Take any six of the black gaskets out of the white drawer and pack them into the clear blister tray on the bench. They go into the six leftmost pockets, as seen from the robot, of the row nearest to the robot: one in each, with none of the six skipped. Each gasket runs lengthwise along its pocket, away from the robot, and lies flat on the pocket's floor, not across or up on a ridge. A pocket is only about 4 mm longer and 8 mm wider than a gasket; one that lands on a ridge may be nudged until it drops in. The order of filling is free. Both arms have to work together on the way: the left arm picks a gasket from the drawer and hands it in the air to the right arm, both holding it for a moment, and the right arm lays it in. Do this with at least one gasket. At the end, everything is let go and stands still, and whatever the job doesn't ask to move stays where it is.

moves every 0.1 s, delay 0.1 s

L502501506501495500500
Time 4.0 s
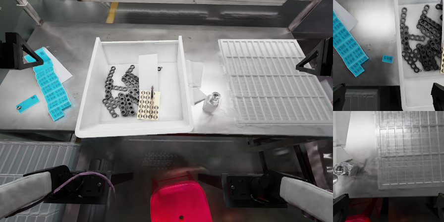C567 R589566304502588547600500496090 L410567307501589546600499500090

L504502512503490501500
L521510521503488500500
L535518528503487499500
L552527532502490499500
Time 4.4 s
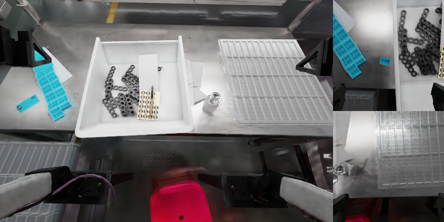C567 R589566304502588547600500496090 L416569310499588547600499503090

L561532535500491499500
L559532533499493500500
L554530530499495500500
L537521521500496501500
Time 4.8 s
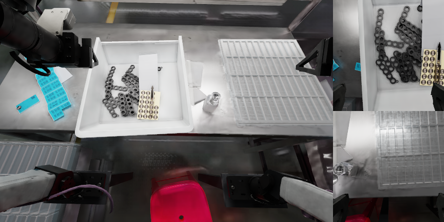C567 R589566304502588547600500496090 L439580318500590543600499501090

L523513515501496501500
L509503510502496501500
L502498508502496500500
L499496506502497500500
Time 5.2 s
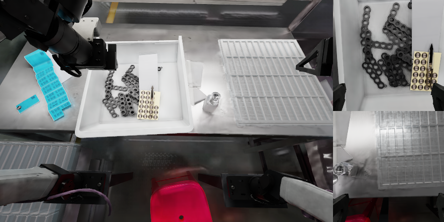C567 R589566304502588547600500496090 L447586321499591541600500502090

L498495506502498501500
L499495506502498501500
L499495506502498501500
L498497504
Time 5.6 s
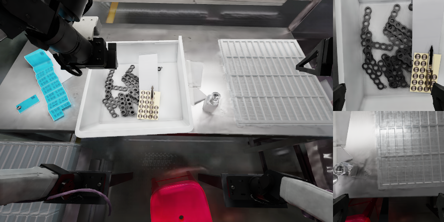C567 R589566304502588547600500496090 L447585322498591542600500504090

L498499502
hold
hold
hold
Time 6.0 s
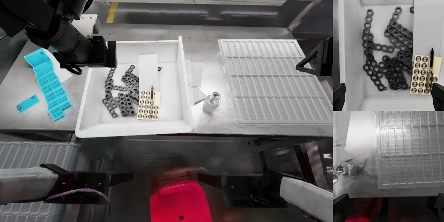C567 R589566304502588547600500496090 L447585322498591542600501504090

hold
L499506503499501501495
L497512506497502503495
L491529514492501506481
L485543522487501509483
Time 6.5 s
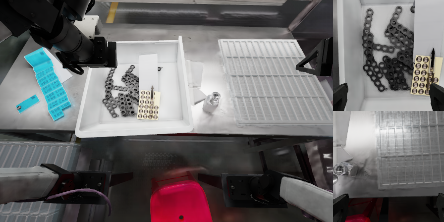C567 R589566304502588547600500496090 L447587323496591540600502504081

L479558530483500512470
L477566533480500513478
L477567534482501512474
L476565534484502510485
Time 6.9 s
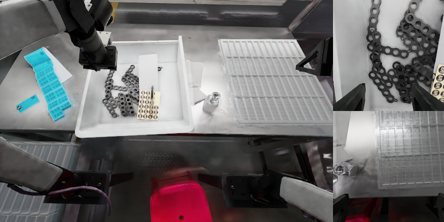C567 R589566304502588547600500496090 L442606334485596523599514506044

L475557526488502507488
L474552522492501504495
L477541509493501503500
L481533502493501502500
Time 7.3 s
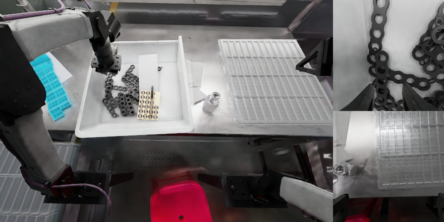C567 R589566304502588547600500496090 L435626343478597510598521505029

L488522498494501502500
L493514496495502501500
L496508495496502501500
L497504495497502501500
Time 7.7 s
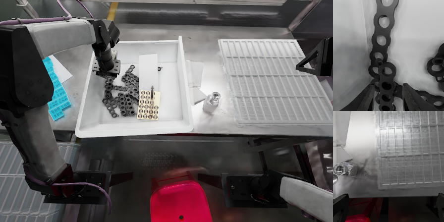C567 R589566304502588547600500496090 L432633344477597507597523504029

L496504495497501501500
L496504494497501501500
L496504494496501500500
L497504493496501500500
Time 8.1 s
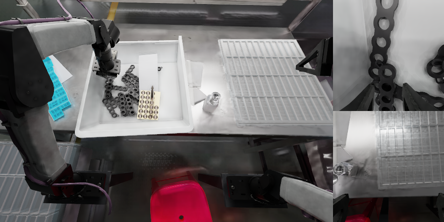C567 R589566304502588547600500496090 L432633345477597508597523504029

L497504493496501500500
L497504493497501500500
L498503494497501500500
L499503494
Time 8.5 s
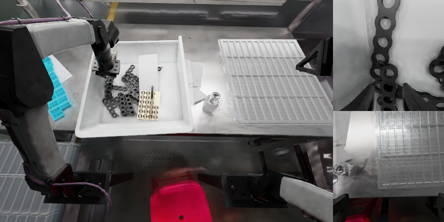C567 R589566304502588547600500496090 L431633345477597507597523503029

L500503494
L500503495
L500503496
L501502498
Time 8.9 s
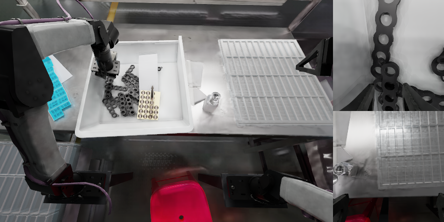C567 R589566304502588547600500496090 L431634343476597505597524502029

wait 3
L500503500
L500505501499500500500
L499510500497500500500
L498514500497499501500
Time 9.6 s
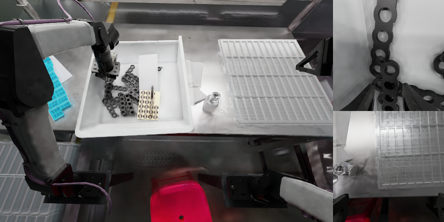C567 R589566304502588547600500496090 L431635342476597504597524502029

L498512501497499500500
L499507503
L499502504500500500500
L499502504
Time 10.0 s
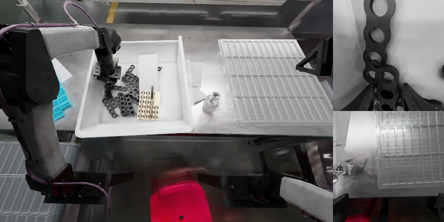C567 R589566304502588547600500496090 L430640341476597500597524501029

L499501503
L499500503
L499500503
L500500503
L500499503
L499499502
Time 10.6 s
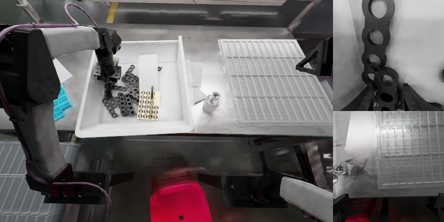C567 R589566304502588547600500496090 L430640341476597499597524501029

L500499502
L500499502
L500499502
L500499502
L500499502
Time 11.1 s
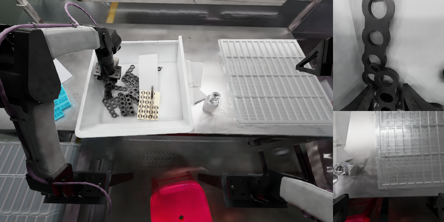C567 R589566304502588547600500496090 L430640342476597499597524501029

L500499502
hold
L500499501501500500471
L500499501501500500471
L500499501501500500481
L500499501501500500481
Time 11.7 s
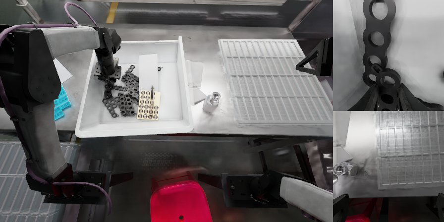C567 R589566304502588547600500496090 L430640342476597499597524501020

L500499501501500500481
R498499504503499499500 L500497501
R497498509506499498500 L500496501
R488500512510496496500 L501487501502498499490
R479500513514493494500 L502479501504497499490
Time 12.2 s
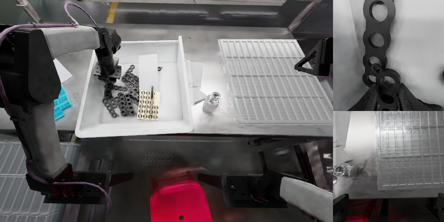C567 R588566305502587548600499497090 L430640342476597500597524501020

R466502512519489493500 L511466499506492497490
R460502514522487493500 L521453497509487495490
R453504514524485492500 L540442495512481492490
R449504516525484492500 L557438494514477489490
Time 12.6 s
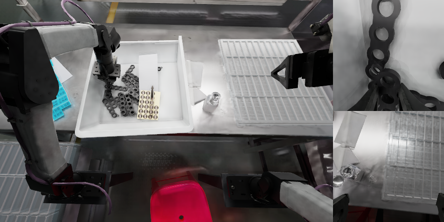C567 R576571305499581559599492513090 L431636341477597501597523509020

R446505517526483493500 L572443488513475487490
R446503517527483494500 L576450482511473486490
R445501517528483495500 L575454479510472486490
R443498517528482495500 L574454480511470485490
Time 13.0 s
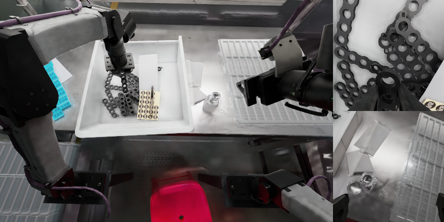C567 R556580306489570571592480535090 L454622340486599510595510529020

R442496516529481496500 L572452481512470485490
R441495515529481497500 L572450481512469484490
R444500511526482497500 L571449480512471484490
R445505509522483496500 L570450479511472484490
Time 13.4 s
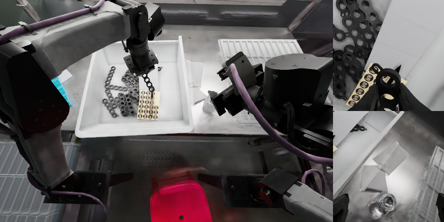C567 R535588307473555579577463552090 L482611334497598520584492553020

R455506507518486497500 L562456479509477487490
R463506505514488498500 L555464481507481489490
R476502505511493500500 L536482486503487495490
R482500503508495500500 L521496489500491499490
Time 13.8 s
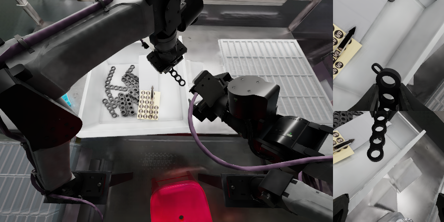C567 R524595307465551579566454559090 L502596329509595531574473562020

R490496503506498501500 L505503493498493502490
R494493503505499502500 L498502496499495503490
R497493503504500502500 L497499497500497502490
R497495502503500502500 L498499498
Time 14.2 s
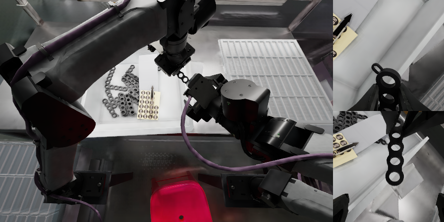C567 R521595307462548579563451560090 L505597327507595530570474566020

R498496502503500502500 L499499498
R498496502503500502500 L499499498
R498497501 L499499498
R499497501 L499499499
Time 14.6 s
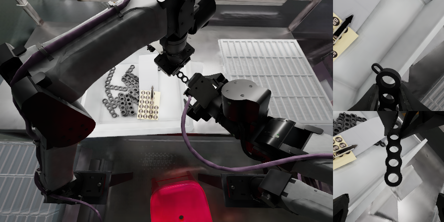C567 R521595307462547580564451559090 L505597327506595530569474567020

R499498500
hold
hold
hold
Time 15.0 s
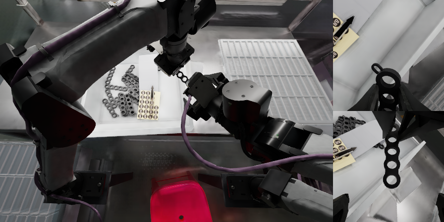C567 R521594308462545580564451559090 L505597327506595531569474567020

hold
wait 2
R497498504501501502486
R495496508502501503486
R492500514501502503464
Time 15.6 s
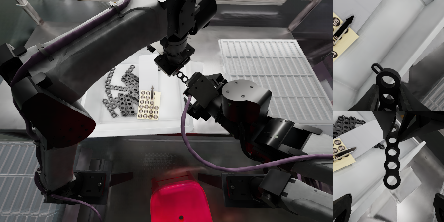C567 R520594308462545581564451558080 L505597327506595531569474567020

R490503518501502503471
R491503519500502503478
R492499518501502504492
R494491516502502504500
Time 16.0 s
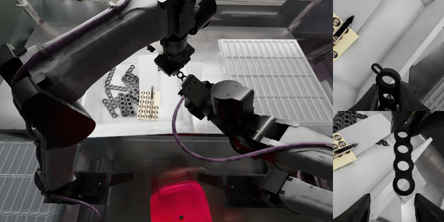C567 R518600310463548579563450559043 L505597327505595531569474567020

R495488514502502505500
R496487511502501505500
R497488509502501504500
R497489508502501504500
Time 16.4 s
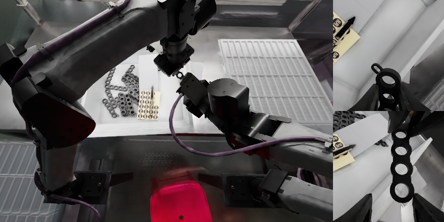C567 R518601312464547580564450559041 L505597327505595530569475567020

R497489507501501504500
R497490507501501504500
R497490507501501503500
R498491506501501503500
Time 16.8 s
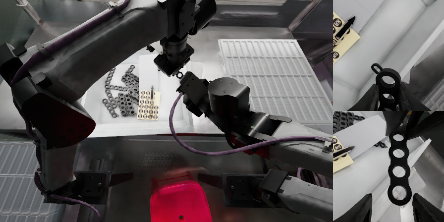C567 R517600313463547581565451558041 L505597327505595530569475567020

R499494504
R500498501
hold
hold
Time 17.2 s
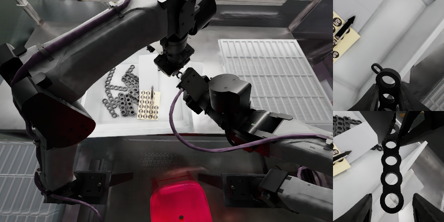C567 R517598314464545581567451557041 L505597327505595530569475567020

hold
R499500500500499500460
R499500500500499500460
R499499500500499500482
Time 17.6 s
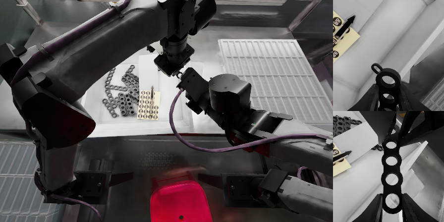C567 R517598314463545581567452557019 L505597327505595530569475568020

R500499500500500500482
R500500500500500500482
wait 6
L500499500500500500514
L500499500500500500513
R504500497 L498495505502501500511
R507500493499501502490 L497492509503503499500
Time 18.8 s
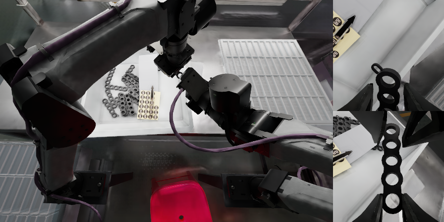C567 R517598314463545581567452557019 L505597327505595530569475568032

R522502485496505505490 L489489516508506500500
R537506477493510509490 L482486523514509501500
R558515473485516512490 L464492519519513506500
R572522476479523513490 L450498515523515511500
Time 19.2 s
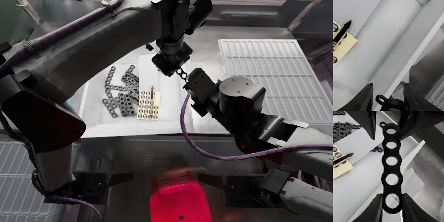C567 R521595310461543581571458557019 L503596328509593535573470561032

R588526483474531513490 L434513502524517519500
R586532479470530513490 L437519499525519520500
R583539475467528513490 L444521495526521518500
R582541473466526512490 L448520495527522517500
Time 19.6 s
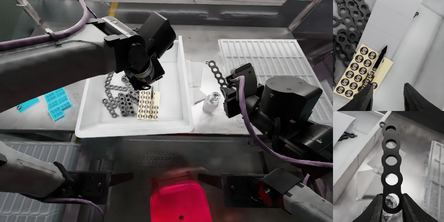C567 R553596308483554583594483530019 L477607320499588547589480540032

R572538479474522511490 L451522497524518513500
R562532485483518510490 L455524498522514510500
R543542487490510507490 L464529500516508507500
R531555487493505504490 L469535498510505506500
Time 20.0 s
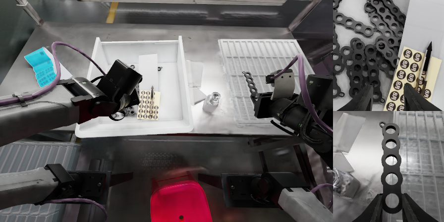C567 R580604305501567574600497502019 L458621311496581559597488523032

R514565481491501503490 L478530501505502505500
R505561480491499502490 L483526501502500504500
R499539487495498501490 L493514506502500503500
R497525491497497501490 L497510507501500503500
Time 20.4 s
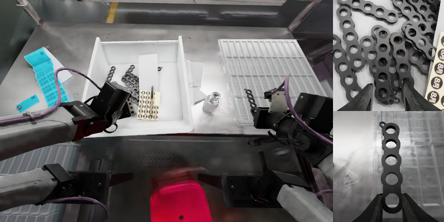C567 R584624299502575566600500498019 L451631307494581558597492521032

R497512495499497501490 L499506507
R497509495 L498504507
R496509494498498500490 L498503507
R496511492497498500490 L498502506
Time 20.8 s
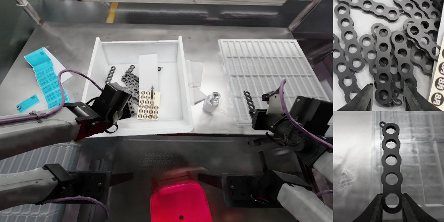C567 R584624300501574567600500498019 L451631308493581558598493521032

R496511491497498500490 L498503506
R496512491497498500490 L497503506
R496510492497498500490 L498502505
R497505496 L498499505
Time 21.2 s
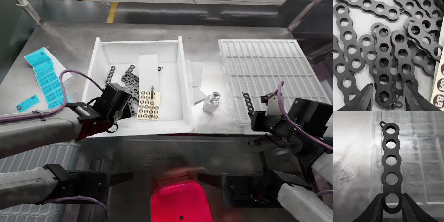C567 R584626298501575566600500499019 L451633308493581558598494521032

R498501499 L500498504
L500498503
L500499502
L501498501
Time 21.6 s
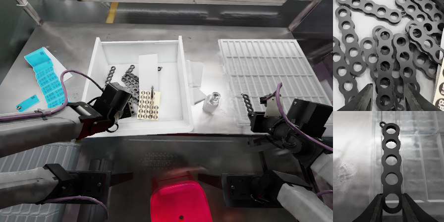C567 R584626298501575566600500499019 L451633309492580559598495521032

L501499501
hold
L501499501
L501499501
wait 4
R501498505503500500490 L500502499
R502496511507500499490 L500503499
R502505511506499499490 L500507498498500501500
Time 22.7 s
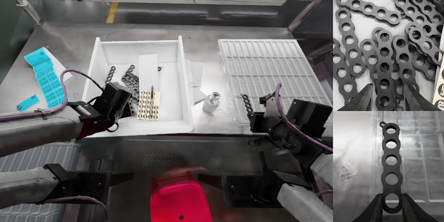C567 R584627298500575566600500500019 L451632309492580559598495521032

R502513511505499499490 L499510498497500502500
R501518507502500500490 L498513497496500502500
R502517505502500500490 L499513497496500502500
R502509506503500500490 L499511497497500502500
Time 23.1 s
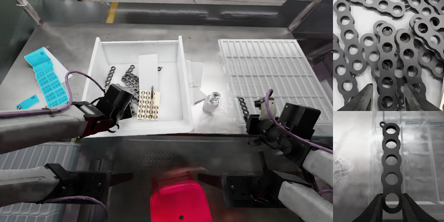C567 R583634297499576565600501500019 L450636308489582556598498521032

R502506507503500499490 L499509497497500502500
R502501509503501499490 L499506498
R502499509 L500505498498500501500
R502498508 L500503498
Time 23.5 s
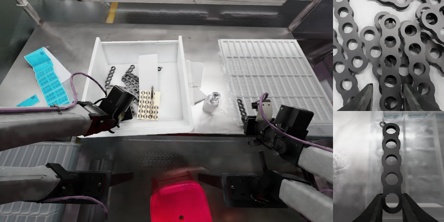C567 R583637298499576565600501501019 L449639308487584553598501521032

R503498507501501499490 L500503499
R503498506 L500502498
R503498506 L500502498
R503498505 L500501498
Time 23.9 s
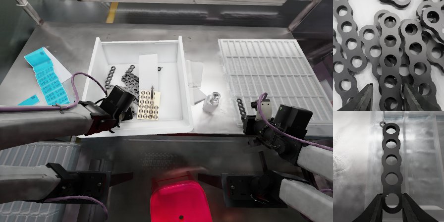C567 R583637298499576565600501501019 L449639308487584553598502521032

R503498505 L500501498
R503498504
R503498504 L500501498
R502498503
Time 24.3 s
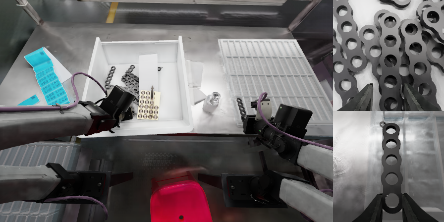C567 R583637299499576565600501501019 L449639308487584553598502521032

R502498503
R502498502 L499501498
R502498502
R501498501
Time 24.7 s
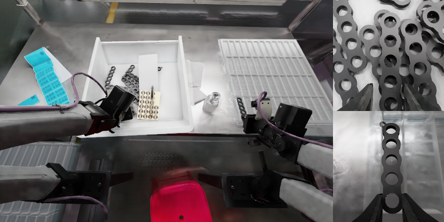C567 R583637300499576565600500501019 L449639308487584553598502521032

L499501498
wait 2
R502482511509500499490
R504465521518500497490
R504467520517499497490
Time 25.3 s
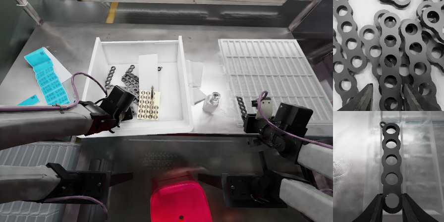C567 R584633301501573569600499500019 L449639308487584553598502521032

R503478515512499498490
R501492504503499500490
R499497499499499500490
R498498495497499501490
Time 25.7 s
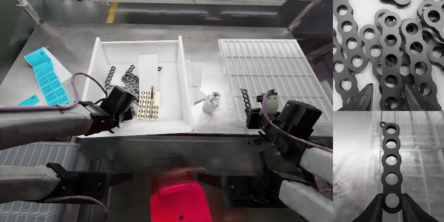C567 R584629304502567574600497500019 L449639307487584553598502521032

R498499491495499501490
R498502487492499502490
R497505485491499502490
R497506486491499502490
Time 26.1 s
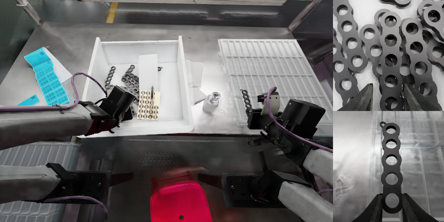C567 R584628302501570572600498500019 L449639307487584553598502521032

R498507486491499502490
R499505490494499502490
R499502494496499501490
R499501497
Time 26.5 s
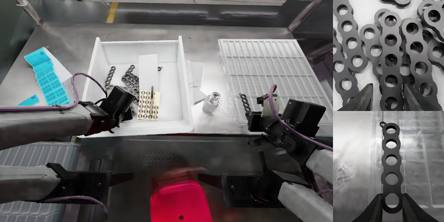C567 R583629299500575566600500500019 L449639307487584553598502521032

hold
hold
hold
hold
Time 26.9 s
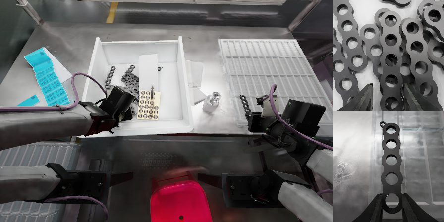C567 R583630298500576565600500500019 L449639307487584553598502521032

R500497505504499500490
R502496509506500499490
R502503508506500499490
R501512505504500500490
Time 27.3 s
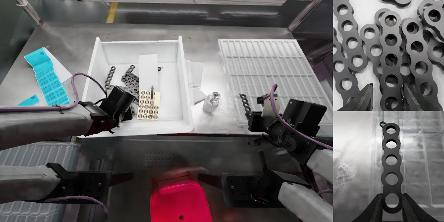C567 R584628301500574567600500500019 L449639307487584553598502521032

R499520499500500500490
R499522494498500501490
R499517496
R499514497499500500490
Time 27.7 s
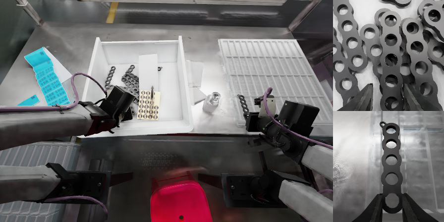C567 R584633300500575566600500500019 L449639307487584553598502521032

R499510499
R499507500
R498505500
R499504500
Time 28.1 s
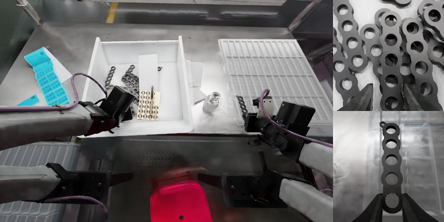C567 R584635300499576565600500500019 L449639307487584553598502521032

R499504499
R499504499
R499504499
R499503499
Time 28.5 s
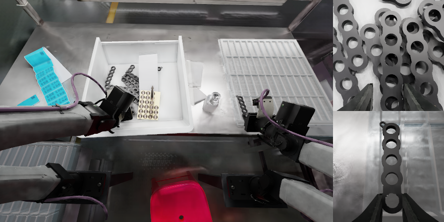C567 R584635301499576566600500500019 L449639307487584553598502521032

R500503498
R500503497
R500503497
R500503498
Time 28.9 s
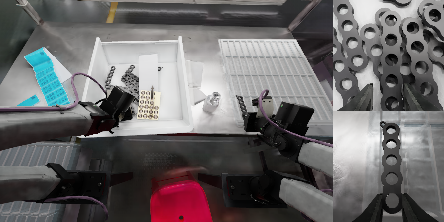C567 R584635301500575566600500501019 L449639307487584553598502521032

R500502498
R500502498
hold
hold
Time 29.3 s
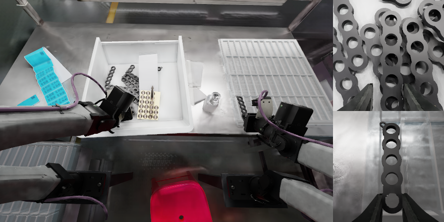C567 R584636300500575566600500500019 L449639307487584553598502521032

hold
hold
R500500500500500501522 L501500501500500500468
R500500500500500501522 L501500500500500500468
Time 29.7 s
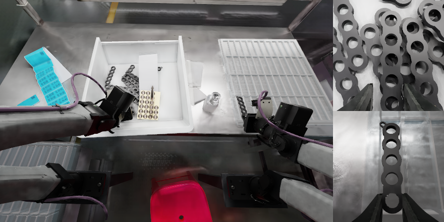C567 R584636300500576566600500500021 L450639307487584553598501521019

R500500500500500500518 L500500501500499500482
L499500501500499500482
L500500501500499500482
hold
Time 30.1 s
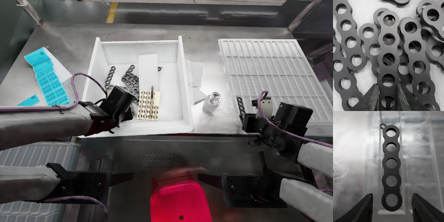C567 R584636300500576566600500500040 L450639307487584553598501521019

R500497500 L500498502
R500494500 L501497503502500500490
R500481500499501500500 L502491505503500498490
R500470501499502501500 L504484506505500497490
R496450505 L510473507506505497490
R490440505498500500500 L517463510508510496490
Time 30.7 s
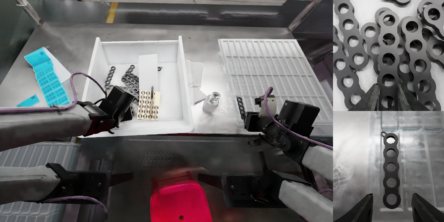C567 R584627302501573568600500499040 L449637307488584553598501521019

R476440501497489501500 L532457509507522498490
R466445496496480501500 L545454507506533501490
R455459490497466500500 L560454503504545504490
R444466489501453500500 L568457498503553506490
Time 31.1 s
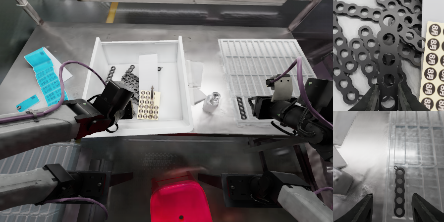C567 R577608306493570571599500510040 L457628307499582557600500502019

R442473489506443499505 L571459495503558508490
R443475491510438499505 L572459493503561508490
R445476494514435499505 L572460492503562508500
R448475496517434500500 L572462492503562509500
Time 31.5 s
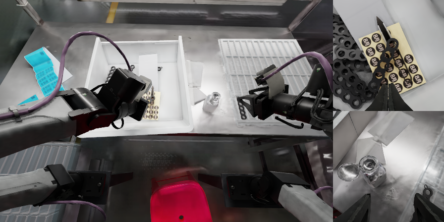C567 R560600305455568558577497563045 L480614305526583550582508444000

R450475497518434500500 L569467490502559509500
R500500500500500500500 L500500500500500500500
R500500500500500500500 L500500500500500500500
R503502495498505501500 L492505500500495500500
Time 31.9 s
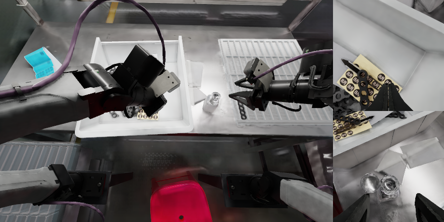C567 R554599305441566547556492583046 L488612302532587538563511423000

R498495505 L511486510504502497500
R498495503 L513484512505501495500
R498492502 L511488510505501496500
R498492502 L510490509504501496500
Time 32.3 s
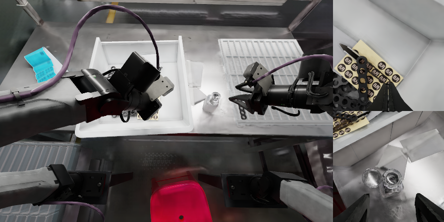C567 R554600306440566545556493583046 L488611302532587538563511423000

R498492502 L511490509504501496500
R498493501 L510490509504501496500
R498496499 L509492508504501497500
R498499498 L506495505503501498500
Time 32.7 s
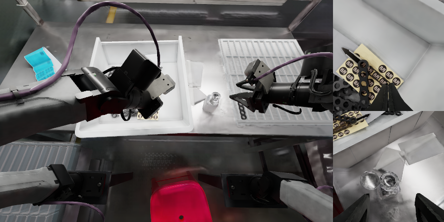C567 R554598307440565547555491583046 L489609304534585540563511423000

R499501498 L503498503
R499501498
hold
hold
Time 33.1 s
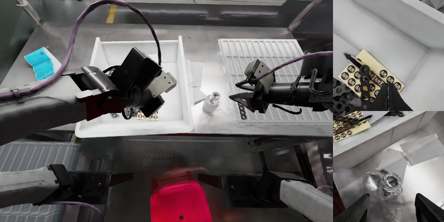C567 R554598307439565545554492584046 L490608305535584541562512423000

hold
L504496506505503494514
L507491513510506488508
L491499518513507484517
L473507518515507482510
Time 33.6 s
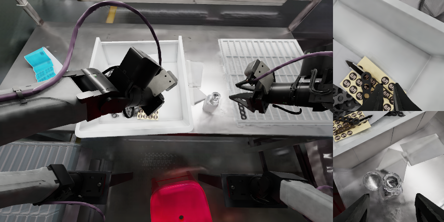C567 R554598306439565545554492584046 L491608307540580544561512422011

L455522514511503486516
L450533511507500490510
L463533505502500495506
L475531500498500498500
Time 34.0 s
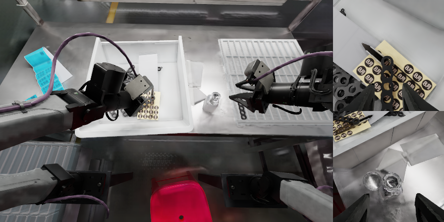C567 R554598306439565545554492584046 L472622312544574550566511426029

L492520498498502498500
L498515495498503498500
L499509494498502498500
L499506494
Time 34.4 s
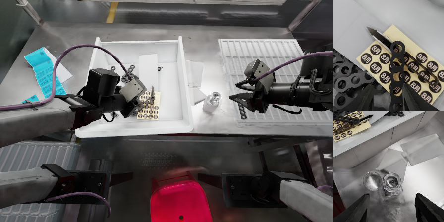C567 R554598306439565545554492584046 L470626313545574549565510425029

L499506493
L498506493
L498507493
L498506493
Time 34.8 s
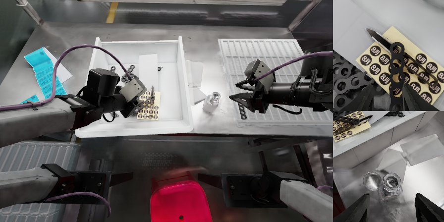C567 R554597306439565545554492584046 L470626313546574549565509425029

L499503496
L500501498
hold
hold
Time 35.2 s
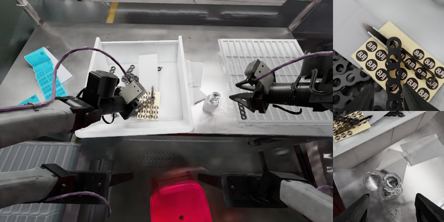C567 R554597306439565545554492584046 L470627312547575547565508424029

L501502501
L502504501498500501500
L505511503496500502500
L508516504494500502500
L510516506494501502505
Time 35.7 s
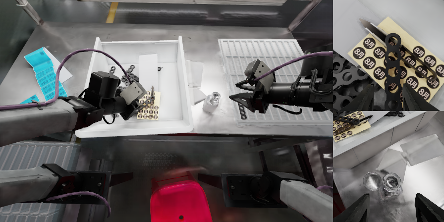C567 R554597306439565545554492584046 L470631311546577545564506424029

L510513507495500502505
L509508505497500501500
L507506502498500501500
L505502502
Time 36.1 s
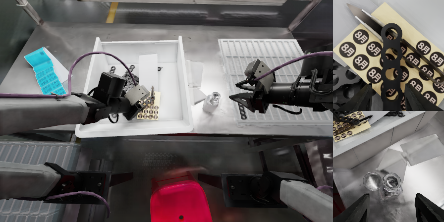C567 R554597306439565545554492584046 L471637312543581539564503423034

L504500503499499500500
L504498504
L504498504
L504497504
L505497504
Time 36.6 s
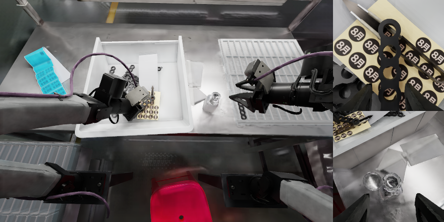C567 R554597306439565545554492584046 L471638311543582539563503423034

L504498503
L502499501
hold
L498501499
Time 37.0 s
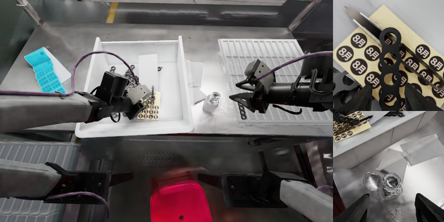C567 R554597306439565545554492584046 L472637312544581539564503423034

L498501499
L499501500
hold
hold
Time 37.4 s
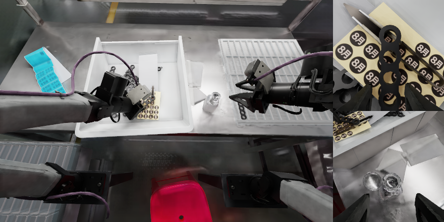C567 R554597306439565545554492584046 L472637312543581539564502423034

hold
hold
hold
L500500500500501500466
L500500500500501500466
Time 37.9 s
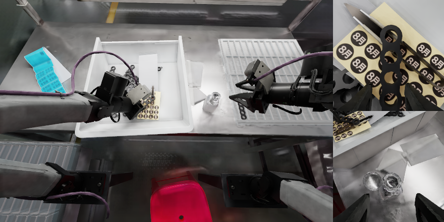C567 R554597306439565545554492584046 L472637312543582539564503423027

L500500500500501500482
L500500500500500500482
L500500500500500500482
R497498500497503505500 L500498500501500499490
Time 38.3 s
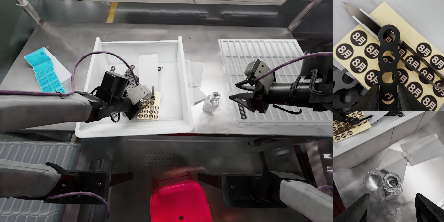C567 R554597306439565545554492584046 L472637312543582539564502423019

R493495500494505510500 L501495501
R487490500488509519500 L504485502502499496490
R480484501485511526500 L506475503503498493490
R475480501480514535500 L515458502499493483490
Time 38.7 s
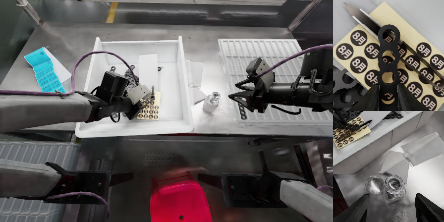C567 R552597307436562546560503580046 L472637312543582539565502424019

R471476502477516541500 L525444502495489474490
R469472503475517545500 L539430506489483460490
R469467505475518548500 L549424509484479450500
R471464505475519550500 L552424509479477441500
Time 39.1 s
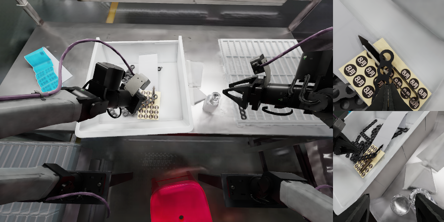C567 R545593307425547547565542562046 L479622314556571542572483433000

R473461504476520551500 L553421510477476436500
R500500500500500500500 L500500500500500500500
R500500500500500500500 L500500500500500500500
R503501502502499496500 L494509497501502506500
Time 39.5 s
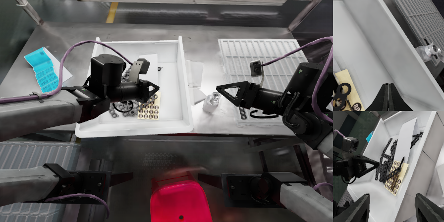C567 R540590306420534550557569544046 L489612315571557542570451448000

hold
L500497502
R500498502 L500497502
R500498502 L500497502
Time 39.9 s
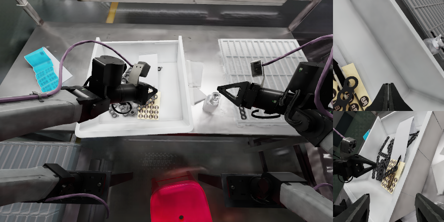C567 R540591306420534550557571542046 L489612315570557542571451449000

R500498501 L497499504507504506514
R500498501 L494500506512508514507
L487504509516513528511
L481508511518517540505
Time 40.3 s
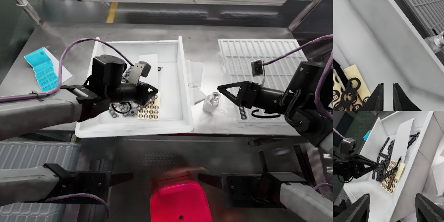C567 R540591306420533550557570543046 L489612316569559543571458444009

L478515505515520546518
L475523497509522549513
L475533490503519541513
L475538489500515532506
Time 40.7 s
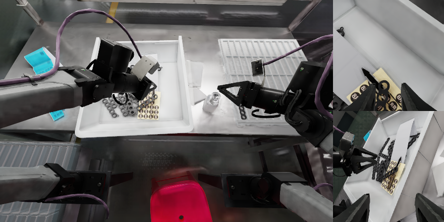C567 R540591306420533551557570544046 L485612321551573544569495428028

L473541487496509522500
L475541487494505515500
L479533489494502510500
L483527490495501508500
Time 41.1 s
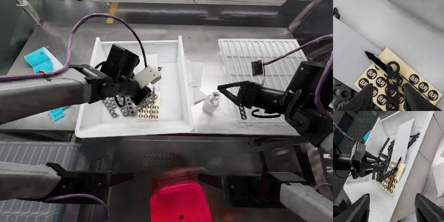C567 R540591306420533551557570544046 L479622318539584538562507422032

L489516493497501505500
L492511494498501504500
L493510494498501503500
L493509494498501503500
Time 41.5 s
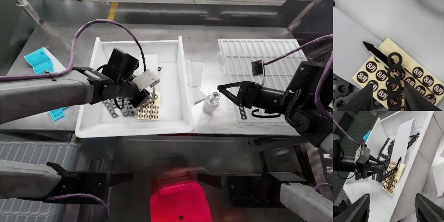C567 R540591306420533551557570543046 L478624318537585537561507421032

L493509494498501503500
L493509494498501503500
L494508495498500503500
L496505497
L497503498
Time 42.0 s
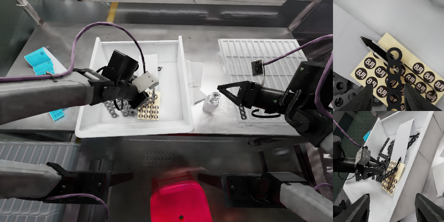C567 R540591306420533551557570543046 L477626317536586536561508421032

L498503498
L499502498
L499502499
hold
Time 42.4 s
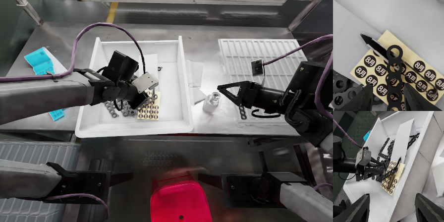C567 R540591306420533551557570543046 L476626317535587536561508421032

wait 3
L500502499499500500500
L499505498
L498513496496501502500
L497520494495501503500
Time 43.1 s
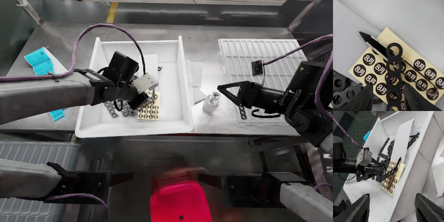C567 R540591306420533551557570543046 L476628316534588534561507421032

L497522494494501503500
L498521494494501503500
L499516495495500502500
L500512496496500502500
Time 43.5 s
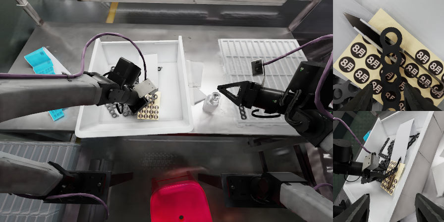C567 R540591306420533551557570543046 L474636314530591528560504420032

L500506498
L501503499
hold
hold
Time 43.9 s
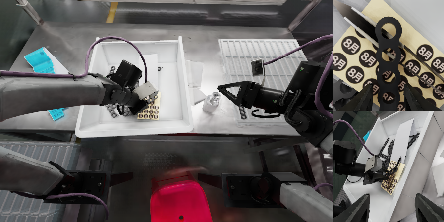C567 R540591306420533551557570543046 L474638313529592526560504420032

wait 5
L501500500500501500468
L501500500500501500468
L501500500500500500482
L501500500500500499482
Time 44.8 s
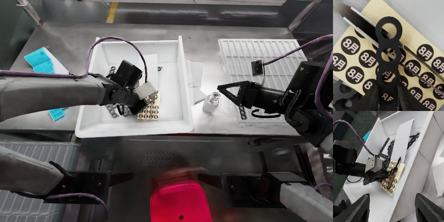C567 R540591306420533551557570543046 L474638313529592526560504420019

L501500501500500500482
R499498501499501502500 L501498501
R498495503499502504500 L502495501501500499490
R496492503497504508500 L505485502502499496490
R495490504495505511500 L508475503503498492490
R493488503493507515500 L518458501498494483490
R492486503491508519500 L528441498494490473490
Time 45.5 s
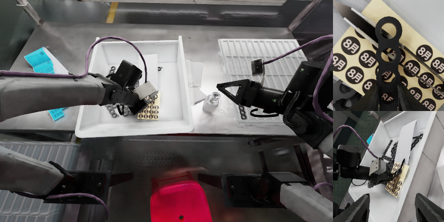C567 R538589306419529552552576538046 L475636313531591526562501421019

R490484502490510523500 L543426502488484460490
R489481503489512526500 L553417508483478450490
R487480502487513528500 L556413512478475442490
R487479502487513530500 L557410515476474437490
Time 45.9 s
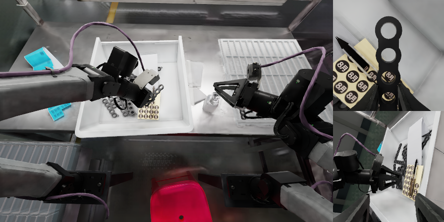C567 R534588305419521555540588526046 L486621313555580523569471434019

R488482501487512529495 L554405515476474434490
R489485500488512527495 L549401514476474432490
R490486500489510523500 L543409506475475434490
R491488500491509520500 L541413502476477436490
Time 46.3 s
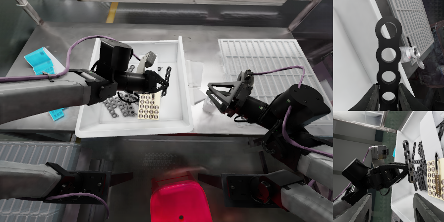C567 R528586302419510559518598509042 L500604317583547528555422471019

R494491501492508516500 L539427495480482445490
R495495501494507513500 L535442495483485455490
R498497502495505509500 L525460496489490468490
R499499502497504507500 L517472497494494479490
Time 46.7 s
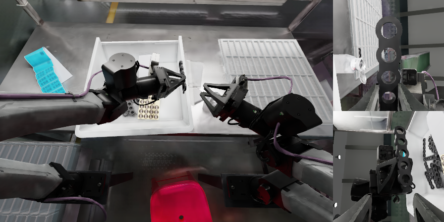C567 R524585301421504561505600500042 L514591313592516535517402500019

R502498503499503505500 L507475501499495486490
R502499502500502503500 L500478503502496490490
R502498502 L498480504503497492490
R502498502 L498483503503498494490
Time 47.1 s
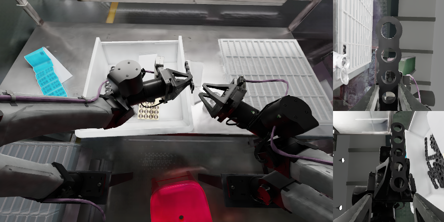C567 R524585301422503562502600498042 L518588312592508538506400506019

R502498502 L498486502503498495490
R502498502 L498487501504498496490
R502499502 L499488501504499497490
L499491500503499498490
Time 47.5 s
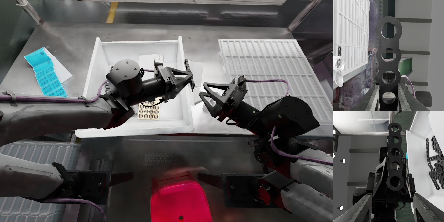C567 R524584301422502563501600499042 L518586313592506539504400505019

L499493500
L499495499
L499496499
L499497499
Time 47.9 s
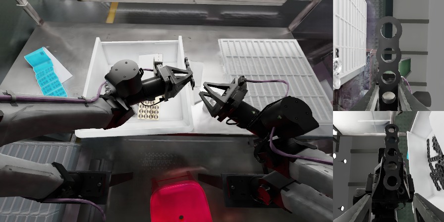C567 R524584301422501563501600499042 L518586313592504540503400504019

L500497499
L500496499
L500497499
L499497499
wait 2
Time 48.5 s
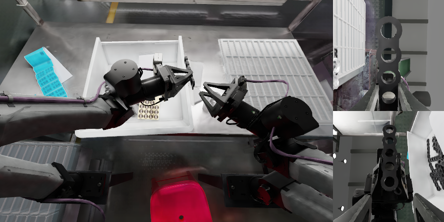C567 R524584301422501563501600499042 L518584313592503540502400503019

hold
L500503500
L500502500
L500502500
L501502500
L501502500
hold
R498497502501500501500
R496493504502501502500
R490492509502500502500 L500502501
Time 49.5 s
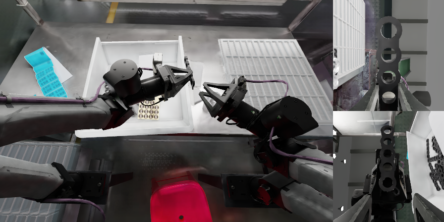C567 R524585302423502563501600498042 L518584313592503540502400503019

R484489512502499503500
R482487513502499503500
R483483513504499503500
R488481510505500503500
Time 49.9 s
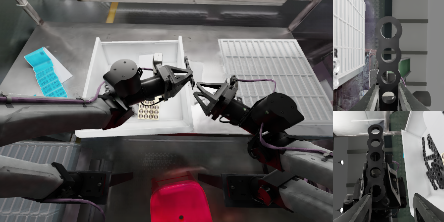C567 R519588304422505562502600494042 L517584313591503541502400503019

R491482508505500503500
R492482504505499503500 L502501497
R493482503505498503500 L503501496
R493482502505498503500 L503501496
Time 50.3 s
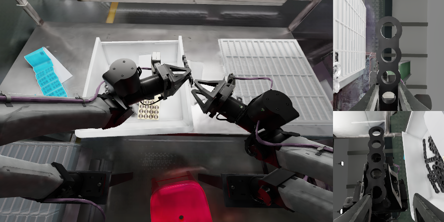C567 R519588306423505563502600494042 L516584314590503543502400503019

R493483502504498503500 L503501496
R494482502504498503500 L503501496
R494483502505499503500 L503501496
R495486501504498502500 L503501496
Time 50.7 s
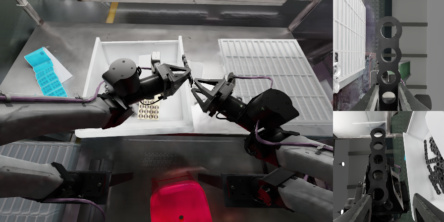C567 R519587307423504564501600495042 L516584315590503543502400503019

R496489499503498502500 L503502496
R496490498503498502500 L504503495
R497491498503498501500 L504504495498503501490
R497492498503498501500 L504504495498503501490
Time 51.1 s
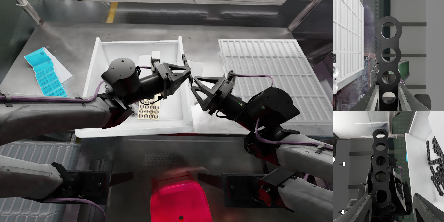C567 R518586307423503564500600496042 L516583315590502543501400502019

R497492498503498501500 L504504496498503501490
R497492498503498501500 L504504496498503501490
R497493498503498501500 L504504495498503501490
R497493498503498501500 L504504496498502501490
R500498498 L501503499
R506510500497502498500 L494500509500496500490
R505510500497502498500 L495500509500497500490
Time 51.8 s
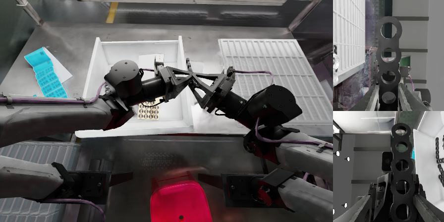C567 R516581307421498561498600501042 L519584311593503538502400503019

R507510497497501498500 L495500508500497500490
R508510493497499498500 L497500506
R514510488497500498500 L497500507500497500490
R520510487497501498500 L496500508500496500490
R520511490497502498500 L496500508500496500490
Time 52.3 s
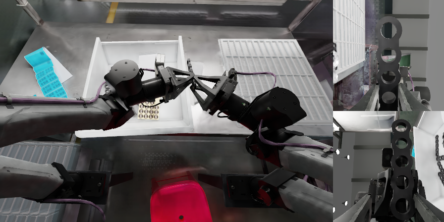C567 R518581304420498560498600501042 L519584310593503536502400503019

R517511494497503498500 L496501507500496500490
R511513498496503498500 L496501506500496500490
R507517499494502497500 L499498502
R505519501493502497500 L501496498
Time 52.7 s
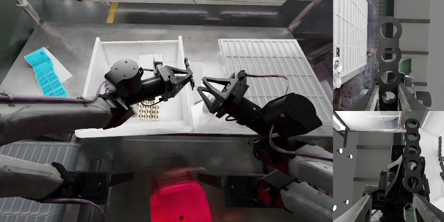C567 R521578301420495560496600504042 L518586313591505540503400505019

R505520502493502497500 L501496497
R505519502494503497500 L501496496
R505519502493503497500 L501496496
R504517502494503497500 L501496497
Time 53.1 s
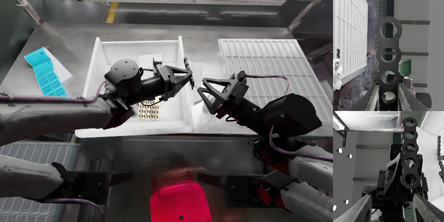C567 R522580301420497560497600502042 L517585313591505541503400505019

R503512503496502498500 L500496498
R503506502 L500497498
R502502502 L500498498
L500499498
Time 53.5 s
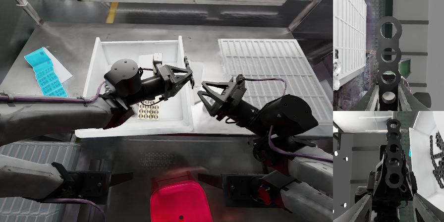C567 R522583301421500561499600499042 L517585314591504541502400504019

hold
hold
hold
hold
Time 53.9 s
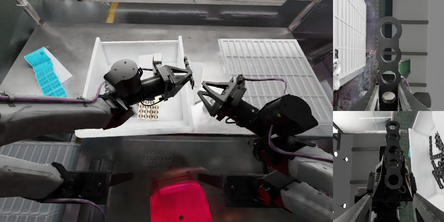C567 R523583301421500561499600498042 L517585313591504541502400504020

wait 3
R499498502
R498496503502501501500
R495496507502501501512
R492494510502501501512
R489493511502500501511
R486488511504499502505
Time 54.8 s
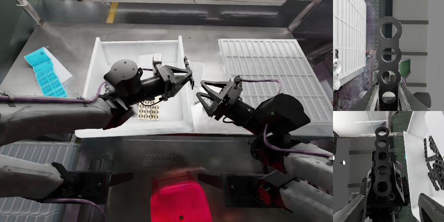C567 R522588304422505563501600494055 L517585313591504541502400504020

R486484510505499502500
R487483509505499503500
R489483507505499503500
R491484505505499502500
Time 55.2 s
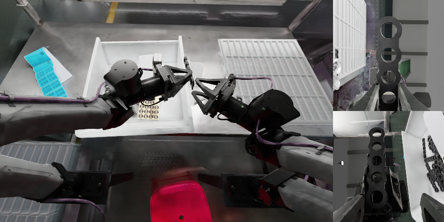C567 R519588306422505562501600494057 L517585313591504541502400504020

R493485503504499502500
R495484502504499502500
R495485502504499502500
R495486502504499502500
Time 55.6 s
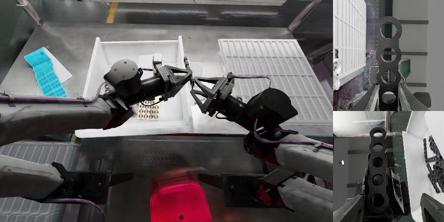C567 R518588307422505562501600494057 L517585313591504541502400504020

R495486502504499502500
R496488502503499502500
R498492501
R499496500
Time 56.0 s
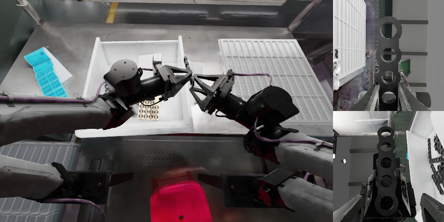C567 R517585307422502562500600497057 L517585313591503541502400504020

hold
hold
hold
hold
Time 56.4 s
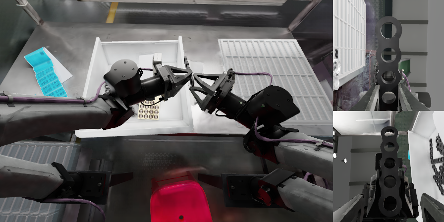C567 R517584307422501562500600498057 L517585313591503541502400504020

hold
R500500500500500500460
R500500500500500500460
R500500500500500500462
R500501500500500500481
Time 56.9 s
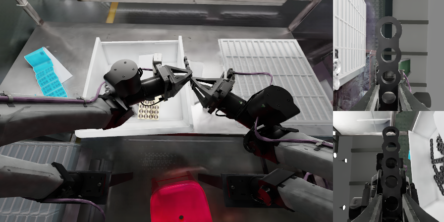C567 R517584307422501562500600498020 L517585313591504541502400504020

R500501500500500500482
R500501500500500500482
R500501500500500500482
L500499500500500500514
L500499500500500500511
R502501497501497499490 L497499498501502500509
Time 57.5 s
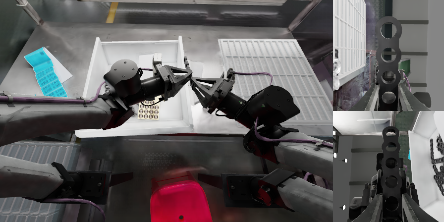C567 R517584307422501562499600498019 L517585313591503541502400504025

R504501494503494497490 L494500496
R517504494508494488490 L485505495502503505500
R530506495513495480490 L477507495503503509500
R549514499515500465490 L462516503502501520500
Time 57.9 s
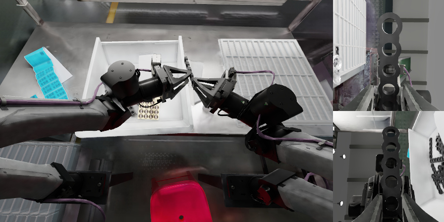C567 R520584307420501560504600503019 L515584311592504539503400503030

R561525503514504452490 L453526509500498530500
R569539502505507441490 L445544514492496542500
R573553497495508435490 L442558516484495551500
R575563486486508432490 L439566515477494557500
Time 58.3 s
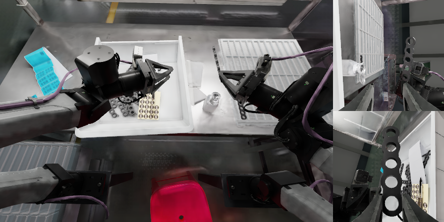C567 R542582312435524572552584519019 L499587318584530545532405502030

R580567478482510430490 L433572509473493561500
R577559473485508433490 L427576502469492563500
R574549473488505436490 L423581497467492564500
R565540480494501447490 L423578490467494559500
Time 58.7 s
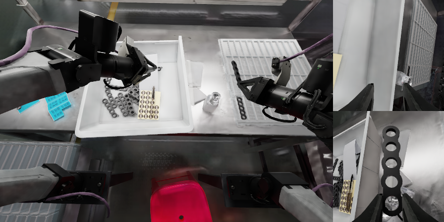C567 R563597309471562573593537505019 L483600326552574542573436523030

R558531488500499457490 L426569486469496554500
R552537491503498470490 L435561489474498542500
R547547491503497480490 L445556494480499532500
R543553490501499488490 L454553493484500522500
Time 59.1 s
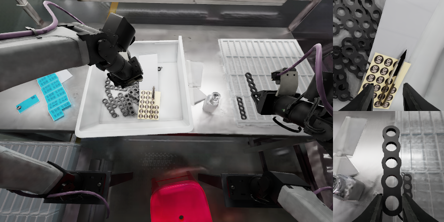C567 R579606307493568573600506504019 L468616326518595526590474535030

R538553491500500493490 L462550492487500515500
R524546490499500498490 L470542489488500511500
R515540489498500501490 L475539485488499509500
R504526492499499502490 L482531487490500508500
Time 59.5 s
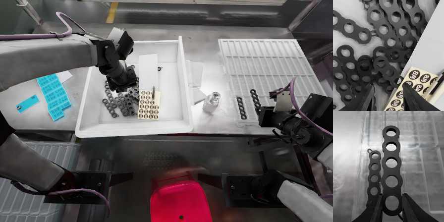C567 R592626302502573569600499499019 L459628325505598517592489538030

R498517494499498502490 L486525489491500506500
R496509495499498502490 L488519491493500506500
R496506495499498502490 L489517491493500505500
R495507493498499503490 L489516490493499505500
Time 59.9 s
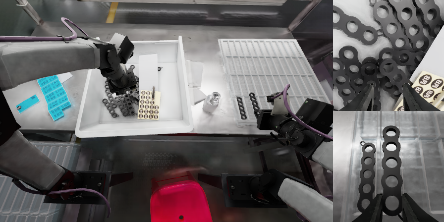C567 R593629302502572569600498499019 L458630325504599515592490537030

R495508492498499503490 L488516490493499505500
R495508492497499504490 L488516489492499505500
R495508492497499504490 L488516489492499505500
R495508492497499503490 L489514489493500505500
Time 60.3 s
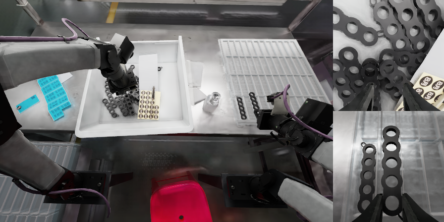C567 R593628302501572570600499500019 L457632325503599514592492538030

R496507492497500502490 L493508492495500504500
R497506494497500502490 L496503494497500502500
R499502497 L498500497
hold
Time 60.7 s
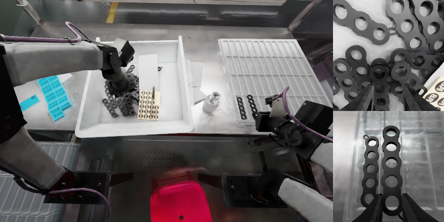C567 R591631300499574567600501500019 L455634323500600510592496538030

hold
R501498501
R501498502
R501498502
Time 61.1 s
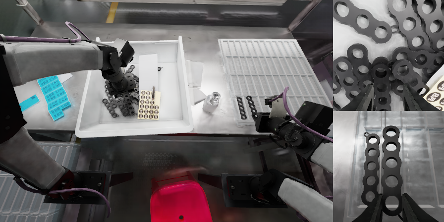C567 R591631299499574567600502500019 L455634323500600509592497538030

R501498502
R501498502
R501498502
R501498502
R503497506504500498490 L501501499
R506496511506500496490 L500502498499499500500
R505504508505500497490 L500505494498498501500
R504514503501500498490 L499509491497498501500
R501518498499500500490 L498513489496498502500
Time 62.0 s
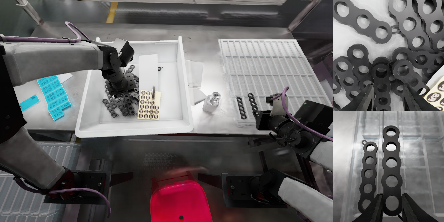C567 R592631302500572570600500500019 L455634323500600509592497538030

R500517496498501500490 L498516488495498502500
R500510499 L499514491495498502500
R500506501500500500490 L500511493496499502500
R500504502 L500508494
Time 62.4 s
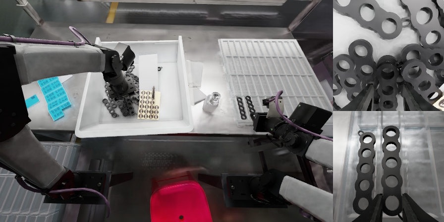C567 R592635301499573568600501500019 L454638320498600505592500539030

R499503502 L501505496
R499502501 L501503496
R499502501 L501503496
R500502500 L501503496
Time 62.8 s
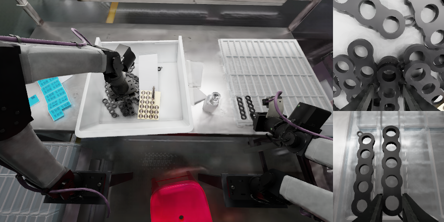C567 R592635302500573568600501500019 L454639320498600504592501539030

R500502500 L501503496
R500502500 L500503497
R500502500 L500502497
R500502500 L500502498
R500502500
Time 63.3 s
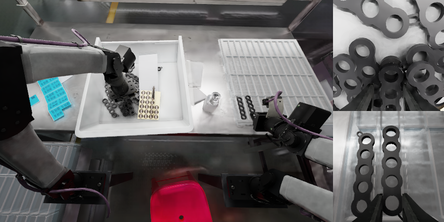C567 R593635302500573569600501500019 L454640319497600503592502540030

R500502499
R500502499
R499502499
R500502499
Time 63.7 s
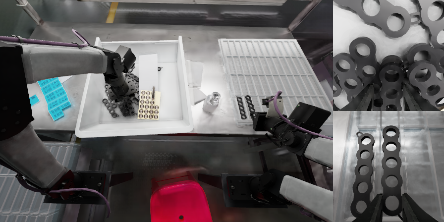C567 R593635302500573569600501500019 L453640319497600503591502540030

R500502499
R504485508506500496490
R508467517514500493490
R507468517514500493490
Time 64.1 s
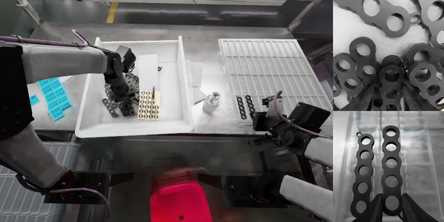C567 R593634303501571570600499500019 L453640319497600503591502540030

R506474514512500495490
R502486506505500498490
R500492501501500499490
R499493497499500500490
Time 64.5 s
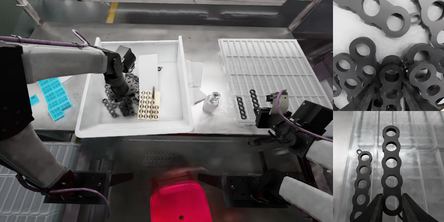C567 R594630305503567574600496499019 L453640319497600503591502540030

R498495494497499501490
R498496492495499502490
R497497490494499503490
R497498490494499503490
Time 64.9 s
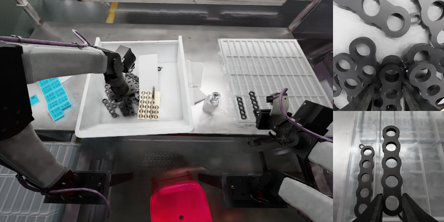C567 R593630303502570571600498499019 L453640319497600503591502540030

R496499491495499503490
R498498494497499502490
R499496498
R501493501
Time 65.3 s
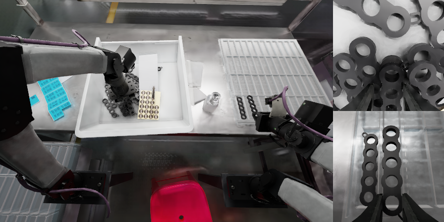C567 R592631300500575566600501499019 L453640319497600503591502540030

R502492503
R502491504503499499490
R502491505504499499490
R502492505503499499490
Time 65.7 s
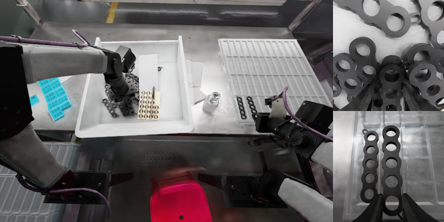C567 R592630299500575566600501499019 L453640319497600503591502540030

R501495503
R500497502
hold
hold
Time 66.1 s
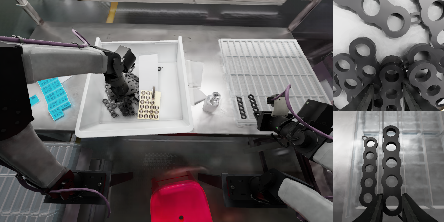C567 R592629300500574567600500500019 L453640319497600503591502540030

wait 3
R502499504503500499490
R503498507505500498490
R503504507505500498490
R501513504
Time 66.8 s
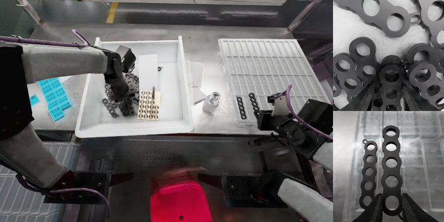C567 R593628302500572570600499500019 L453640319497600503591502540030

R499521498499500500490
R498523494
R498518496498501500490
R498514497
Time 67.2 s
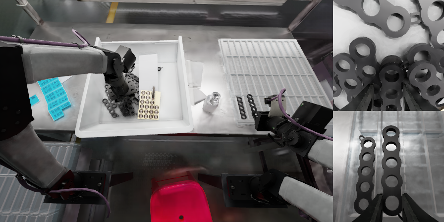C567 R593634302500573569600500500019 L453640319497600503591502540030

R498510499499501500490
R499508500
R498508499
R498506499
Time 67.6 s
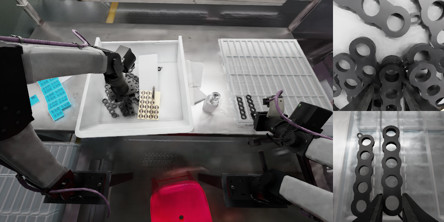C567 R593635302500573569600500500019 L453640319497600503591502540030

R499505498
R499505498
R500505498
R500505498
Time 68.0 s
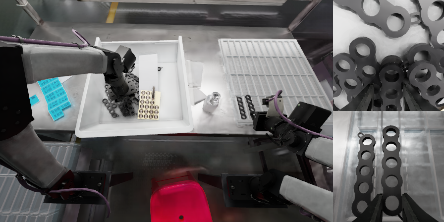C567 R592635302499573569600500501019 L453640319497600503591502540030

R500505497
R499505497
R499504497
R499503498
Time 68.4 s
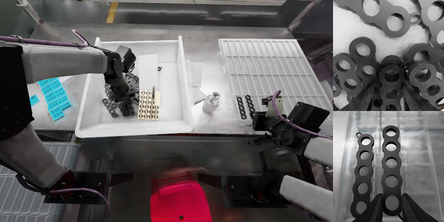C567 R593635303501573569600500499019 L453640319497600503591502540030

R499503497
R499503497
R499503497
R499502498
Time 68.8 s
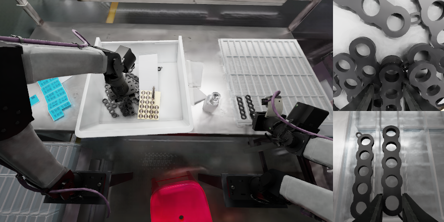C567 R593635303501572569600499499019 L453640319497600503591502540030

R500502498
R499502498
R499502498
R499502498
R500502498
R499500498498499501490
R499499498
R499497495
R498496493
R499496492
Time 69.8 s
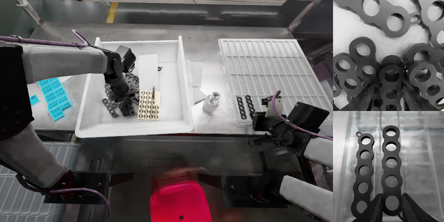C567 R592635302501573568600500499019 L453640319497600503591502540030

R500497494500499499490
R501498498
R502499501503499499490
R503499504503499499490
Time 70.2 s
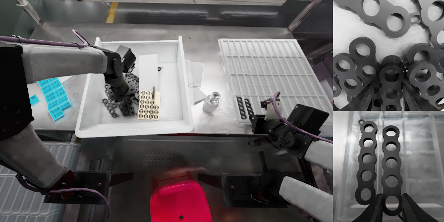C567 R591636299500576565600501499019 L453640319497600503591502540030

R503500505
R502500506
R502499506
R501499505
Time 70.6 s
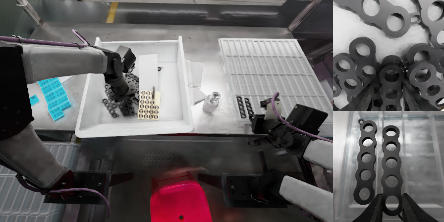C567 R592637300500575567600500500019 L453640319497600503591502540030

R501499504
R502499503
R502499502
R502499502
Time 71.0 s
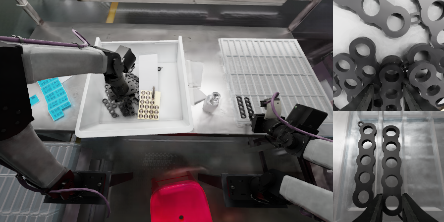C567 R592637301500574567600500500019 L453640319497600503591502540030

R502499502
R502499502
R501499501
hold
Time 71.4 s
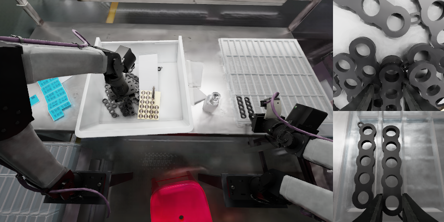C567 R592637301500574567600500500019 L453640319497600503591502540030

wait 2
R501498501
R501497501
R501496501
R501496503
R501496504
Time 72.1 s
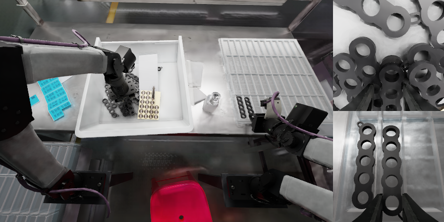C567 R592637301500575566600501500019 L453640319497600503591502540030

R501496506
R502496507
R502496507
R501496507
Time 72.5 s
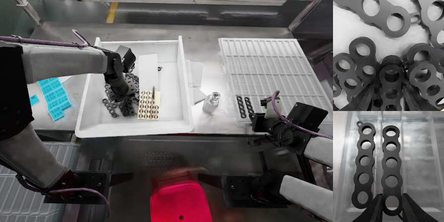C567 R592637301500575566600501500019 L453640319497600503591502540030

R501496506
R501496505
R500496505
R500496505
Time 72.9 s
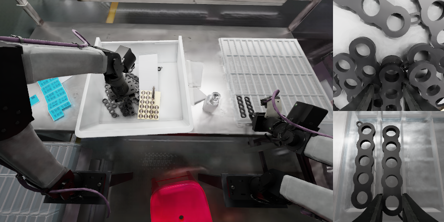C567 R592637302500575566600501500019 L453640319497600503591502540030

R500496505
R501497504
R501497504
R501497504
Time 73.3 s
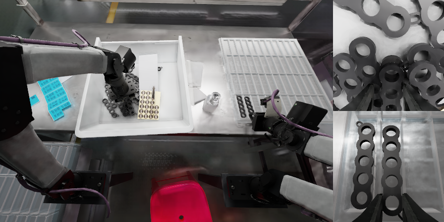C567 R592637302500575566600500500019 L453640319497600503591502540030

R500497503
R500497503
R500497503
R500497502
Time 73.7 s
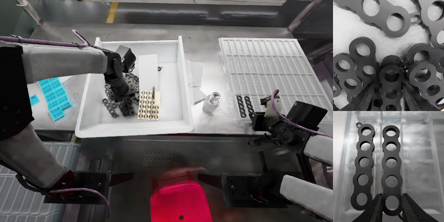C567 R592637302500575566600500500019 L453640319497600503591502540030

R500498501
R500498501
R500498501
hold
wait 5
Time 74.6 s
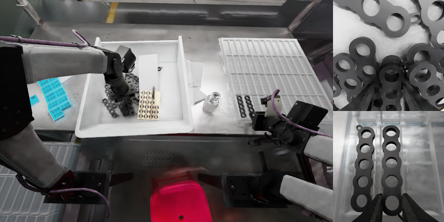C567 R592636303500574567600500500019 L454640319497600503591502540030

hold
hold
R500500500
R500500501
R500499502
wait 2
R499502499
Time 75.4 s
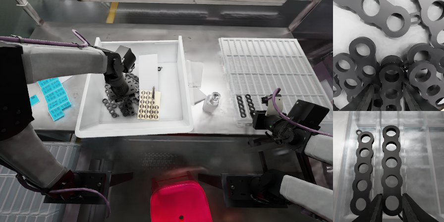C567 R593635304501573568600499500019 L454640319497600503591502540030

R499503498
R499503498
R499502498
R499502498
R499502498
R500502499
hold
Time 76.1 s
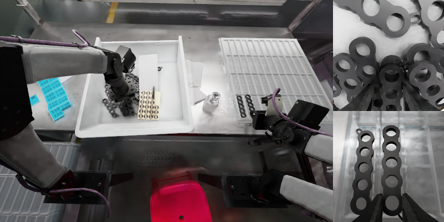C567 R593635303501574567600499500019 L454640319497600503591502540030

hold
hold
hold
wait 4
R500499501501500500522 L500499500500500500470
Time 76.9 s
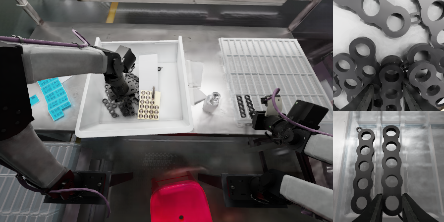C567 R593636303500574567600500500019 L454640319497600503591502540030

R500499501501500500522 L500499500500500500470
R500499500501500500518 L498500499500499501482
L498500500500499501482
L497500500500499501482
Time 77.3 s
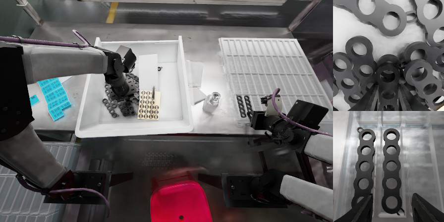C567 R592636303500574567600500500039 L454640319498600503592501540020

L498499500
R500497500 L498498500
R500495499 L498497501501499500490
R500483499499503500500 L498490501
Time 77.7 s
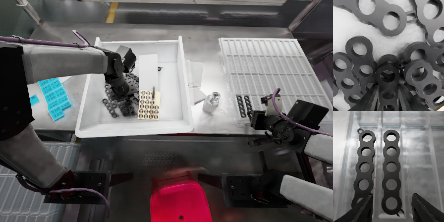C567 R592635303500574568600500500039 L454640319498600503592501540020

R499472499498505500500 L499483502503498499490
R493456500498507500500 L506470505507496497490
R486449499496509500500 L512457510511493495490
R472450495494505499500 L525445513514488493490
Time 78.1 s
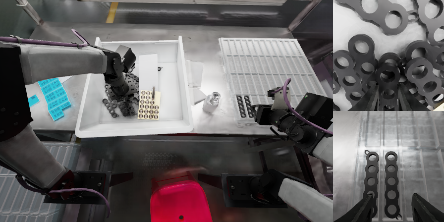C567 R591622307502569572600498499039 L454638319498600504591500542019

R465454492493503497500 L537439515516486491490
R455462492498496493500 L551439516517484489490
R450466494504491488500 L558439517519483488490
R442473494510484484506 L560440516519482488490
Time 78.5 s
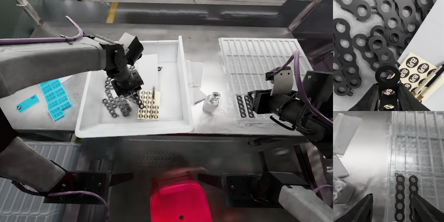C567 R574604309496566575599495509039 L467625321504599516586488550019

R438473497515480482506 L561440516519481488490
R434472500519477482506 L561439517520481487490
R432469503523476482500 L561440517519482487490
R430470504523475483500 L555448515517485488490
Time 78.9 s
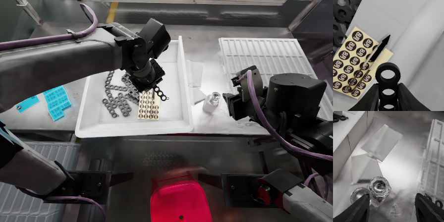C567 R545597306478557579587475542048 L491608323513593535575468557019

R428470504523475485500 L548458514514488490490
R438474510521480489500 L532472510509491493490
R446476516519484494500 L522480509507494495490
R466487522514492497505 L510484509505495497490
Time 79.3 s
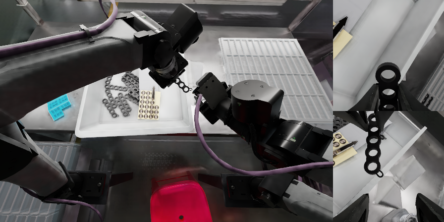C567 R524595305463550578569458560048 L504600323518588543569458558019

R478495525510497499505 L505486509505497498490
R488499522506500500500 L503487509504498498490
R494500520504501500500 L503487508504498498490
R498496516504502501500 L503487508504498498490
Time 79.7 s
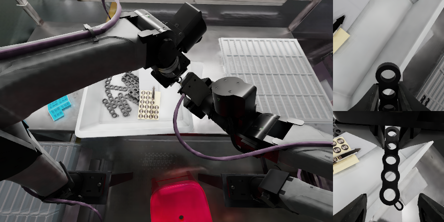C567 R517599311461549578562452561052 L505600324517588544568457560019

R500494514504502501500 L504487508504499498490
R500492510503502501500 L503489508504499498490
R500491508503502501500 L502494505503499499490
R500491507503502502500 L501497502
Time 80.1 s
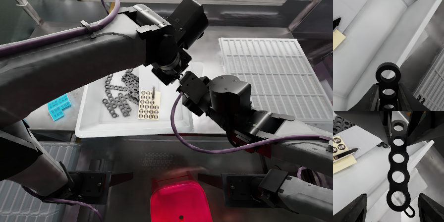C567 R517600313461548579562451561052 L506597325517587547566455559019

R501492506503502501500 L502498502
R501493506502502501500 L502498502
R502494505 L502498502
R502494505 L502499501
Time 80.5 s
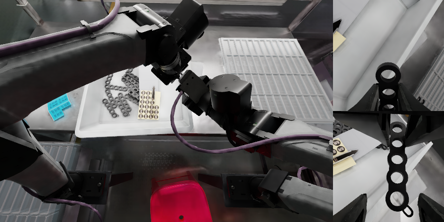C567 R517599313461547579563451560052 L506597326517586547566454559019

R501496504
R501498502
hold
hold
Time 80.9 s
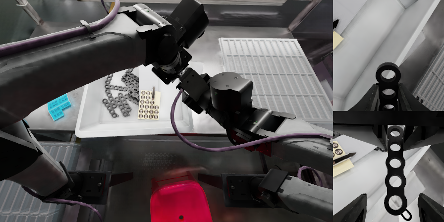C567 R516598314461546580564451560052 L506596326518586548566453559019

hold
R502500502
R503501503
R503501503500500500460
R500501501500500500460
R499501499500499500467
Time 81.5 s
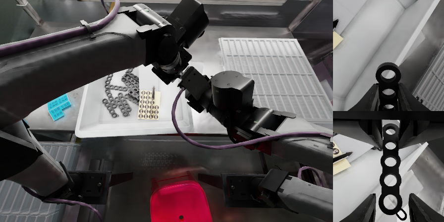C567 R518598315462546580564451559026 L506596326518586548565453559019

R499501499500499500482 L499501499
R499501499500499500482 L499501499
R499501499500499500482 L499501499
L499501499499501501514
L499501499499501501514
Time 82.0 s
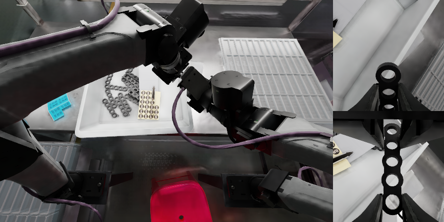C567 R518598315462546580564451559019 L506596326518586549565453560019

R501501497 L497499500499504501512
R504502494 L495497501499507502500
R512504489498502502490 L488495504500516506500
R520505484497504503490 L479493507500524509500
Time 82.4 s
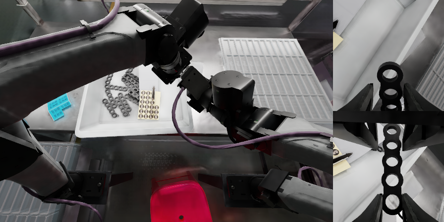C567 R518597315462545580564450558019 L506597326518586547570455556031

R534507480493508507490 L469496510501535516500
R544509480490512509490 L462499509502544521500
R558510485486519511490 L455505505502552527500
R564514488483523512490 L452509503502556530500
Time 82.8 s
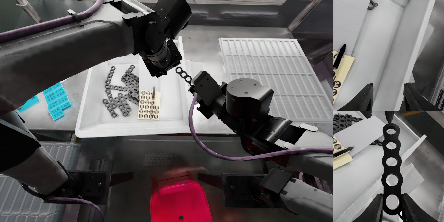C567 R529596310465545582573459554019 L495599332517590541591470528032

R565522487478523512490 L457510499501560529500
R565529484475522512490 L461511497500562529500
R564531483473522513490 L463513497500563526500
R561529481474521514490 L464515498499563524500
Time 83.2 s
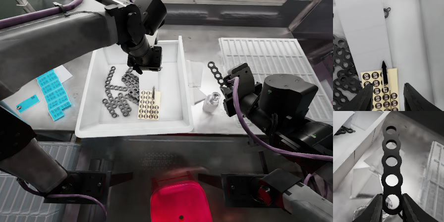C567 R552597310482553583591476535019 L481604334510594533597499474032

R558526482475520513490 L464518498498565520500
R556519484478518513490 L465518499498567516500
R551516489484513511490 L464520499496568514500
R547519492489509509490 L464520500496569513500
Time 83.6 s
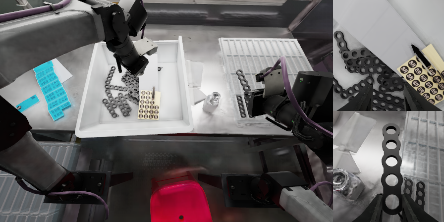C567 R575603308496567574599492512019 L467610336507597525564514424032

R540527493494503505490 L464522501495567512500
R536529495498499503490 L463526500493564511500
R533537494499497501490 L466531503494554509500
R531543492499497501490 L469531508496544506500
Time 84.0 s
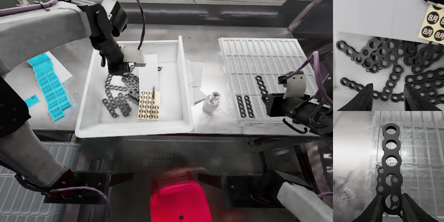C567 R591610307501571571600496502019 L454616338506598517516516402032

R524542492499497501490 L475534506497530502500
R518539492499497502490 L478539502496518500500
R508530493499497502490 L484540495494510498500
R502524494499497503490 L489538490493505497500
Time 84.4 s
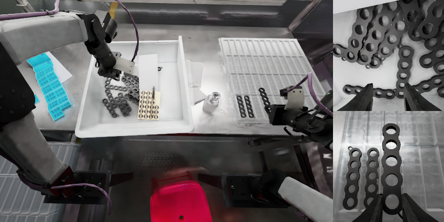C567 R602626303502574567600498499019 L443628341503599510487510401032

R495517494499497503490 L496527491494503497500
R492514494499497503490 L502517493496501496500
R491510494499498503490 L505509496498501496500
R491508494498498504490 L505506496498500496500
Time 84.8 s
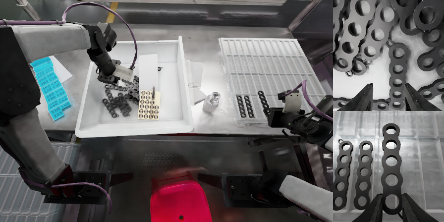C567 R603629303502574567600498500019 L441634340502600507485507401032

R491507494498498504490 L504506495497500496500
R491507493497498504490 L504505494497500496500
R491507493498498504490 L504505494497500496500
R491507493498498504490 L504505494497500496500
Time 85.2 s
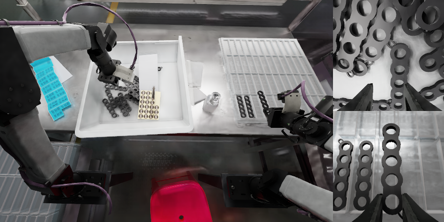C567 R603629303502574568600498500019 L441634340502600507484507401032

R492507493497499504490 L503505494497500496500
R494506494497499503490 L502504495498500497500
R496504496 L501502497
R497503497
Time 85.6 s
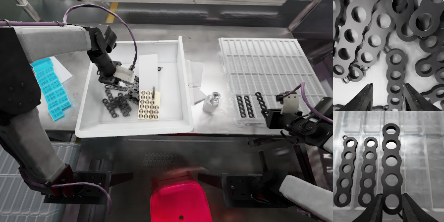C567 R601630302499575567600500502019 L442636338506600504484505401032

R499502498
hold
hold
hold
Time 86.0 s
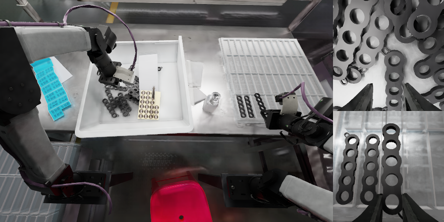C567 R601630302498575566600501502019 L442636338506600504484505401032

hold
R500502500 L499501501
R500504500500501500490 L498502500
R501508500500502499490 L497504500499499501500
R502510502501503499490 L496507499
R503508505502503498490 L496510498497499501500
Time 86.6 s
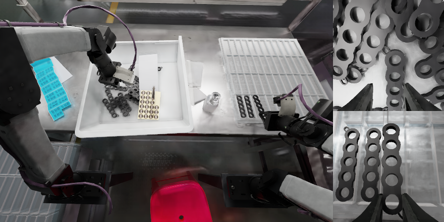C567 R600633301497576564600503502019 L442636338506600504485505401032

R505505507502503497490 L496512498496499501500
R506502508502503497490 L497511498496499501500
R505502507502502497490 L498509498497499501500
R504502505501502497490 L499504499
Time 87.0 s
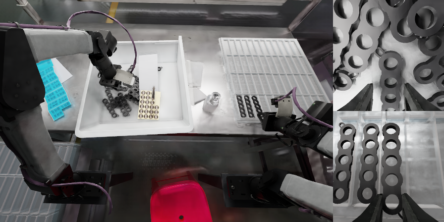C567 R600635301497576565600503501019 L441640337505600500485501401032

R503502504501502498490 L499502500
R503502503500502498490
R503502503 L499502500499500501500
R502502502 L499502500
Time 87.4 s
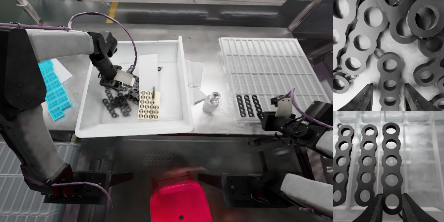C567 R601636302498575566600502501019 L441641337505600500485501401032

R502502501 L499502500
R502502501
R502502501
R502502500
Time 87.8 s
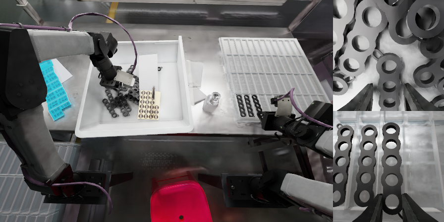C567 R601636303498575566600502501019 L441641337505600499485500401032

R502501500
hold
R500498501
R500498502
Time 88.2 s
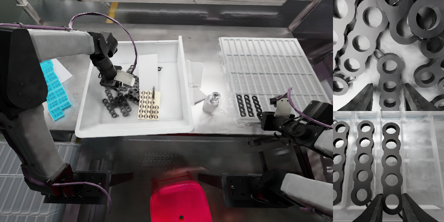C567 R601637302500576565600501499019 L441641337505600499485500401032

R500498502
R500498502
R500498502
R500498502
R500499501
R499500500
R499502500500500501490
R498503498
R498503497
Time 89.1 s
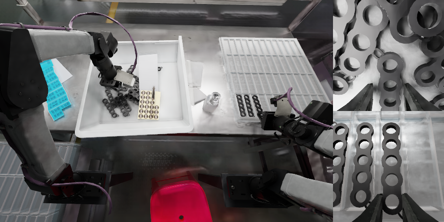C567 R601636303501576566600500499019 L441641337505600499485500401032

R497504496499499501490
R497503495
R497502494
R497502493
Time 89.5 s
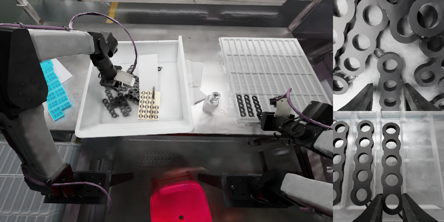C567 R601637302501576565600500499019 L441641337505600499485500401032

R497502491
R497502491
R497502492
R498500494
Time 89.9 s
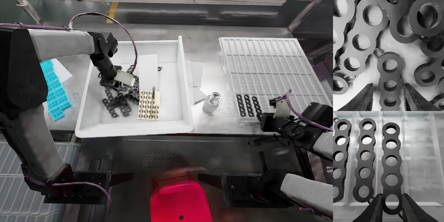C567 R600637301501575566600500499019 L441641337505600499485500401032

R499498495500500501490
R501493498502500499490
R502488500504500498490
R503488502503500498490
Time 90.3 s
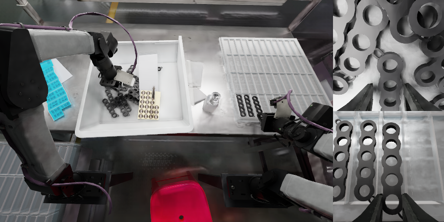C567 R601635301502574567600498499019 L441641337505600499485500401032

R503490503
R501495503500500500490
R501495504
R503494505
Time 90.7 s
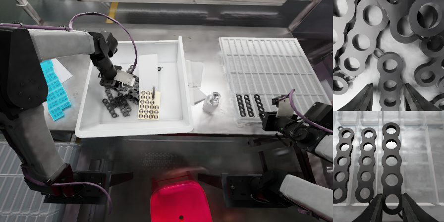C567 R601633302502573568600498499019 L441641337505600499485500401032

R503494504
R503494504
R503495503
R503495503
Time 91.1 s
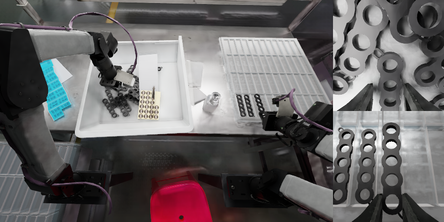C567 R601633302502573568600498499019 L441641337505600499485500401032

R503495503
R502497501
hold
hold
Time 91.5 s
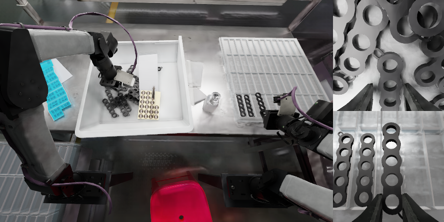C567 R601632303503573569600498499019 L441641337505600499485500401032

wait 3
R501500502
R502500503
R502501505
R502503507499499500490
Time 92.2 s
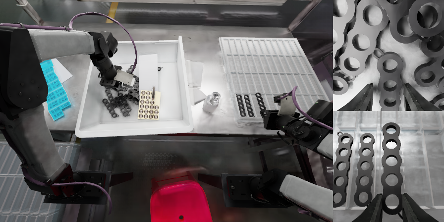C567 R602632303503573569600497499019 L441641337505600499485500401032

R501506506498499501490
R500507506498498501490
R499508503498499501490
R497509501497499502490
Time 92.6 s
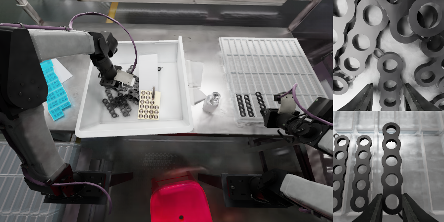C567 R603633304502574567600499499019 L441641337505600499485500401032

R497509500497499502490
R497509500498499501490
R497508499
R497507498498499501490
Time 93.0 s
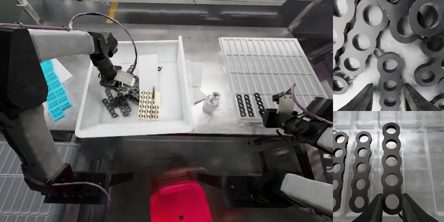C567 R602634304501575566600500499019 L441641337505600499485500401032

R498506499
R498506499
R498505499
R498505499
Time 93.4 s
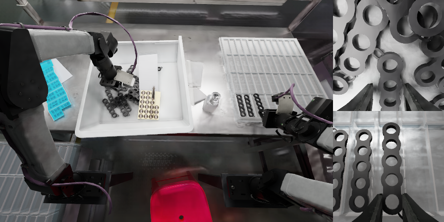C567 R602635304501576565600500499019 L441641337505600499485500401032

R498503500
R498502500
hold
hold
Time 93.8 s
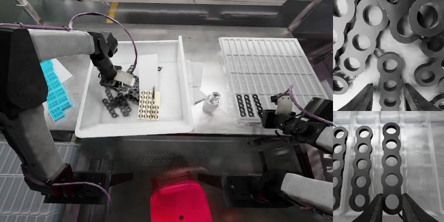C567 R602636304500577564600501499019 L441641337505600499485500401032

hold
hold
hold
hold
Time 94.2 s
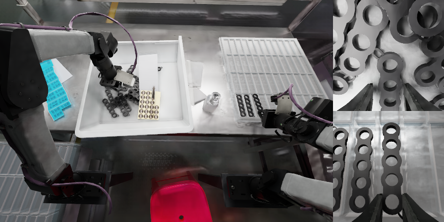C567 R602636304500576565600500499019 L441641337505600499485500401032

R500501499500500500522 L500500500500500500468
R500501499500500500522 L500500500500500500468
R499501499500500500518 L501500499500500500482
R499502498 L501500499500500500482
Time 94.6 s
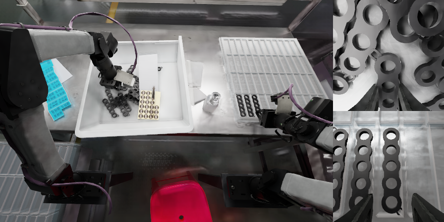C567 R602635304500576565600500499039 L440641337504600499485500401019

R499502498 L500500499500500500482
R499502498
R499500498 L500498500
R499498498 L501496501501500499490
R499489498499501501500 L501488502502498499490
R500481498498503501500 L501480503504495499490
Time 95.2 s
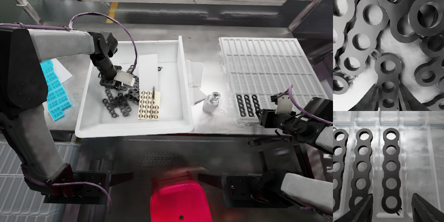C567 R602636304500576565600500499039 L440641337504600499485500401019

R496467500499504501500 L507467504506485498490
R492458502499506501500 L512454506509475497490
R482454502498507501500 L523445506511459495490
R474455500497507502500 L534443505512448493490
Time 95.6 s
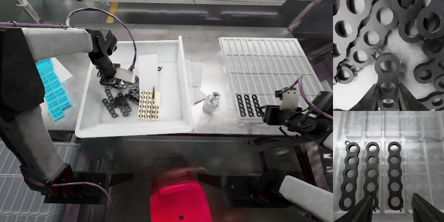C567 R598623306502574567600499499039 L442635338505600504505504400019

R467458498496506502500 L543450498511440492490
R466459497496505501500 L545458491509434492490
R463462497499501497500 L547462490508432490490
R463463499502498494500 L548462493510432489490
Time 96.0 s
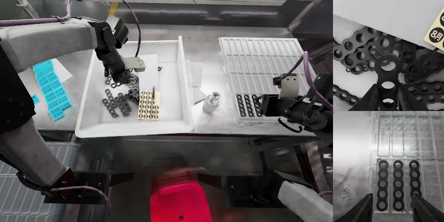C567 R586611308500574567600498502039 L456625335505599514549510414019

R459469499507493492500 L548460494509433486490
R457470500512490490500 L549456496509434483490
R454472501515487489505 L551451502511434477490
R452473502517485488505 L552448505512434472490
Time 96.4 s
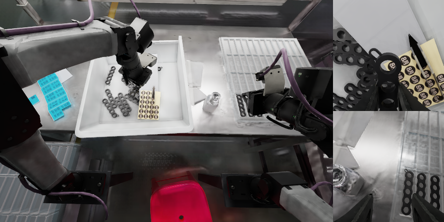C567 R568602308493569572598490519041 L473620329503598518590505456019

R451477503518484488505 L549449505512434469490
R451476503519483488500 L548447506513434467490
R449474504520483488500 L547447506514436467490
R448472505521482489500 L548446505514438467490
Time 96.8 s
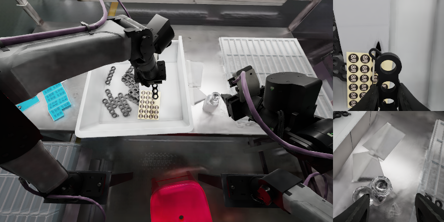C567 R548598306481560578588475540046 L488613325509596527598487514019

R446473506520482490505 L546448505514448470490
R445471506520482492505 L543450505513458473490
R449474510518484495500 L531457507512471479490
R453473514517487498500 L523464508510481485490
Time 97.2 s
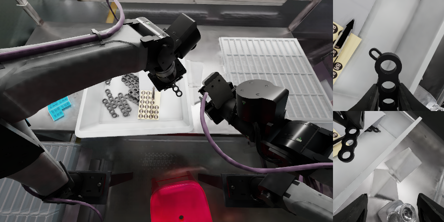C567 R529597305467553578571459557050 L503605321514591539578466552020

R466479523514493501500 L512472510508488490490
R475485527511496502500 L507475512508492492490
R486491527508500503500 L504480511507495495490
R491493524506501503500 L504482509506496496490
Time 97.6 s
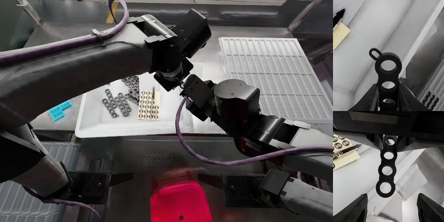C567 R518600309462550578562451562050 L507601321516589543569459559020

R496488520505502504500 L504482509506497496490
R497485516505502504500 L504482509506498496490
R497482513505501504500 L503485508506498497490
R497482511505501504500 L503488506504499497490
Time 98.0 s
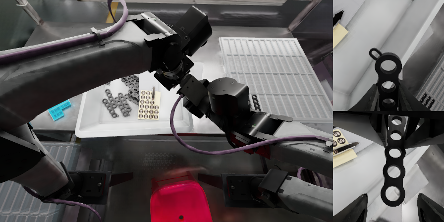C567 R518602312463550578562450561050 L507600323516588545568457560020

R498482510504501504500 L502490504503499497490
R498483509504501504500 L501491502502500498490
R498483509504501504500 L501494500
R498483509504501504500 L500494499
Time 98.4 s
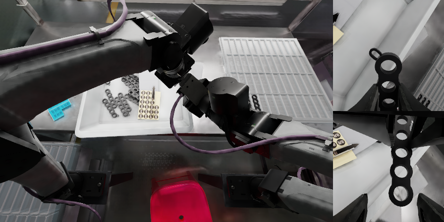C567 R518601313463549579562450561050 L508599324517586548566454559020

R498485507503501504500 L500495500
R499490505502501503500 L500495500
R499496502 L500497499
hold
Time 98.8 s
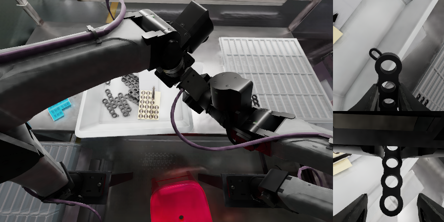C567 R517598315462546580564450559050 L508597324518586548566453559020

hold
hold
hold
hold
hold
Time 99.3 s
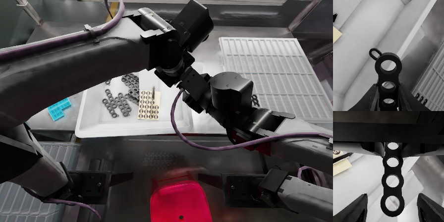C567 R517598315462546580564450559050 L508597324518586548566453559020

hold
hold
hold
hold
R501500499500500499460
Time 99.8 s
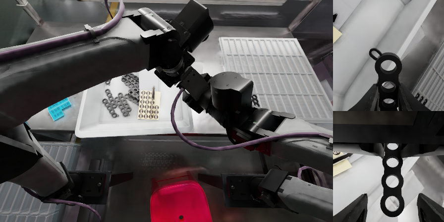C567 R517598315462546580564451558050 L508597324518586548566453559020

R500500499500500499460
R500500499500500499469
R500500499500500500482
R500500499500500500482
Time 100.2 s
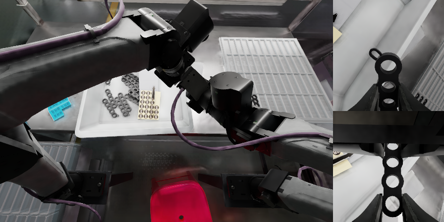C567 R517598315462546580565451559019 L508597324518586548566453559020

R500500500500500500482
L500501500500500500515
L499501500500500500515
R504501496 L498500501500501500513
R507502492 L496498501499502500500
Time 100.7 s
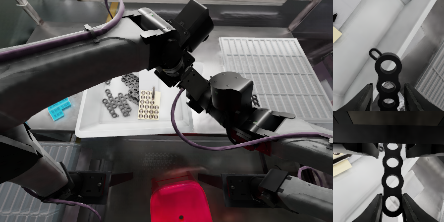C567 R517598315462546580565451558019 L508597324518586548566453559033

R520504485497502503490 L490497503498504501500
R534508479494505505490 L483496505497506501500
R553515478489511508490 L469500508495507502500
R567519483485516510490 L457505507493509503500
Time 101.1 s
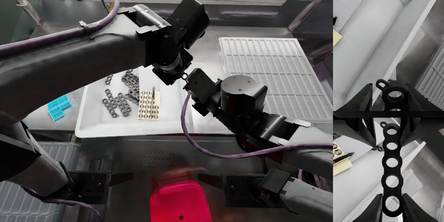C567 R523595310460544580568456559019 L506595326522585547567452556033

R582522491482523510490 L443519506489509507500
R587525493480525510490 L435530504486509510500
R581530490477523511490 L440533501485511509500
R578534488476521512490 L443534498485513508500
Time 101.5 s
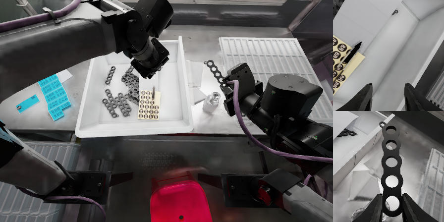C567 R549594311477548585586469540019 L488600331517590539571461558033

R577534487476521512490 L443533497485513508500
R574527488478520512490 L442532498485513507500
R569518497487515510490 L443534498485512507500
R565514506495510506490 L444539498484511507500
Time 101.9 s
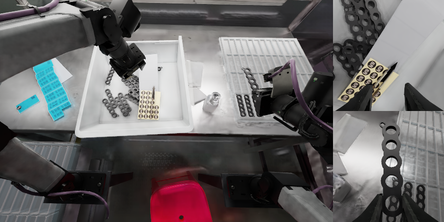C567 R583602310500564577599487511019 L465608333512596526578475557033

R559525507500503501490 L448546497484509506500
R554531509505498497490 L453551497484507505500
R545542503504496498490 L463550493486505504500
R536555495500497500490 L471546492488503502500
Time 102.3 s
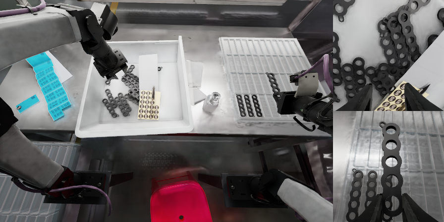C567 R603611311507567574599490500019 L450618335507598516581485556033

R520553490497497503490 L482539490490502501500
R510545489496497505490 L489533491491502500500
R500527493498497504490 L495526492492501500500
R495516496499496503490 L498522493493501499500
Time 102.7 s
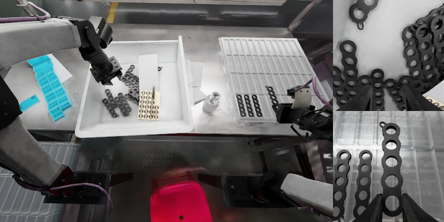C567 R613628307506572569600494498019 L443626333504599509582491556033

R492509497500496502490 L499518494494501499500
R491509496499496502490 L499517494494501499500
R491509495499497503490 L499516494494500499500
R491509494499497503490 L499516493494500499500
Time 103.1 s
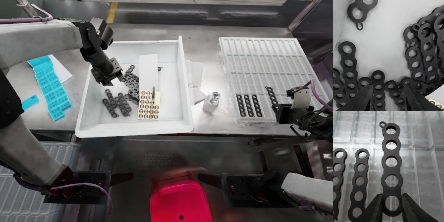C567 R613628308505571570600493499019 L444627333504600509583491556033

R491509494499497503490 L499515494494500499500
R491509494499497503490 L499514494495500499500
R492509494498498503490 L499512494495500500500
R495506495 L499507496
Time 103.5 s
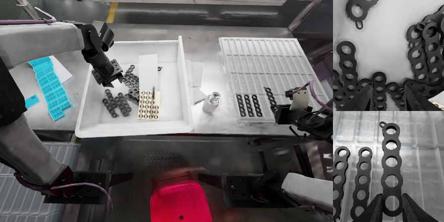C567 R612630307503572570600495501019 L443630333505600505583493556033

R498503498 L500503498
R498502498
R498502498
R499501499
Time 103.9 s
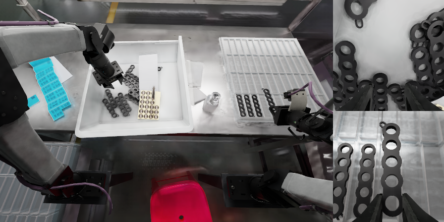C567 R611630307502572569600496502019 L443631332505600505583493556033

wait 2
R500502498 L500502498
R501503498499501501490 L500504497499500500500
R501507496498501502490 L500509495497500500500
R501510495497502502490 L500514493495500501500
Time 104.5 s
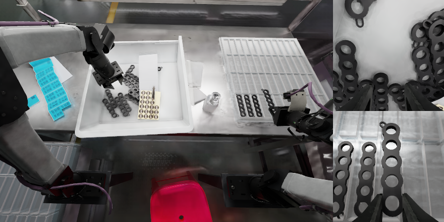C567 R611631306502573569600496501019 L443631332505600504583494556033

R499512495497501503490 L500517493495501501500
R498511495497501503490 L500517492495501501500
R499509496497501502490 L500513494496501501500
R499507497 L500510496497500501500
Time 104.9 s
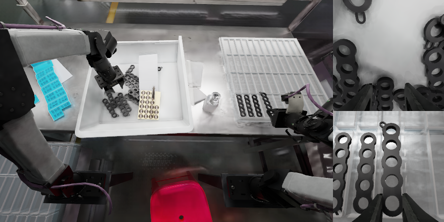C567 R610634305500575566600499501019 L443637330504600498583498556033

R500506498498500501490 L501506497
R500505498 L501504498
R501503499 L501502499
L501501499
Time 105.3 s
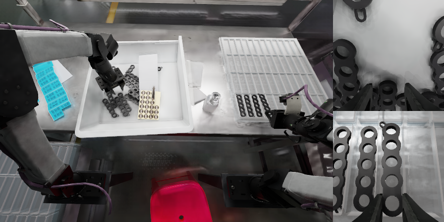C567 R610636304499576565600501501019 L443638329503600496583499556033

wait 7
L501501500
hold
R501499502 L501503500499500500500
R501499502 L501505499498500500500
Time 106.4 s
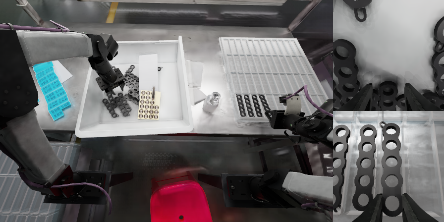C567 R610636304499576565600501501019 L443639329503600496583499556033

R501498502 L501506499
R502497503 L500507499497500500500
R502497503 L500504499
R502497503 L500503500
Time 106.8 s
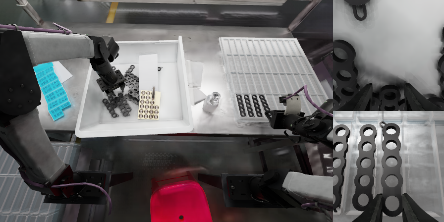C567 R610636304499576565600501501019 L443641328503600494583501556033

R501498502
hold
hold
hold
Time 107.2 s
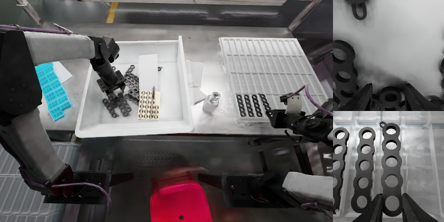C567 R611636304499576565600500501019 L443641328503600494583501556033

hold
hold
R500500500500500500522 L501500501500500500467
R500500500500501500522 L501500501500500500467
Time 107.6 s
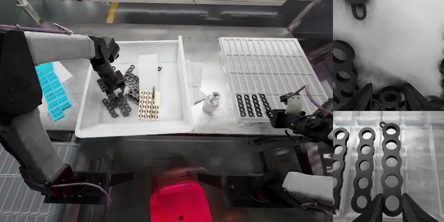C567 R611636304499576565600501501020 L443641328503600493583501556026

R500500500500501500518 L500500500500500501482
L499500500500500501482
L499500500500500501482
hold
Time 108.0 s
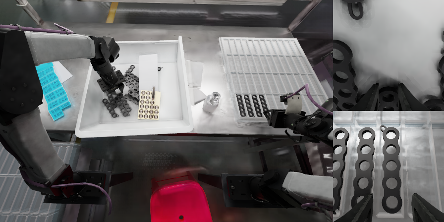C567 R611636304499576565600501501039 L443641328504600493583501556019

R501497499 L499498501
R502494499 L499497501
R499483499500503500500 L500491502502500500490
R497471500499505500500 L500485502504500500490
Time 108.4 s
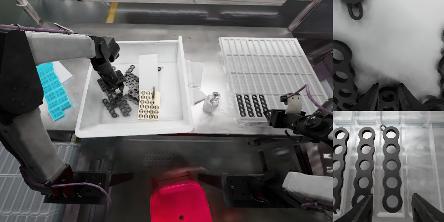C567 R611635304499576564600501500039 L443641328504600493583501556019

R488455501499506500500 L505473505506498499490
R477448501498507501500 L509461507509496498490
R460447500497504501500 L521448509513494496490
R450451497496502501500 L532438512516492494490
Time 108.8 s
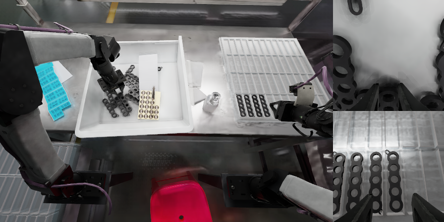C567 R607619307504573568600498497039 L444639328504600494582500557019

R442460496499497498500 L546436512518491492490
R440465496502493494500 L555439510518490490490
R437473495507489490505 L559444506517490489490
R436476498512486487500 L561445506517490489490
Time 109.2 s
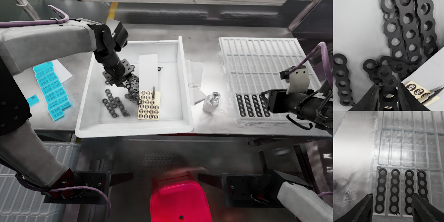C567 R582602309498569572599492511041 L461623330509599510578487561019

R433477499516483486505 L561443508518489488490
R431482500518481485500 L562441510519489488490
R430481501519480485500 L560440510520490488490
R428477503521479486500 L559439510520490488490
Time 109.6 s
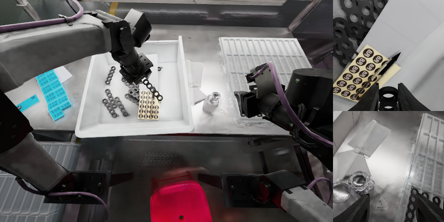C567 R558597307485560578591478535046 L479614329516597520574475562019

R426475504522479488505 L551443509518492488490
R424476504522478489505 L545447509517494489490
R433479509520481492500 L531458508514495491490
R441479514518484496500 L521467508511496493490
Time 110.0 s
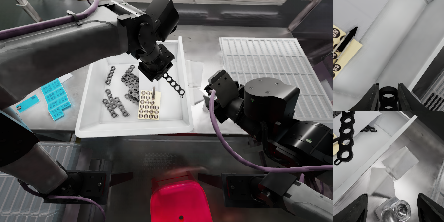C567 R531595305468553579573460556050 L497602328523592532570461560019

R459484522514491499500 L510476509508497495490
R472491526511496501500 L505480509507497496490
R484497523508499501500 L503483509506498497490
R491499520506500501500 L502486507506498497490
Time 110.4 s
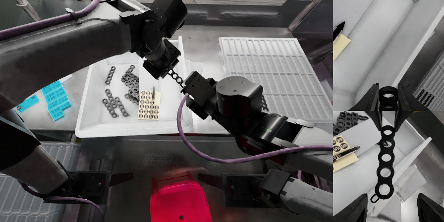C567 R519598310462549578564453561050 L501599328525590536568457560019

R494495515505500501500 L502486508505499497490
R497492513505500502500 L502486507505499497490
R497489510505500502500 L502487506505499497490
R497488508505500503500 L502488505504500497490
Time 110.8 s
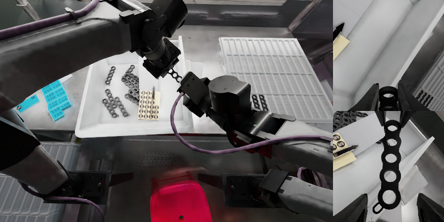C567 R518601312463550579563451560050 L501598329525589537567456560019

R497489507504500502500 L501489503503500498490
R497490507504500502500 L501490502503500498490
R497490506504500502500 L500491501
R498491506504500502500 L500493500
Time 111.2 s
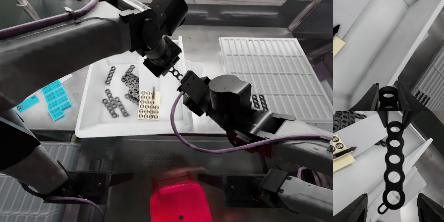C567 R518600313463549579563451560050 L501597330526588539566454559019

R498491505503500502500 L499495499
R499493504 L499499499
R499496502 L499503498
L499505498
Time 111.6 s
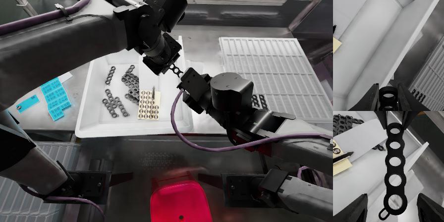C567 R517597315462545581565450558050 L502594331528587541565451558019

L499505498
R500502499 L499505499
R500502499 L499504499
L499504499
L499503499
L500503499
hold
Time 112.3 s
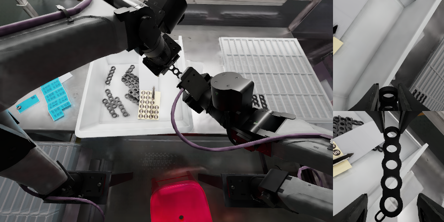C567 R517597315462545581564450558050 L501595330527587541566452558019

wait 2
R501503500
R501504501
R501504501500500499460
R501502500500500500460
R501500500500500500469
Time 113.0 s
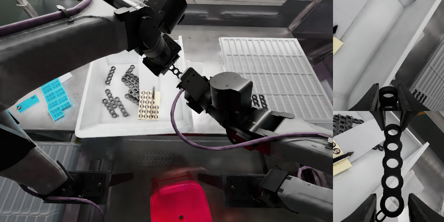C567 R517598315462546580564451559020 L501595330527587541566452558019

R501500500500500500482
R501500500500500500482
R501500500500500500482
L500500500499500500514
L500500500499500500513
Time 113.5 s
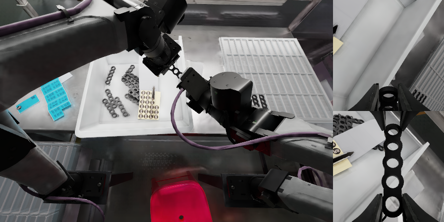C567 R517598315462546580564451559019 L501595330527587541565452559020

R504501496 L498499501499501500511
R506501492 L497498501
R518503485498502503490 L490496504500501502500
R529503480497504505490 L483495507501501504500
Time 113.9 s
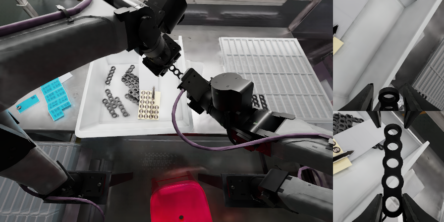C567 R519599313462546580564451559019 L501595330527587541566453559031

R547505480493508508490 L473496507504501507500
R558509482489511509490 L466497507506500509500
R568513487485515510490 L458503500508499514500
R571517489482516510490 L454507496510498516500
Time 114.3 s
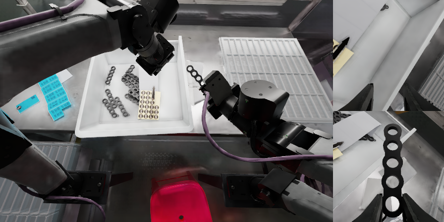C567 R538596310468545584576460551019 L492597332519589542569457558031

R573521490480517510490 L452514491510499519500
R572524489479517510490 L452519488510499520500
R571524488479517511490 L452521487511499521500
R570520489481518512490 L453522486511498521500
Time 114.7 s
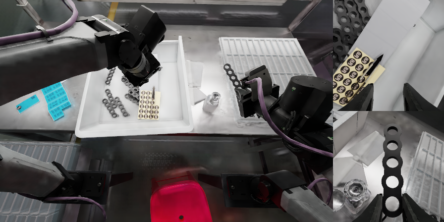C567 R567601310487556582591475532019 L476606325500588547576469557031

R570511493484517511490 L457522487511499520500
R569506497487516510490 L461521488511499518500
R566507503493511506490 L466524489510500515500
R563510507498506503490 L469526490509501512500
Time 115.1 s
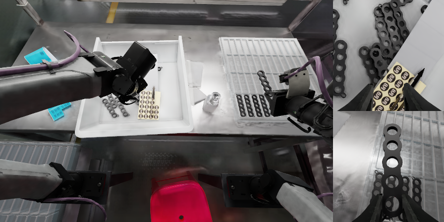C567 R595604309503566575599487508019 L462617318483584552580481557031

R556522507502501499490 L474527491506501509500
R552528509505498496490 L477527491504501506500
R542536505504497497490 L482524493503501505500
R533546499501497500490 L484524493501501504500
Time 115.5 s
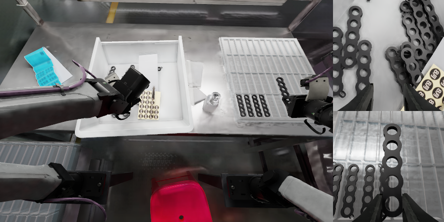C567 R613614309507568573599489500019 L455627313477582552582487556031

R518543495498497503490 L487518496500500504500
R509536495497498505490 L488515497499500504500
R500521498499497504490 L490512498498500505500
R495513499499497504490 L491511498498500505500
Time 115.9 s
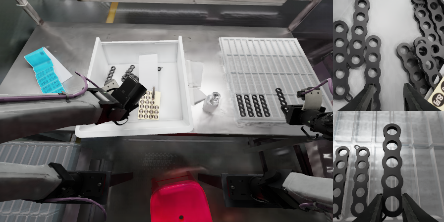C567 R622628306506572569600493499019 L453632311476582553582488555031

R493506500500497503490 L492509498498500505500
R492504500500497503490 L492507498498499504500
R493504499500497503490 L492506498499499504500
R492505499499497503490 L492505498499499504500
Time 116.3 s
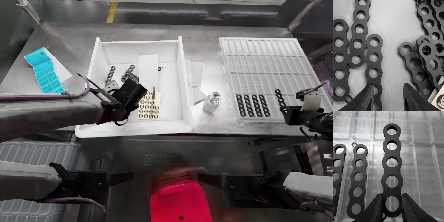C567 R622629306506571570600493500019 L452633311476582552583489555031

R493505499499498503490 L492505498499499504500
R493505499499498503490 L493505498499500503500
R493504499499498503490 L494504498
R494503499 L497502499
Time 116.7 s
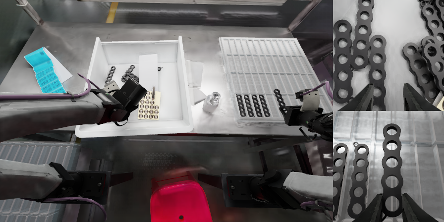C567 R622630306504572570600494500019 L451634311473582551582492556031

R495503498
R496503498
R497502498
R498502499
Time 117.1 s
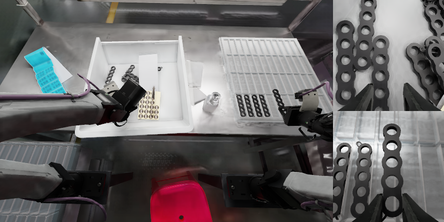C567 R621630306503572570600495501019 L450635311473581551583492556031

R499501499
hold
hold
hold
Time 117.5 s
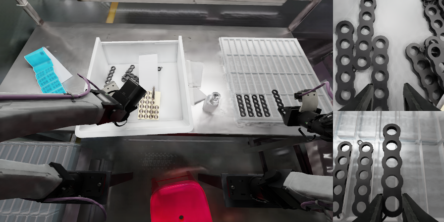C567 R620630306502572569600496501019 L450635311473581551583493556031

R500502499 L500502499499500501500
R500504498499501501490 L499504499
R499507497 L498508498497500502500
R499510497498501502490 L497510497496500503500
R499510497498501502490 L496512497495500504500
R500509498498501502490 L496511497495500504500
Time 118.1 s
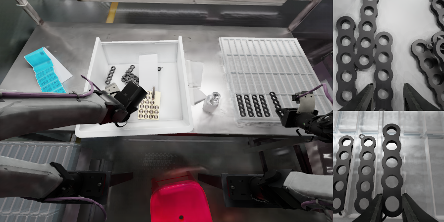C567 R619633305500574567600498502019 L449638310471582549583497556031

R501507499 L497508498496500503500
R501506499499501501490 L498505499497500502500
R502504500
R502502500 L500502501
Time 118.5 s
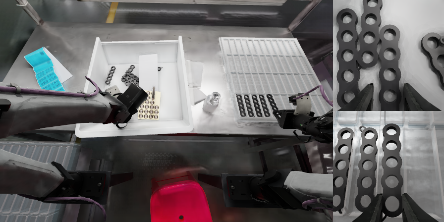C567 R618636304499575566600501502019 L448641309468583546583501555031

R502501500
R502501500
R502501500
R502500500 L500502499
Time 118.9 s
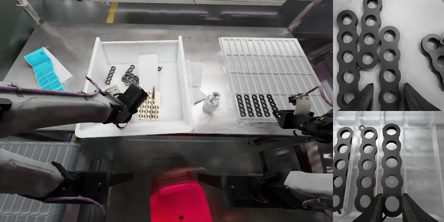C567 R618636304498575566600501502019 L448641309468583546583501556031

R502500500 L501502499
R502500500 L501501498
R502500500 L501501498
R502500500 L501501498
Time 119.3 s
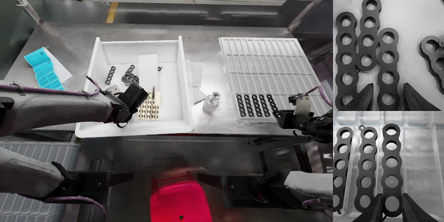C567 R618636304499575566600501502019 L448641310467582546583502556031

R502500500 L501501498
L501501498
L501501498
L501501498
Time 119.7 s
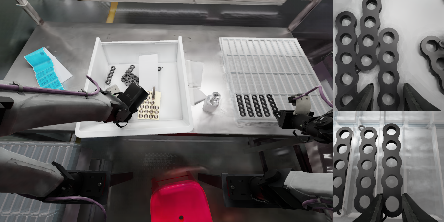C567 R619636304499575566600500501019 L448641310467583546583502556031

L501501498
L501502498
R502501499 L501502498
R502501499499500500490 L500503497
L500503497499500501500
L500503498
L500503497
L499503497
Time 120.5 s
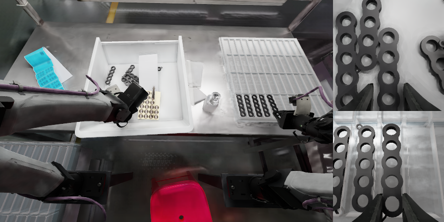C567 R619636304499575566600501500019 L448641310467583546583502556031

L499503497
L499504497
R501499501 L499503498
R502498501 L499503498
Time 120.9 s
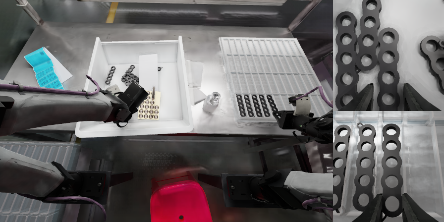C567 R619637304499576565600502501019 L448641310467583546583502556031

R502498502 L499503498
R502499501 L499503498
L499503498
L499503498
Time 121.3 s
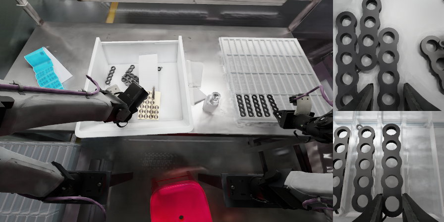C567 R619636304499575566600501501019 L448641310467583546583502556031

L499503498
L499503498
L499502498
L499501499
R500500500500500500522 L499501499499500500469
R500499500500500500522 L499501499499500500469
R500499500500500500518 L498501498499500501482
L499501498499501501482
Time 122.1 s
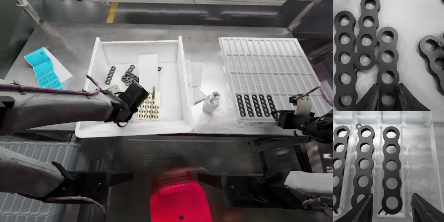C567 R619636304499576565600501501039 L449641310468583546583501556019

L499501498499501501482
L499501498
R500497500 L499499499500500500490
R500494500500501500500 L500497500
R498481500500503501500 L502488502502502498490
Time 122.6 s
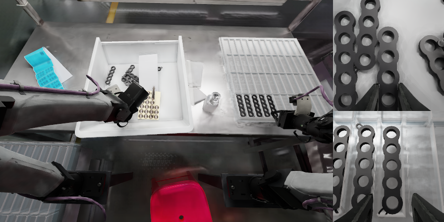C567 R619636304499576565600501501039 L449641310468583546583502556019

R495469500499504501500 L505480504504503497490
R484452502500506501500 L514467505505512497490
R474443503499507502500 L524454508507520498490
R450442505499498503500 L541446509507534500490
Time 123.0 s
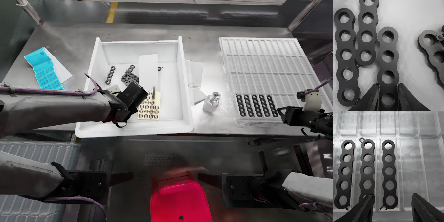C567 R618625305503575566600499497039 L450639308471585545586502551020

R436444504500491504500 L555445508506546503490
R423454501502476505500 L566448505505556505490
R417461497505464505500 L572448503506563505490
R417472494508453505505 L574446502507566504490
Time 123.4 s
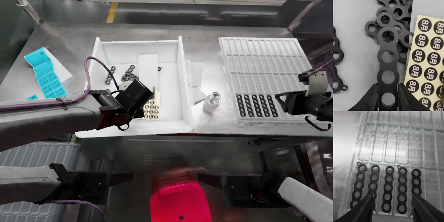C567 R600606309493571570599497513039 L464629306491586551600506508020

R415477493511444505505 L576444501508569502490
R417479492514438504505 L577441502509569501490
R418479493516435504500 L577439501510569500490
R419480492517434505500 L575440500510565500490
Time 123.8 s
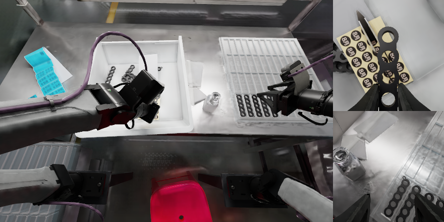C567 R575599309452565559575495566046 L488617303524587542578509438020

R419481490517434506500 L572446499509562502490
R419482482510438509500 L561455499507552503490
R420482474503441512500 L552459499506543503490
R426487480501452510506 L536466499505529501490
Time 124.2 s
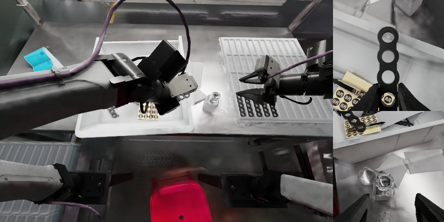C567 R555595310424559528526488596046 L506607303539588528539511409020

R433492489502461509506 L525471500504518500490
R446501493501475508500 L514477501504510498490
R456507495500485507500 L510480504505505497490
R469510490497493506500 L508480506506503495490
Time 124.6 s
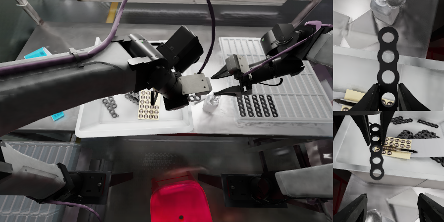C567 R535595309417555498487484598051 L512604302539590518520510403019

R476511488496496505500 L510479508507502494490
R483510486493498504500 L511478509507501493490
R487506487493498504500 L511478510507501493490
R490502490494499504500 L511478510507500493490
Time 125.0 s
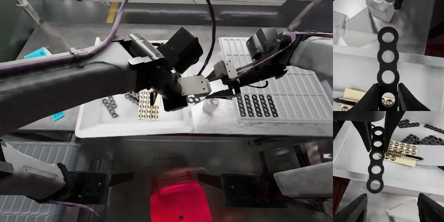C567 R530598308416555494482483597051 L511604301539591517518510402019

R492502490494499504500 L510480509506500494490
R493502489493499504500 L506485506505500495490
R493502488493499504500 L503489503504500497490
R493502488493499504500 L500493501
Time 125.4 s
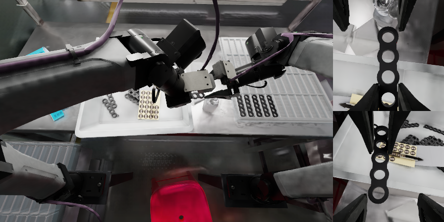C567 R529599309416555495482482597051 L514601303543588520518513403020

R493502488493499504500 L499495500
R494500491494499503500 L498498500
R496499494496500502500 L497501500
R499500497497500501500 L497503500
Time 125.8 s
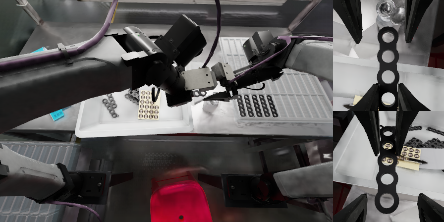C567 R528599306415552492482485597051 L515598303545587522518515403020

R500500498 L498503499
L498503499
L498503499
L498503499
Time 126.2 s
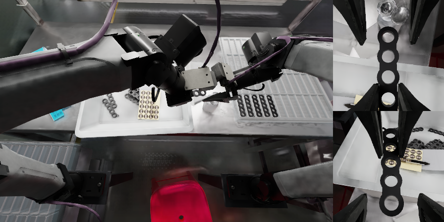C567 R527599306415551491482487598051 L514598304545587522519515403020

L498503499
L499502499
hold
hold
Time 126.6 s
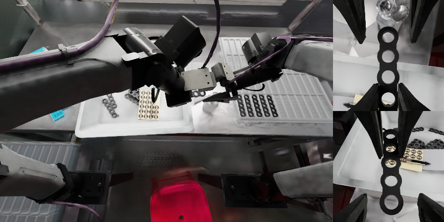C567 R527599305415551491482488598051 L514599303544587522519515403020

hold
R500500501501500500460
R500500501501500500460
R500500501501500500468
R500500501501500500482
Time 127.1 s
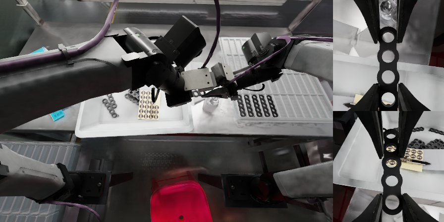C567 R527599305415551490482488598019 L514599304544587522519515403020

R500500501501500500482
R500500501501500500482
L500501499499500500515
L500500499499500500515
R505500499 L498500499499500500513
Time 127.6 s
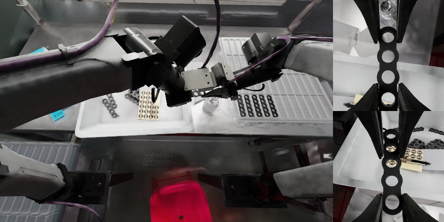C567 R527599305415551491482488598019 L514599304544587522519515403026

R510500496500498500490 L497499498
R525501502499505499490 L495497497
R539501509498512499490 L492495496
R560502517496528498490 L488493495
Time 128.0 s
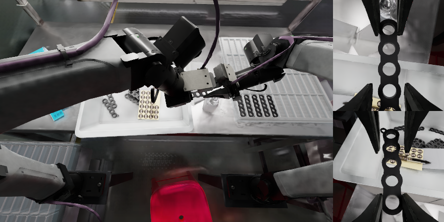C567 R531599306414551492483487598019 L513599303544587522519515403033

R572504517494539497490 L485492494
R585503514494552496490 L479494491498502501500
R587501509493558495490 L477493494
R588503505492562495490 L475493496
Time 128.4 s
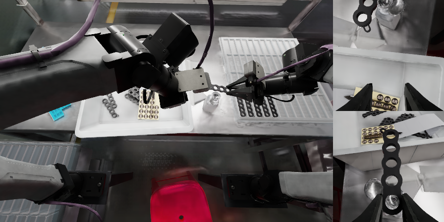C567 R554601309419552525525493597019 L509596301544587522518516403033

R591504505492566495490 L475493495
R594506505493567495490 L476494494
R597505503493568495490 L476495494
R594502505497562494490 L476497495
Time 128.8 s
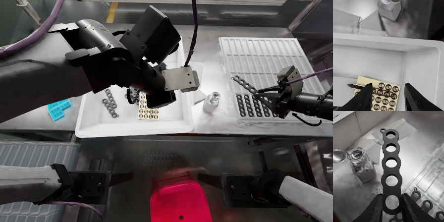C567 R583603307456560567583499556019 L500593300544587523518516403033

R592499505501556492490 L476498495
R584503507505543491490 L477497495
R580506508508532489490 L477497495
R574520506507520489490 L478497495
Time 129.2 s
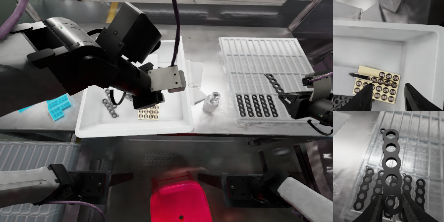C567 R606606308493563578599495513019 L492591298544587523518516403033

R569532504506512490490 L478498495
R559541499503508492490 L481499495
R549543497502505495490 L483499495
R533533498502502496490 L486500496
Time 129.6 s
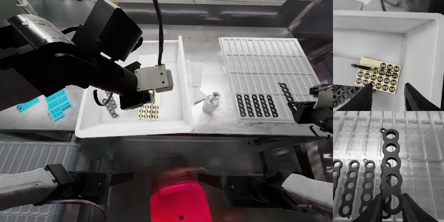C567 R623621306502565576600496501019 L487590298544587523519516403033

R523526498501501498490 L488501496498500500500
R515511501502500497490 L492501497
R511502503503500496490 L494502498
R510495504504500495490 L497502499
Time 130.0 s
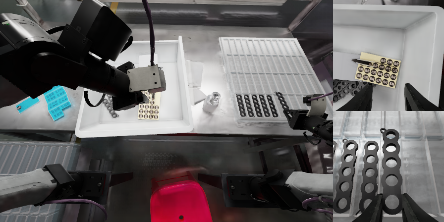C567 R627632304501568573600500499019 L483589297544587523519516403033

R510493504504500495490 L498502500
R509494503503500496490 L499502499
R508495502503500496490 L499502499
R508494502503501496490
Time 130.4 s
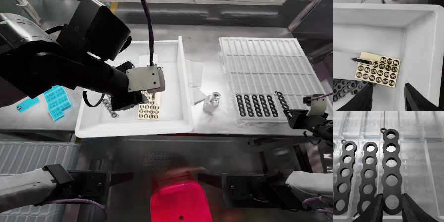C567 R627632305501567574600499500019 L483589297544587523519516403033

R508494502502501496490
R507495502502501497490
R505497501
R504497501
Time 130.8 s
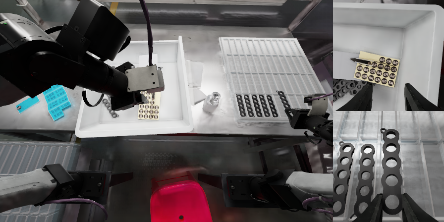C567 R629631305503566575600497499019 L482590297544587522518515403033

R502498501
hold
hold
hold
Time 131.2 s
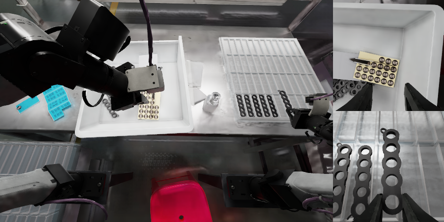C567 R629631305504565576600496499019 L482590297545587522518515403033

R500501500
R500503499499500501490
R499506498
R497510498498500503490
R497512497497500504490
R496513496497500504490
R497511497497500503490
R497510497497500503490
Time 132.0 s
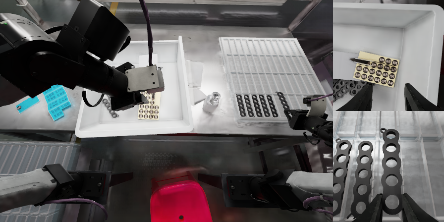C567 R629633305502567574600498499019 L482590297545587522518515403033

R497509497498500503490
R498507498498500503490
R498506498
R498504498
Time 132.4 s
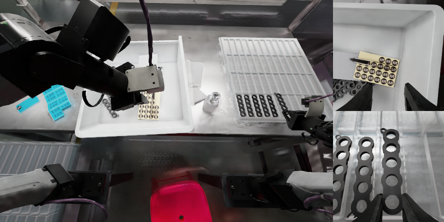C567 R628635304501567574600500499019 L482590297545587522518515403033

R498504498
R498504498
R498504498
R498503498
R498503499
R498503499
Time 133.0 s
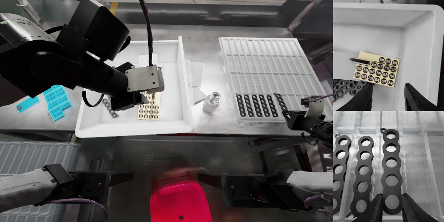C567 R628635304501568574600500499019 L482590297545587522518515403033

R498503499
R498502499
R498502499
R498502499
R498502499
R499502498
R499502499
R499502499
R498502498
R498501498
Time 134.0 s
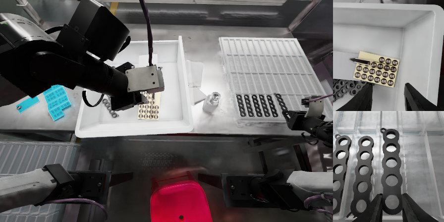C567 R628635304500568574600501499019 L482590297545587522518515403033

R497502498
R496503497
R496504497
R496505497
R496504497
R496504497
R497504496
R497504496
R497504497
R496504497
R497504497
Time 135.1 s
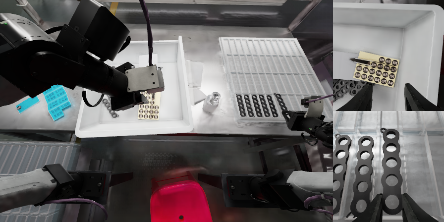C567 R628635304501567574600500499019 L482590297545587522518515403033

R497503497
R497503497498500502490
R497503497498500502490
R498502498
R498502498
R498502498
R499502498
R498502498
R498502499
R498502499
R499502499
R499502498
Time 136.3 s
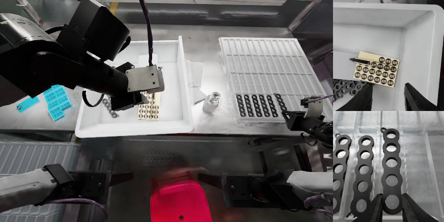C567 R628635304501567574600500499019 L482590297545587522518515403033

R499502498
R499501499
hold
hold
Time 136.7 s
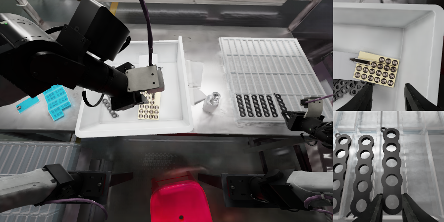C567 R628636304500568574600501499019 L482590297545587522518515403033

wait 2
R501498500
R502495501501500498490
R502494501
R502493501
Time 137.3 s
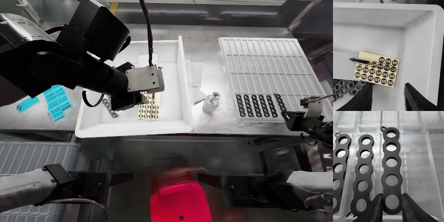C567 R628636304500568573600502499019 L482590297545587522518515403033

R503493501501500497490
R503494502502500497490
R507490506504500495490
R508489507505500494490
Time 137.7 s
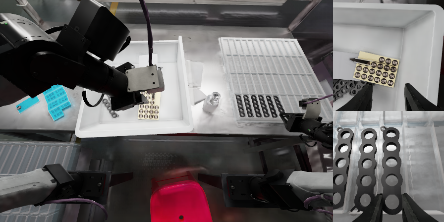C567 R626637302498570571600504499019 L482590297545587522518515403033

R509489507505500494490
R508490506505501494490
R508490506504500495490
R508490506504500495490
R508491507504500496490
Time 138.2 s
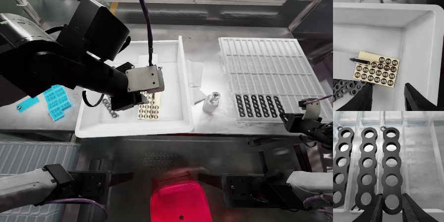C567 R626637302499570571600503498019 L482590297545587522518515403033

R507491507504500496490
R507491507504500497490
R506492505503500497490
R504494504
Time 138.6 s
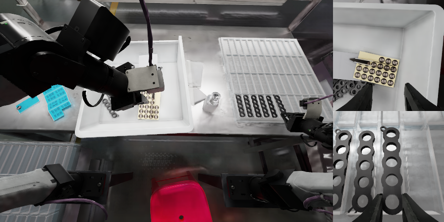C567 R627636303501569572600501498019 L482590297545587522518515403033

R502496503
R502497503
R501498502
R501498501
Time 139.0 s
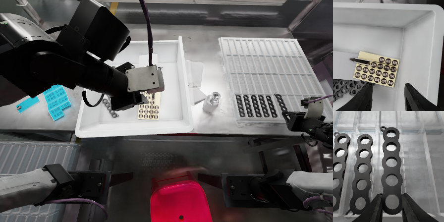C567 R628635303502568573600499498019 L482590297545587522518515403033

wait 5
R498500500
R497500500
R496501500
R495501499
R495503499499499502490
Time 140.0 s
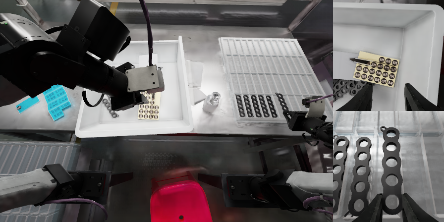C567 R628634303502568574600499498019 L482590297545587522518515403033

R494505499
R494507498499499502490
R494508498499499503490
R493508498498499503490
R493509498498499503490
R493509498498499503490
R493509498498499503490
R493509498498499503490
R493509498498499503490
R494509498498499503490
R495507498
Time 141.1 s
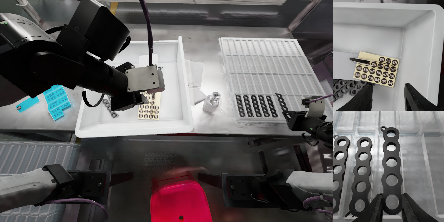C567 R628635303502568573600500498019 L482590297544587522518515403033

R496504498
R497502499
R498501499
R498501499
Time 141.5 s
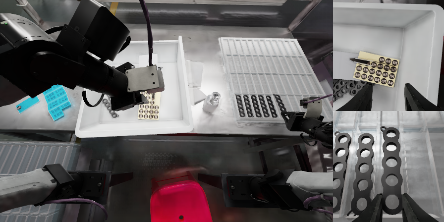C567 R627636303500569573600501498019 L482590297544587522518515403033

R498501499
R499501499
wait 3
R500500500500500500518
R500500500500500500518
R500500500500500500515
hold
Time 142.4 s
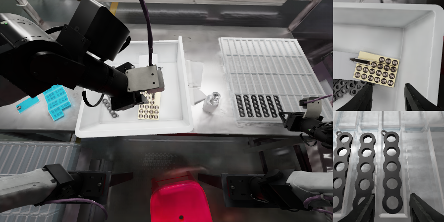C567 R627636303500569573600502499035 L482590297544587522518515403033

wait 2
R500498499
R500495499
R500486498498502499500
R501476497496504499500
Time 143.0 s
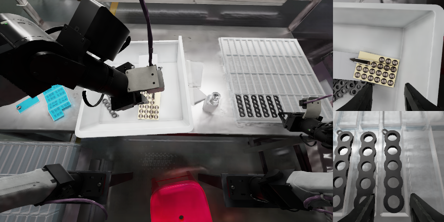C567 R626636302499570572600503499035 L482590297544587522518515403033

R493465496492506497500
R486460496488508496500
R472464497486506497500
R463471496484504499500
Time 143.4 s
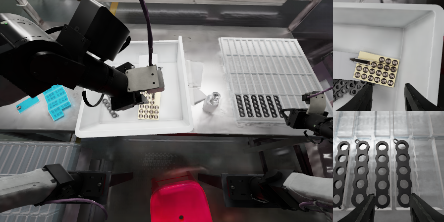C567 R619624303501574568600500499035 L482590297544587522518515403033

R469482494486503500500
R478488493489502500500
R494492494493504499500
R504492496496505498500
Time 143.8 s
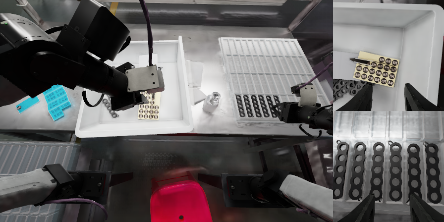C567 R607621303497580559600502503035 L482590297544587522518515403033

R509490500499504497500
R510488503501504496500
R511487504501503495500
R511488504502503495500
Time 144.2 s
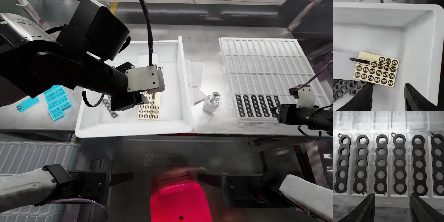C567 R607622301496582556600504501035 L482590297544587522518515403033

R509489504502502495500
R506493502501502497500
R504497501
R502499501
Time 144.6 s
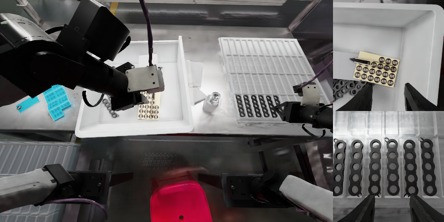C567 R609619302501582558600500499035 L482590297544587522518515403033

hold
hold
hold
hold
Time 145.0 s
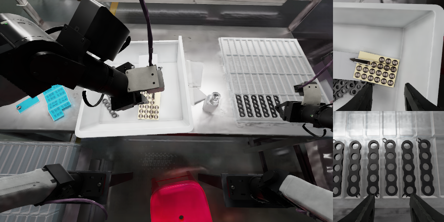C567 R609619302501582557600500498035 L482590297544587522518515403033

hold
hold
hold
hold
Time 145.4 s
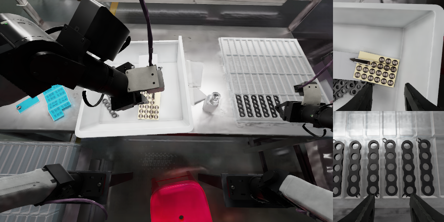C567 R609619302501582557600500498035 L482590297544587522518515403033

hold
hold
hold
hold
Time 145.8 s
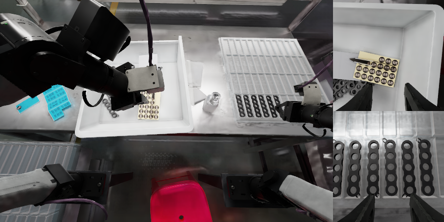C567 R609619302501582557600500498035 L482590297544587522518515403033

hold
hold
hold
hold
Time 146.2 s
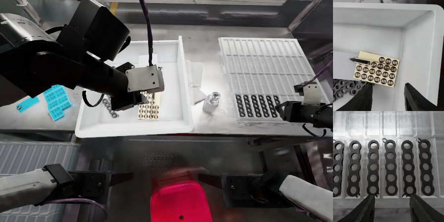C567 R609619302501582557600500498035 L482590297544587522518515403033

done
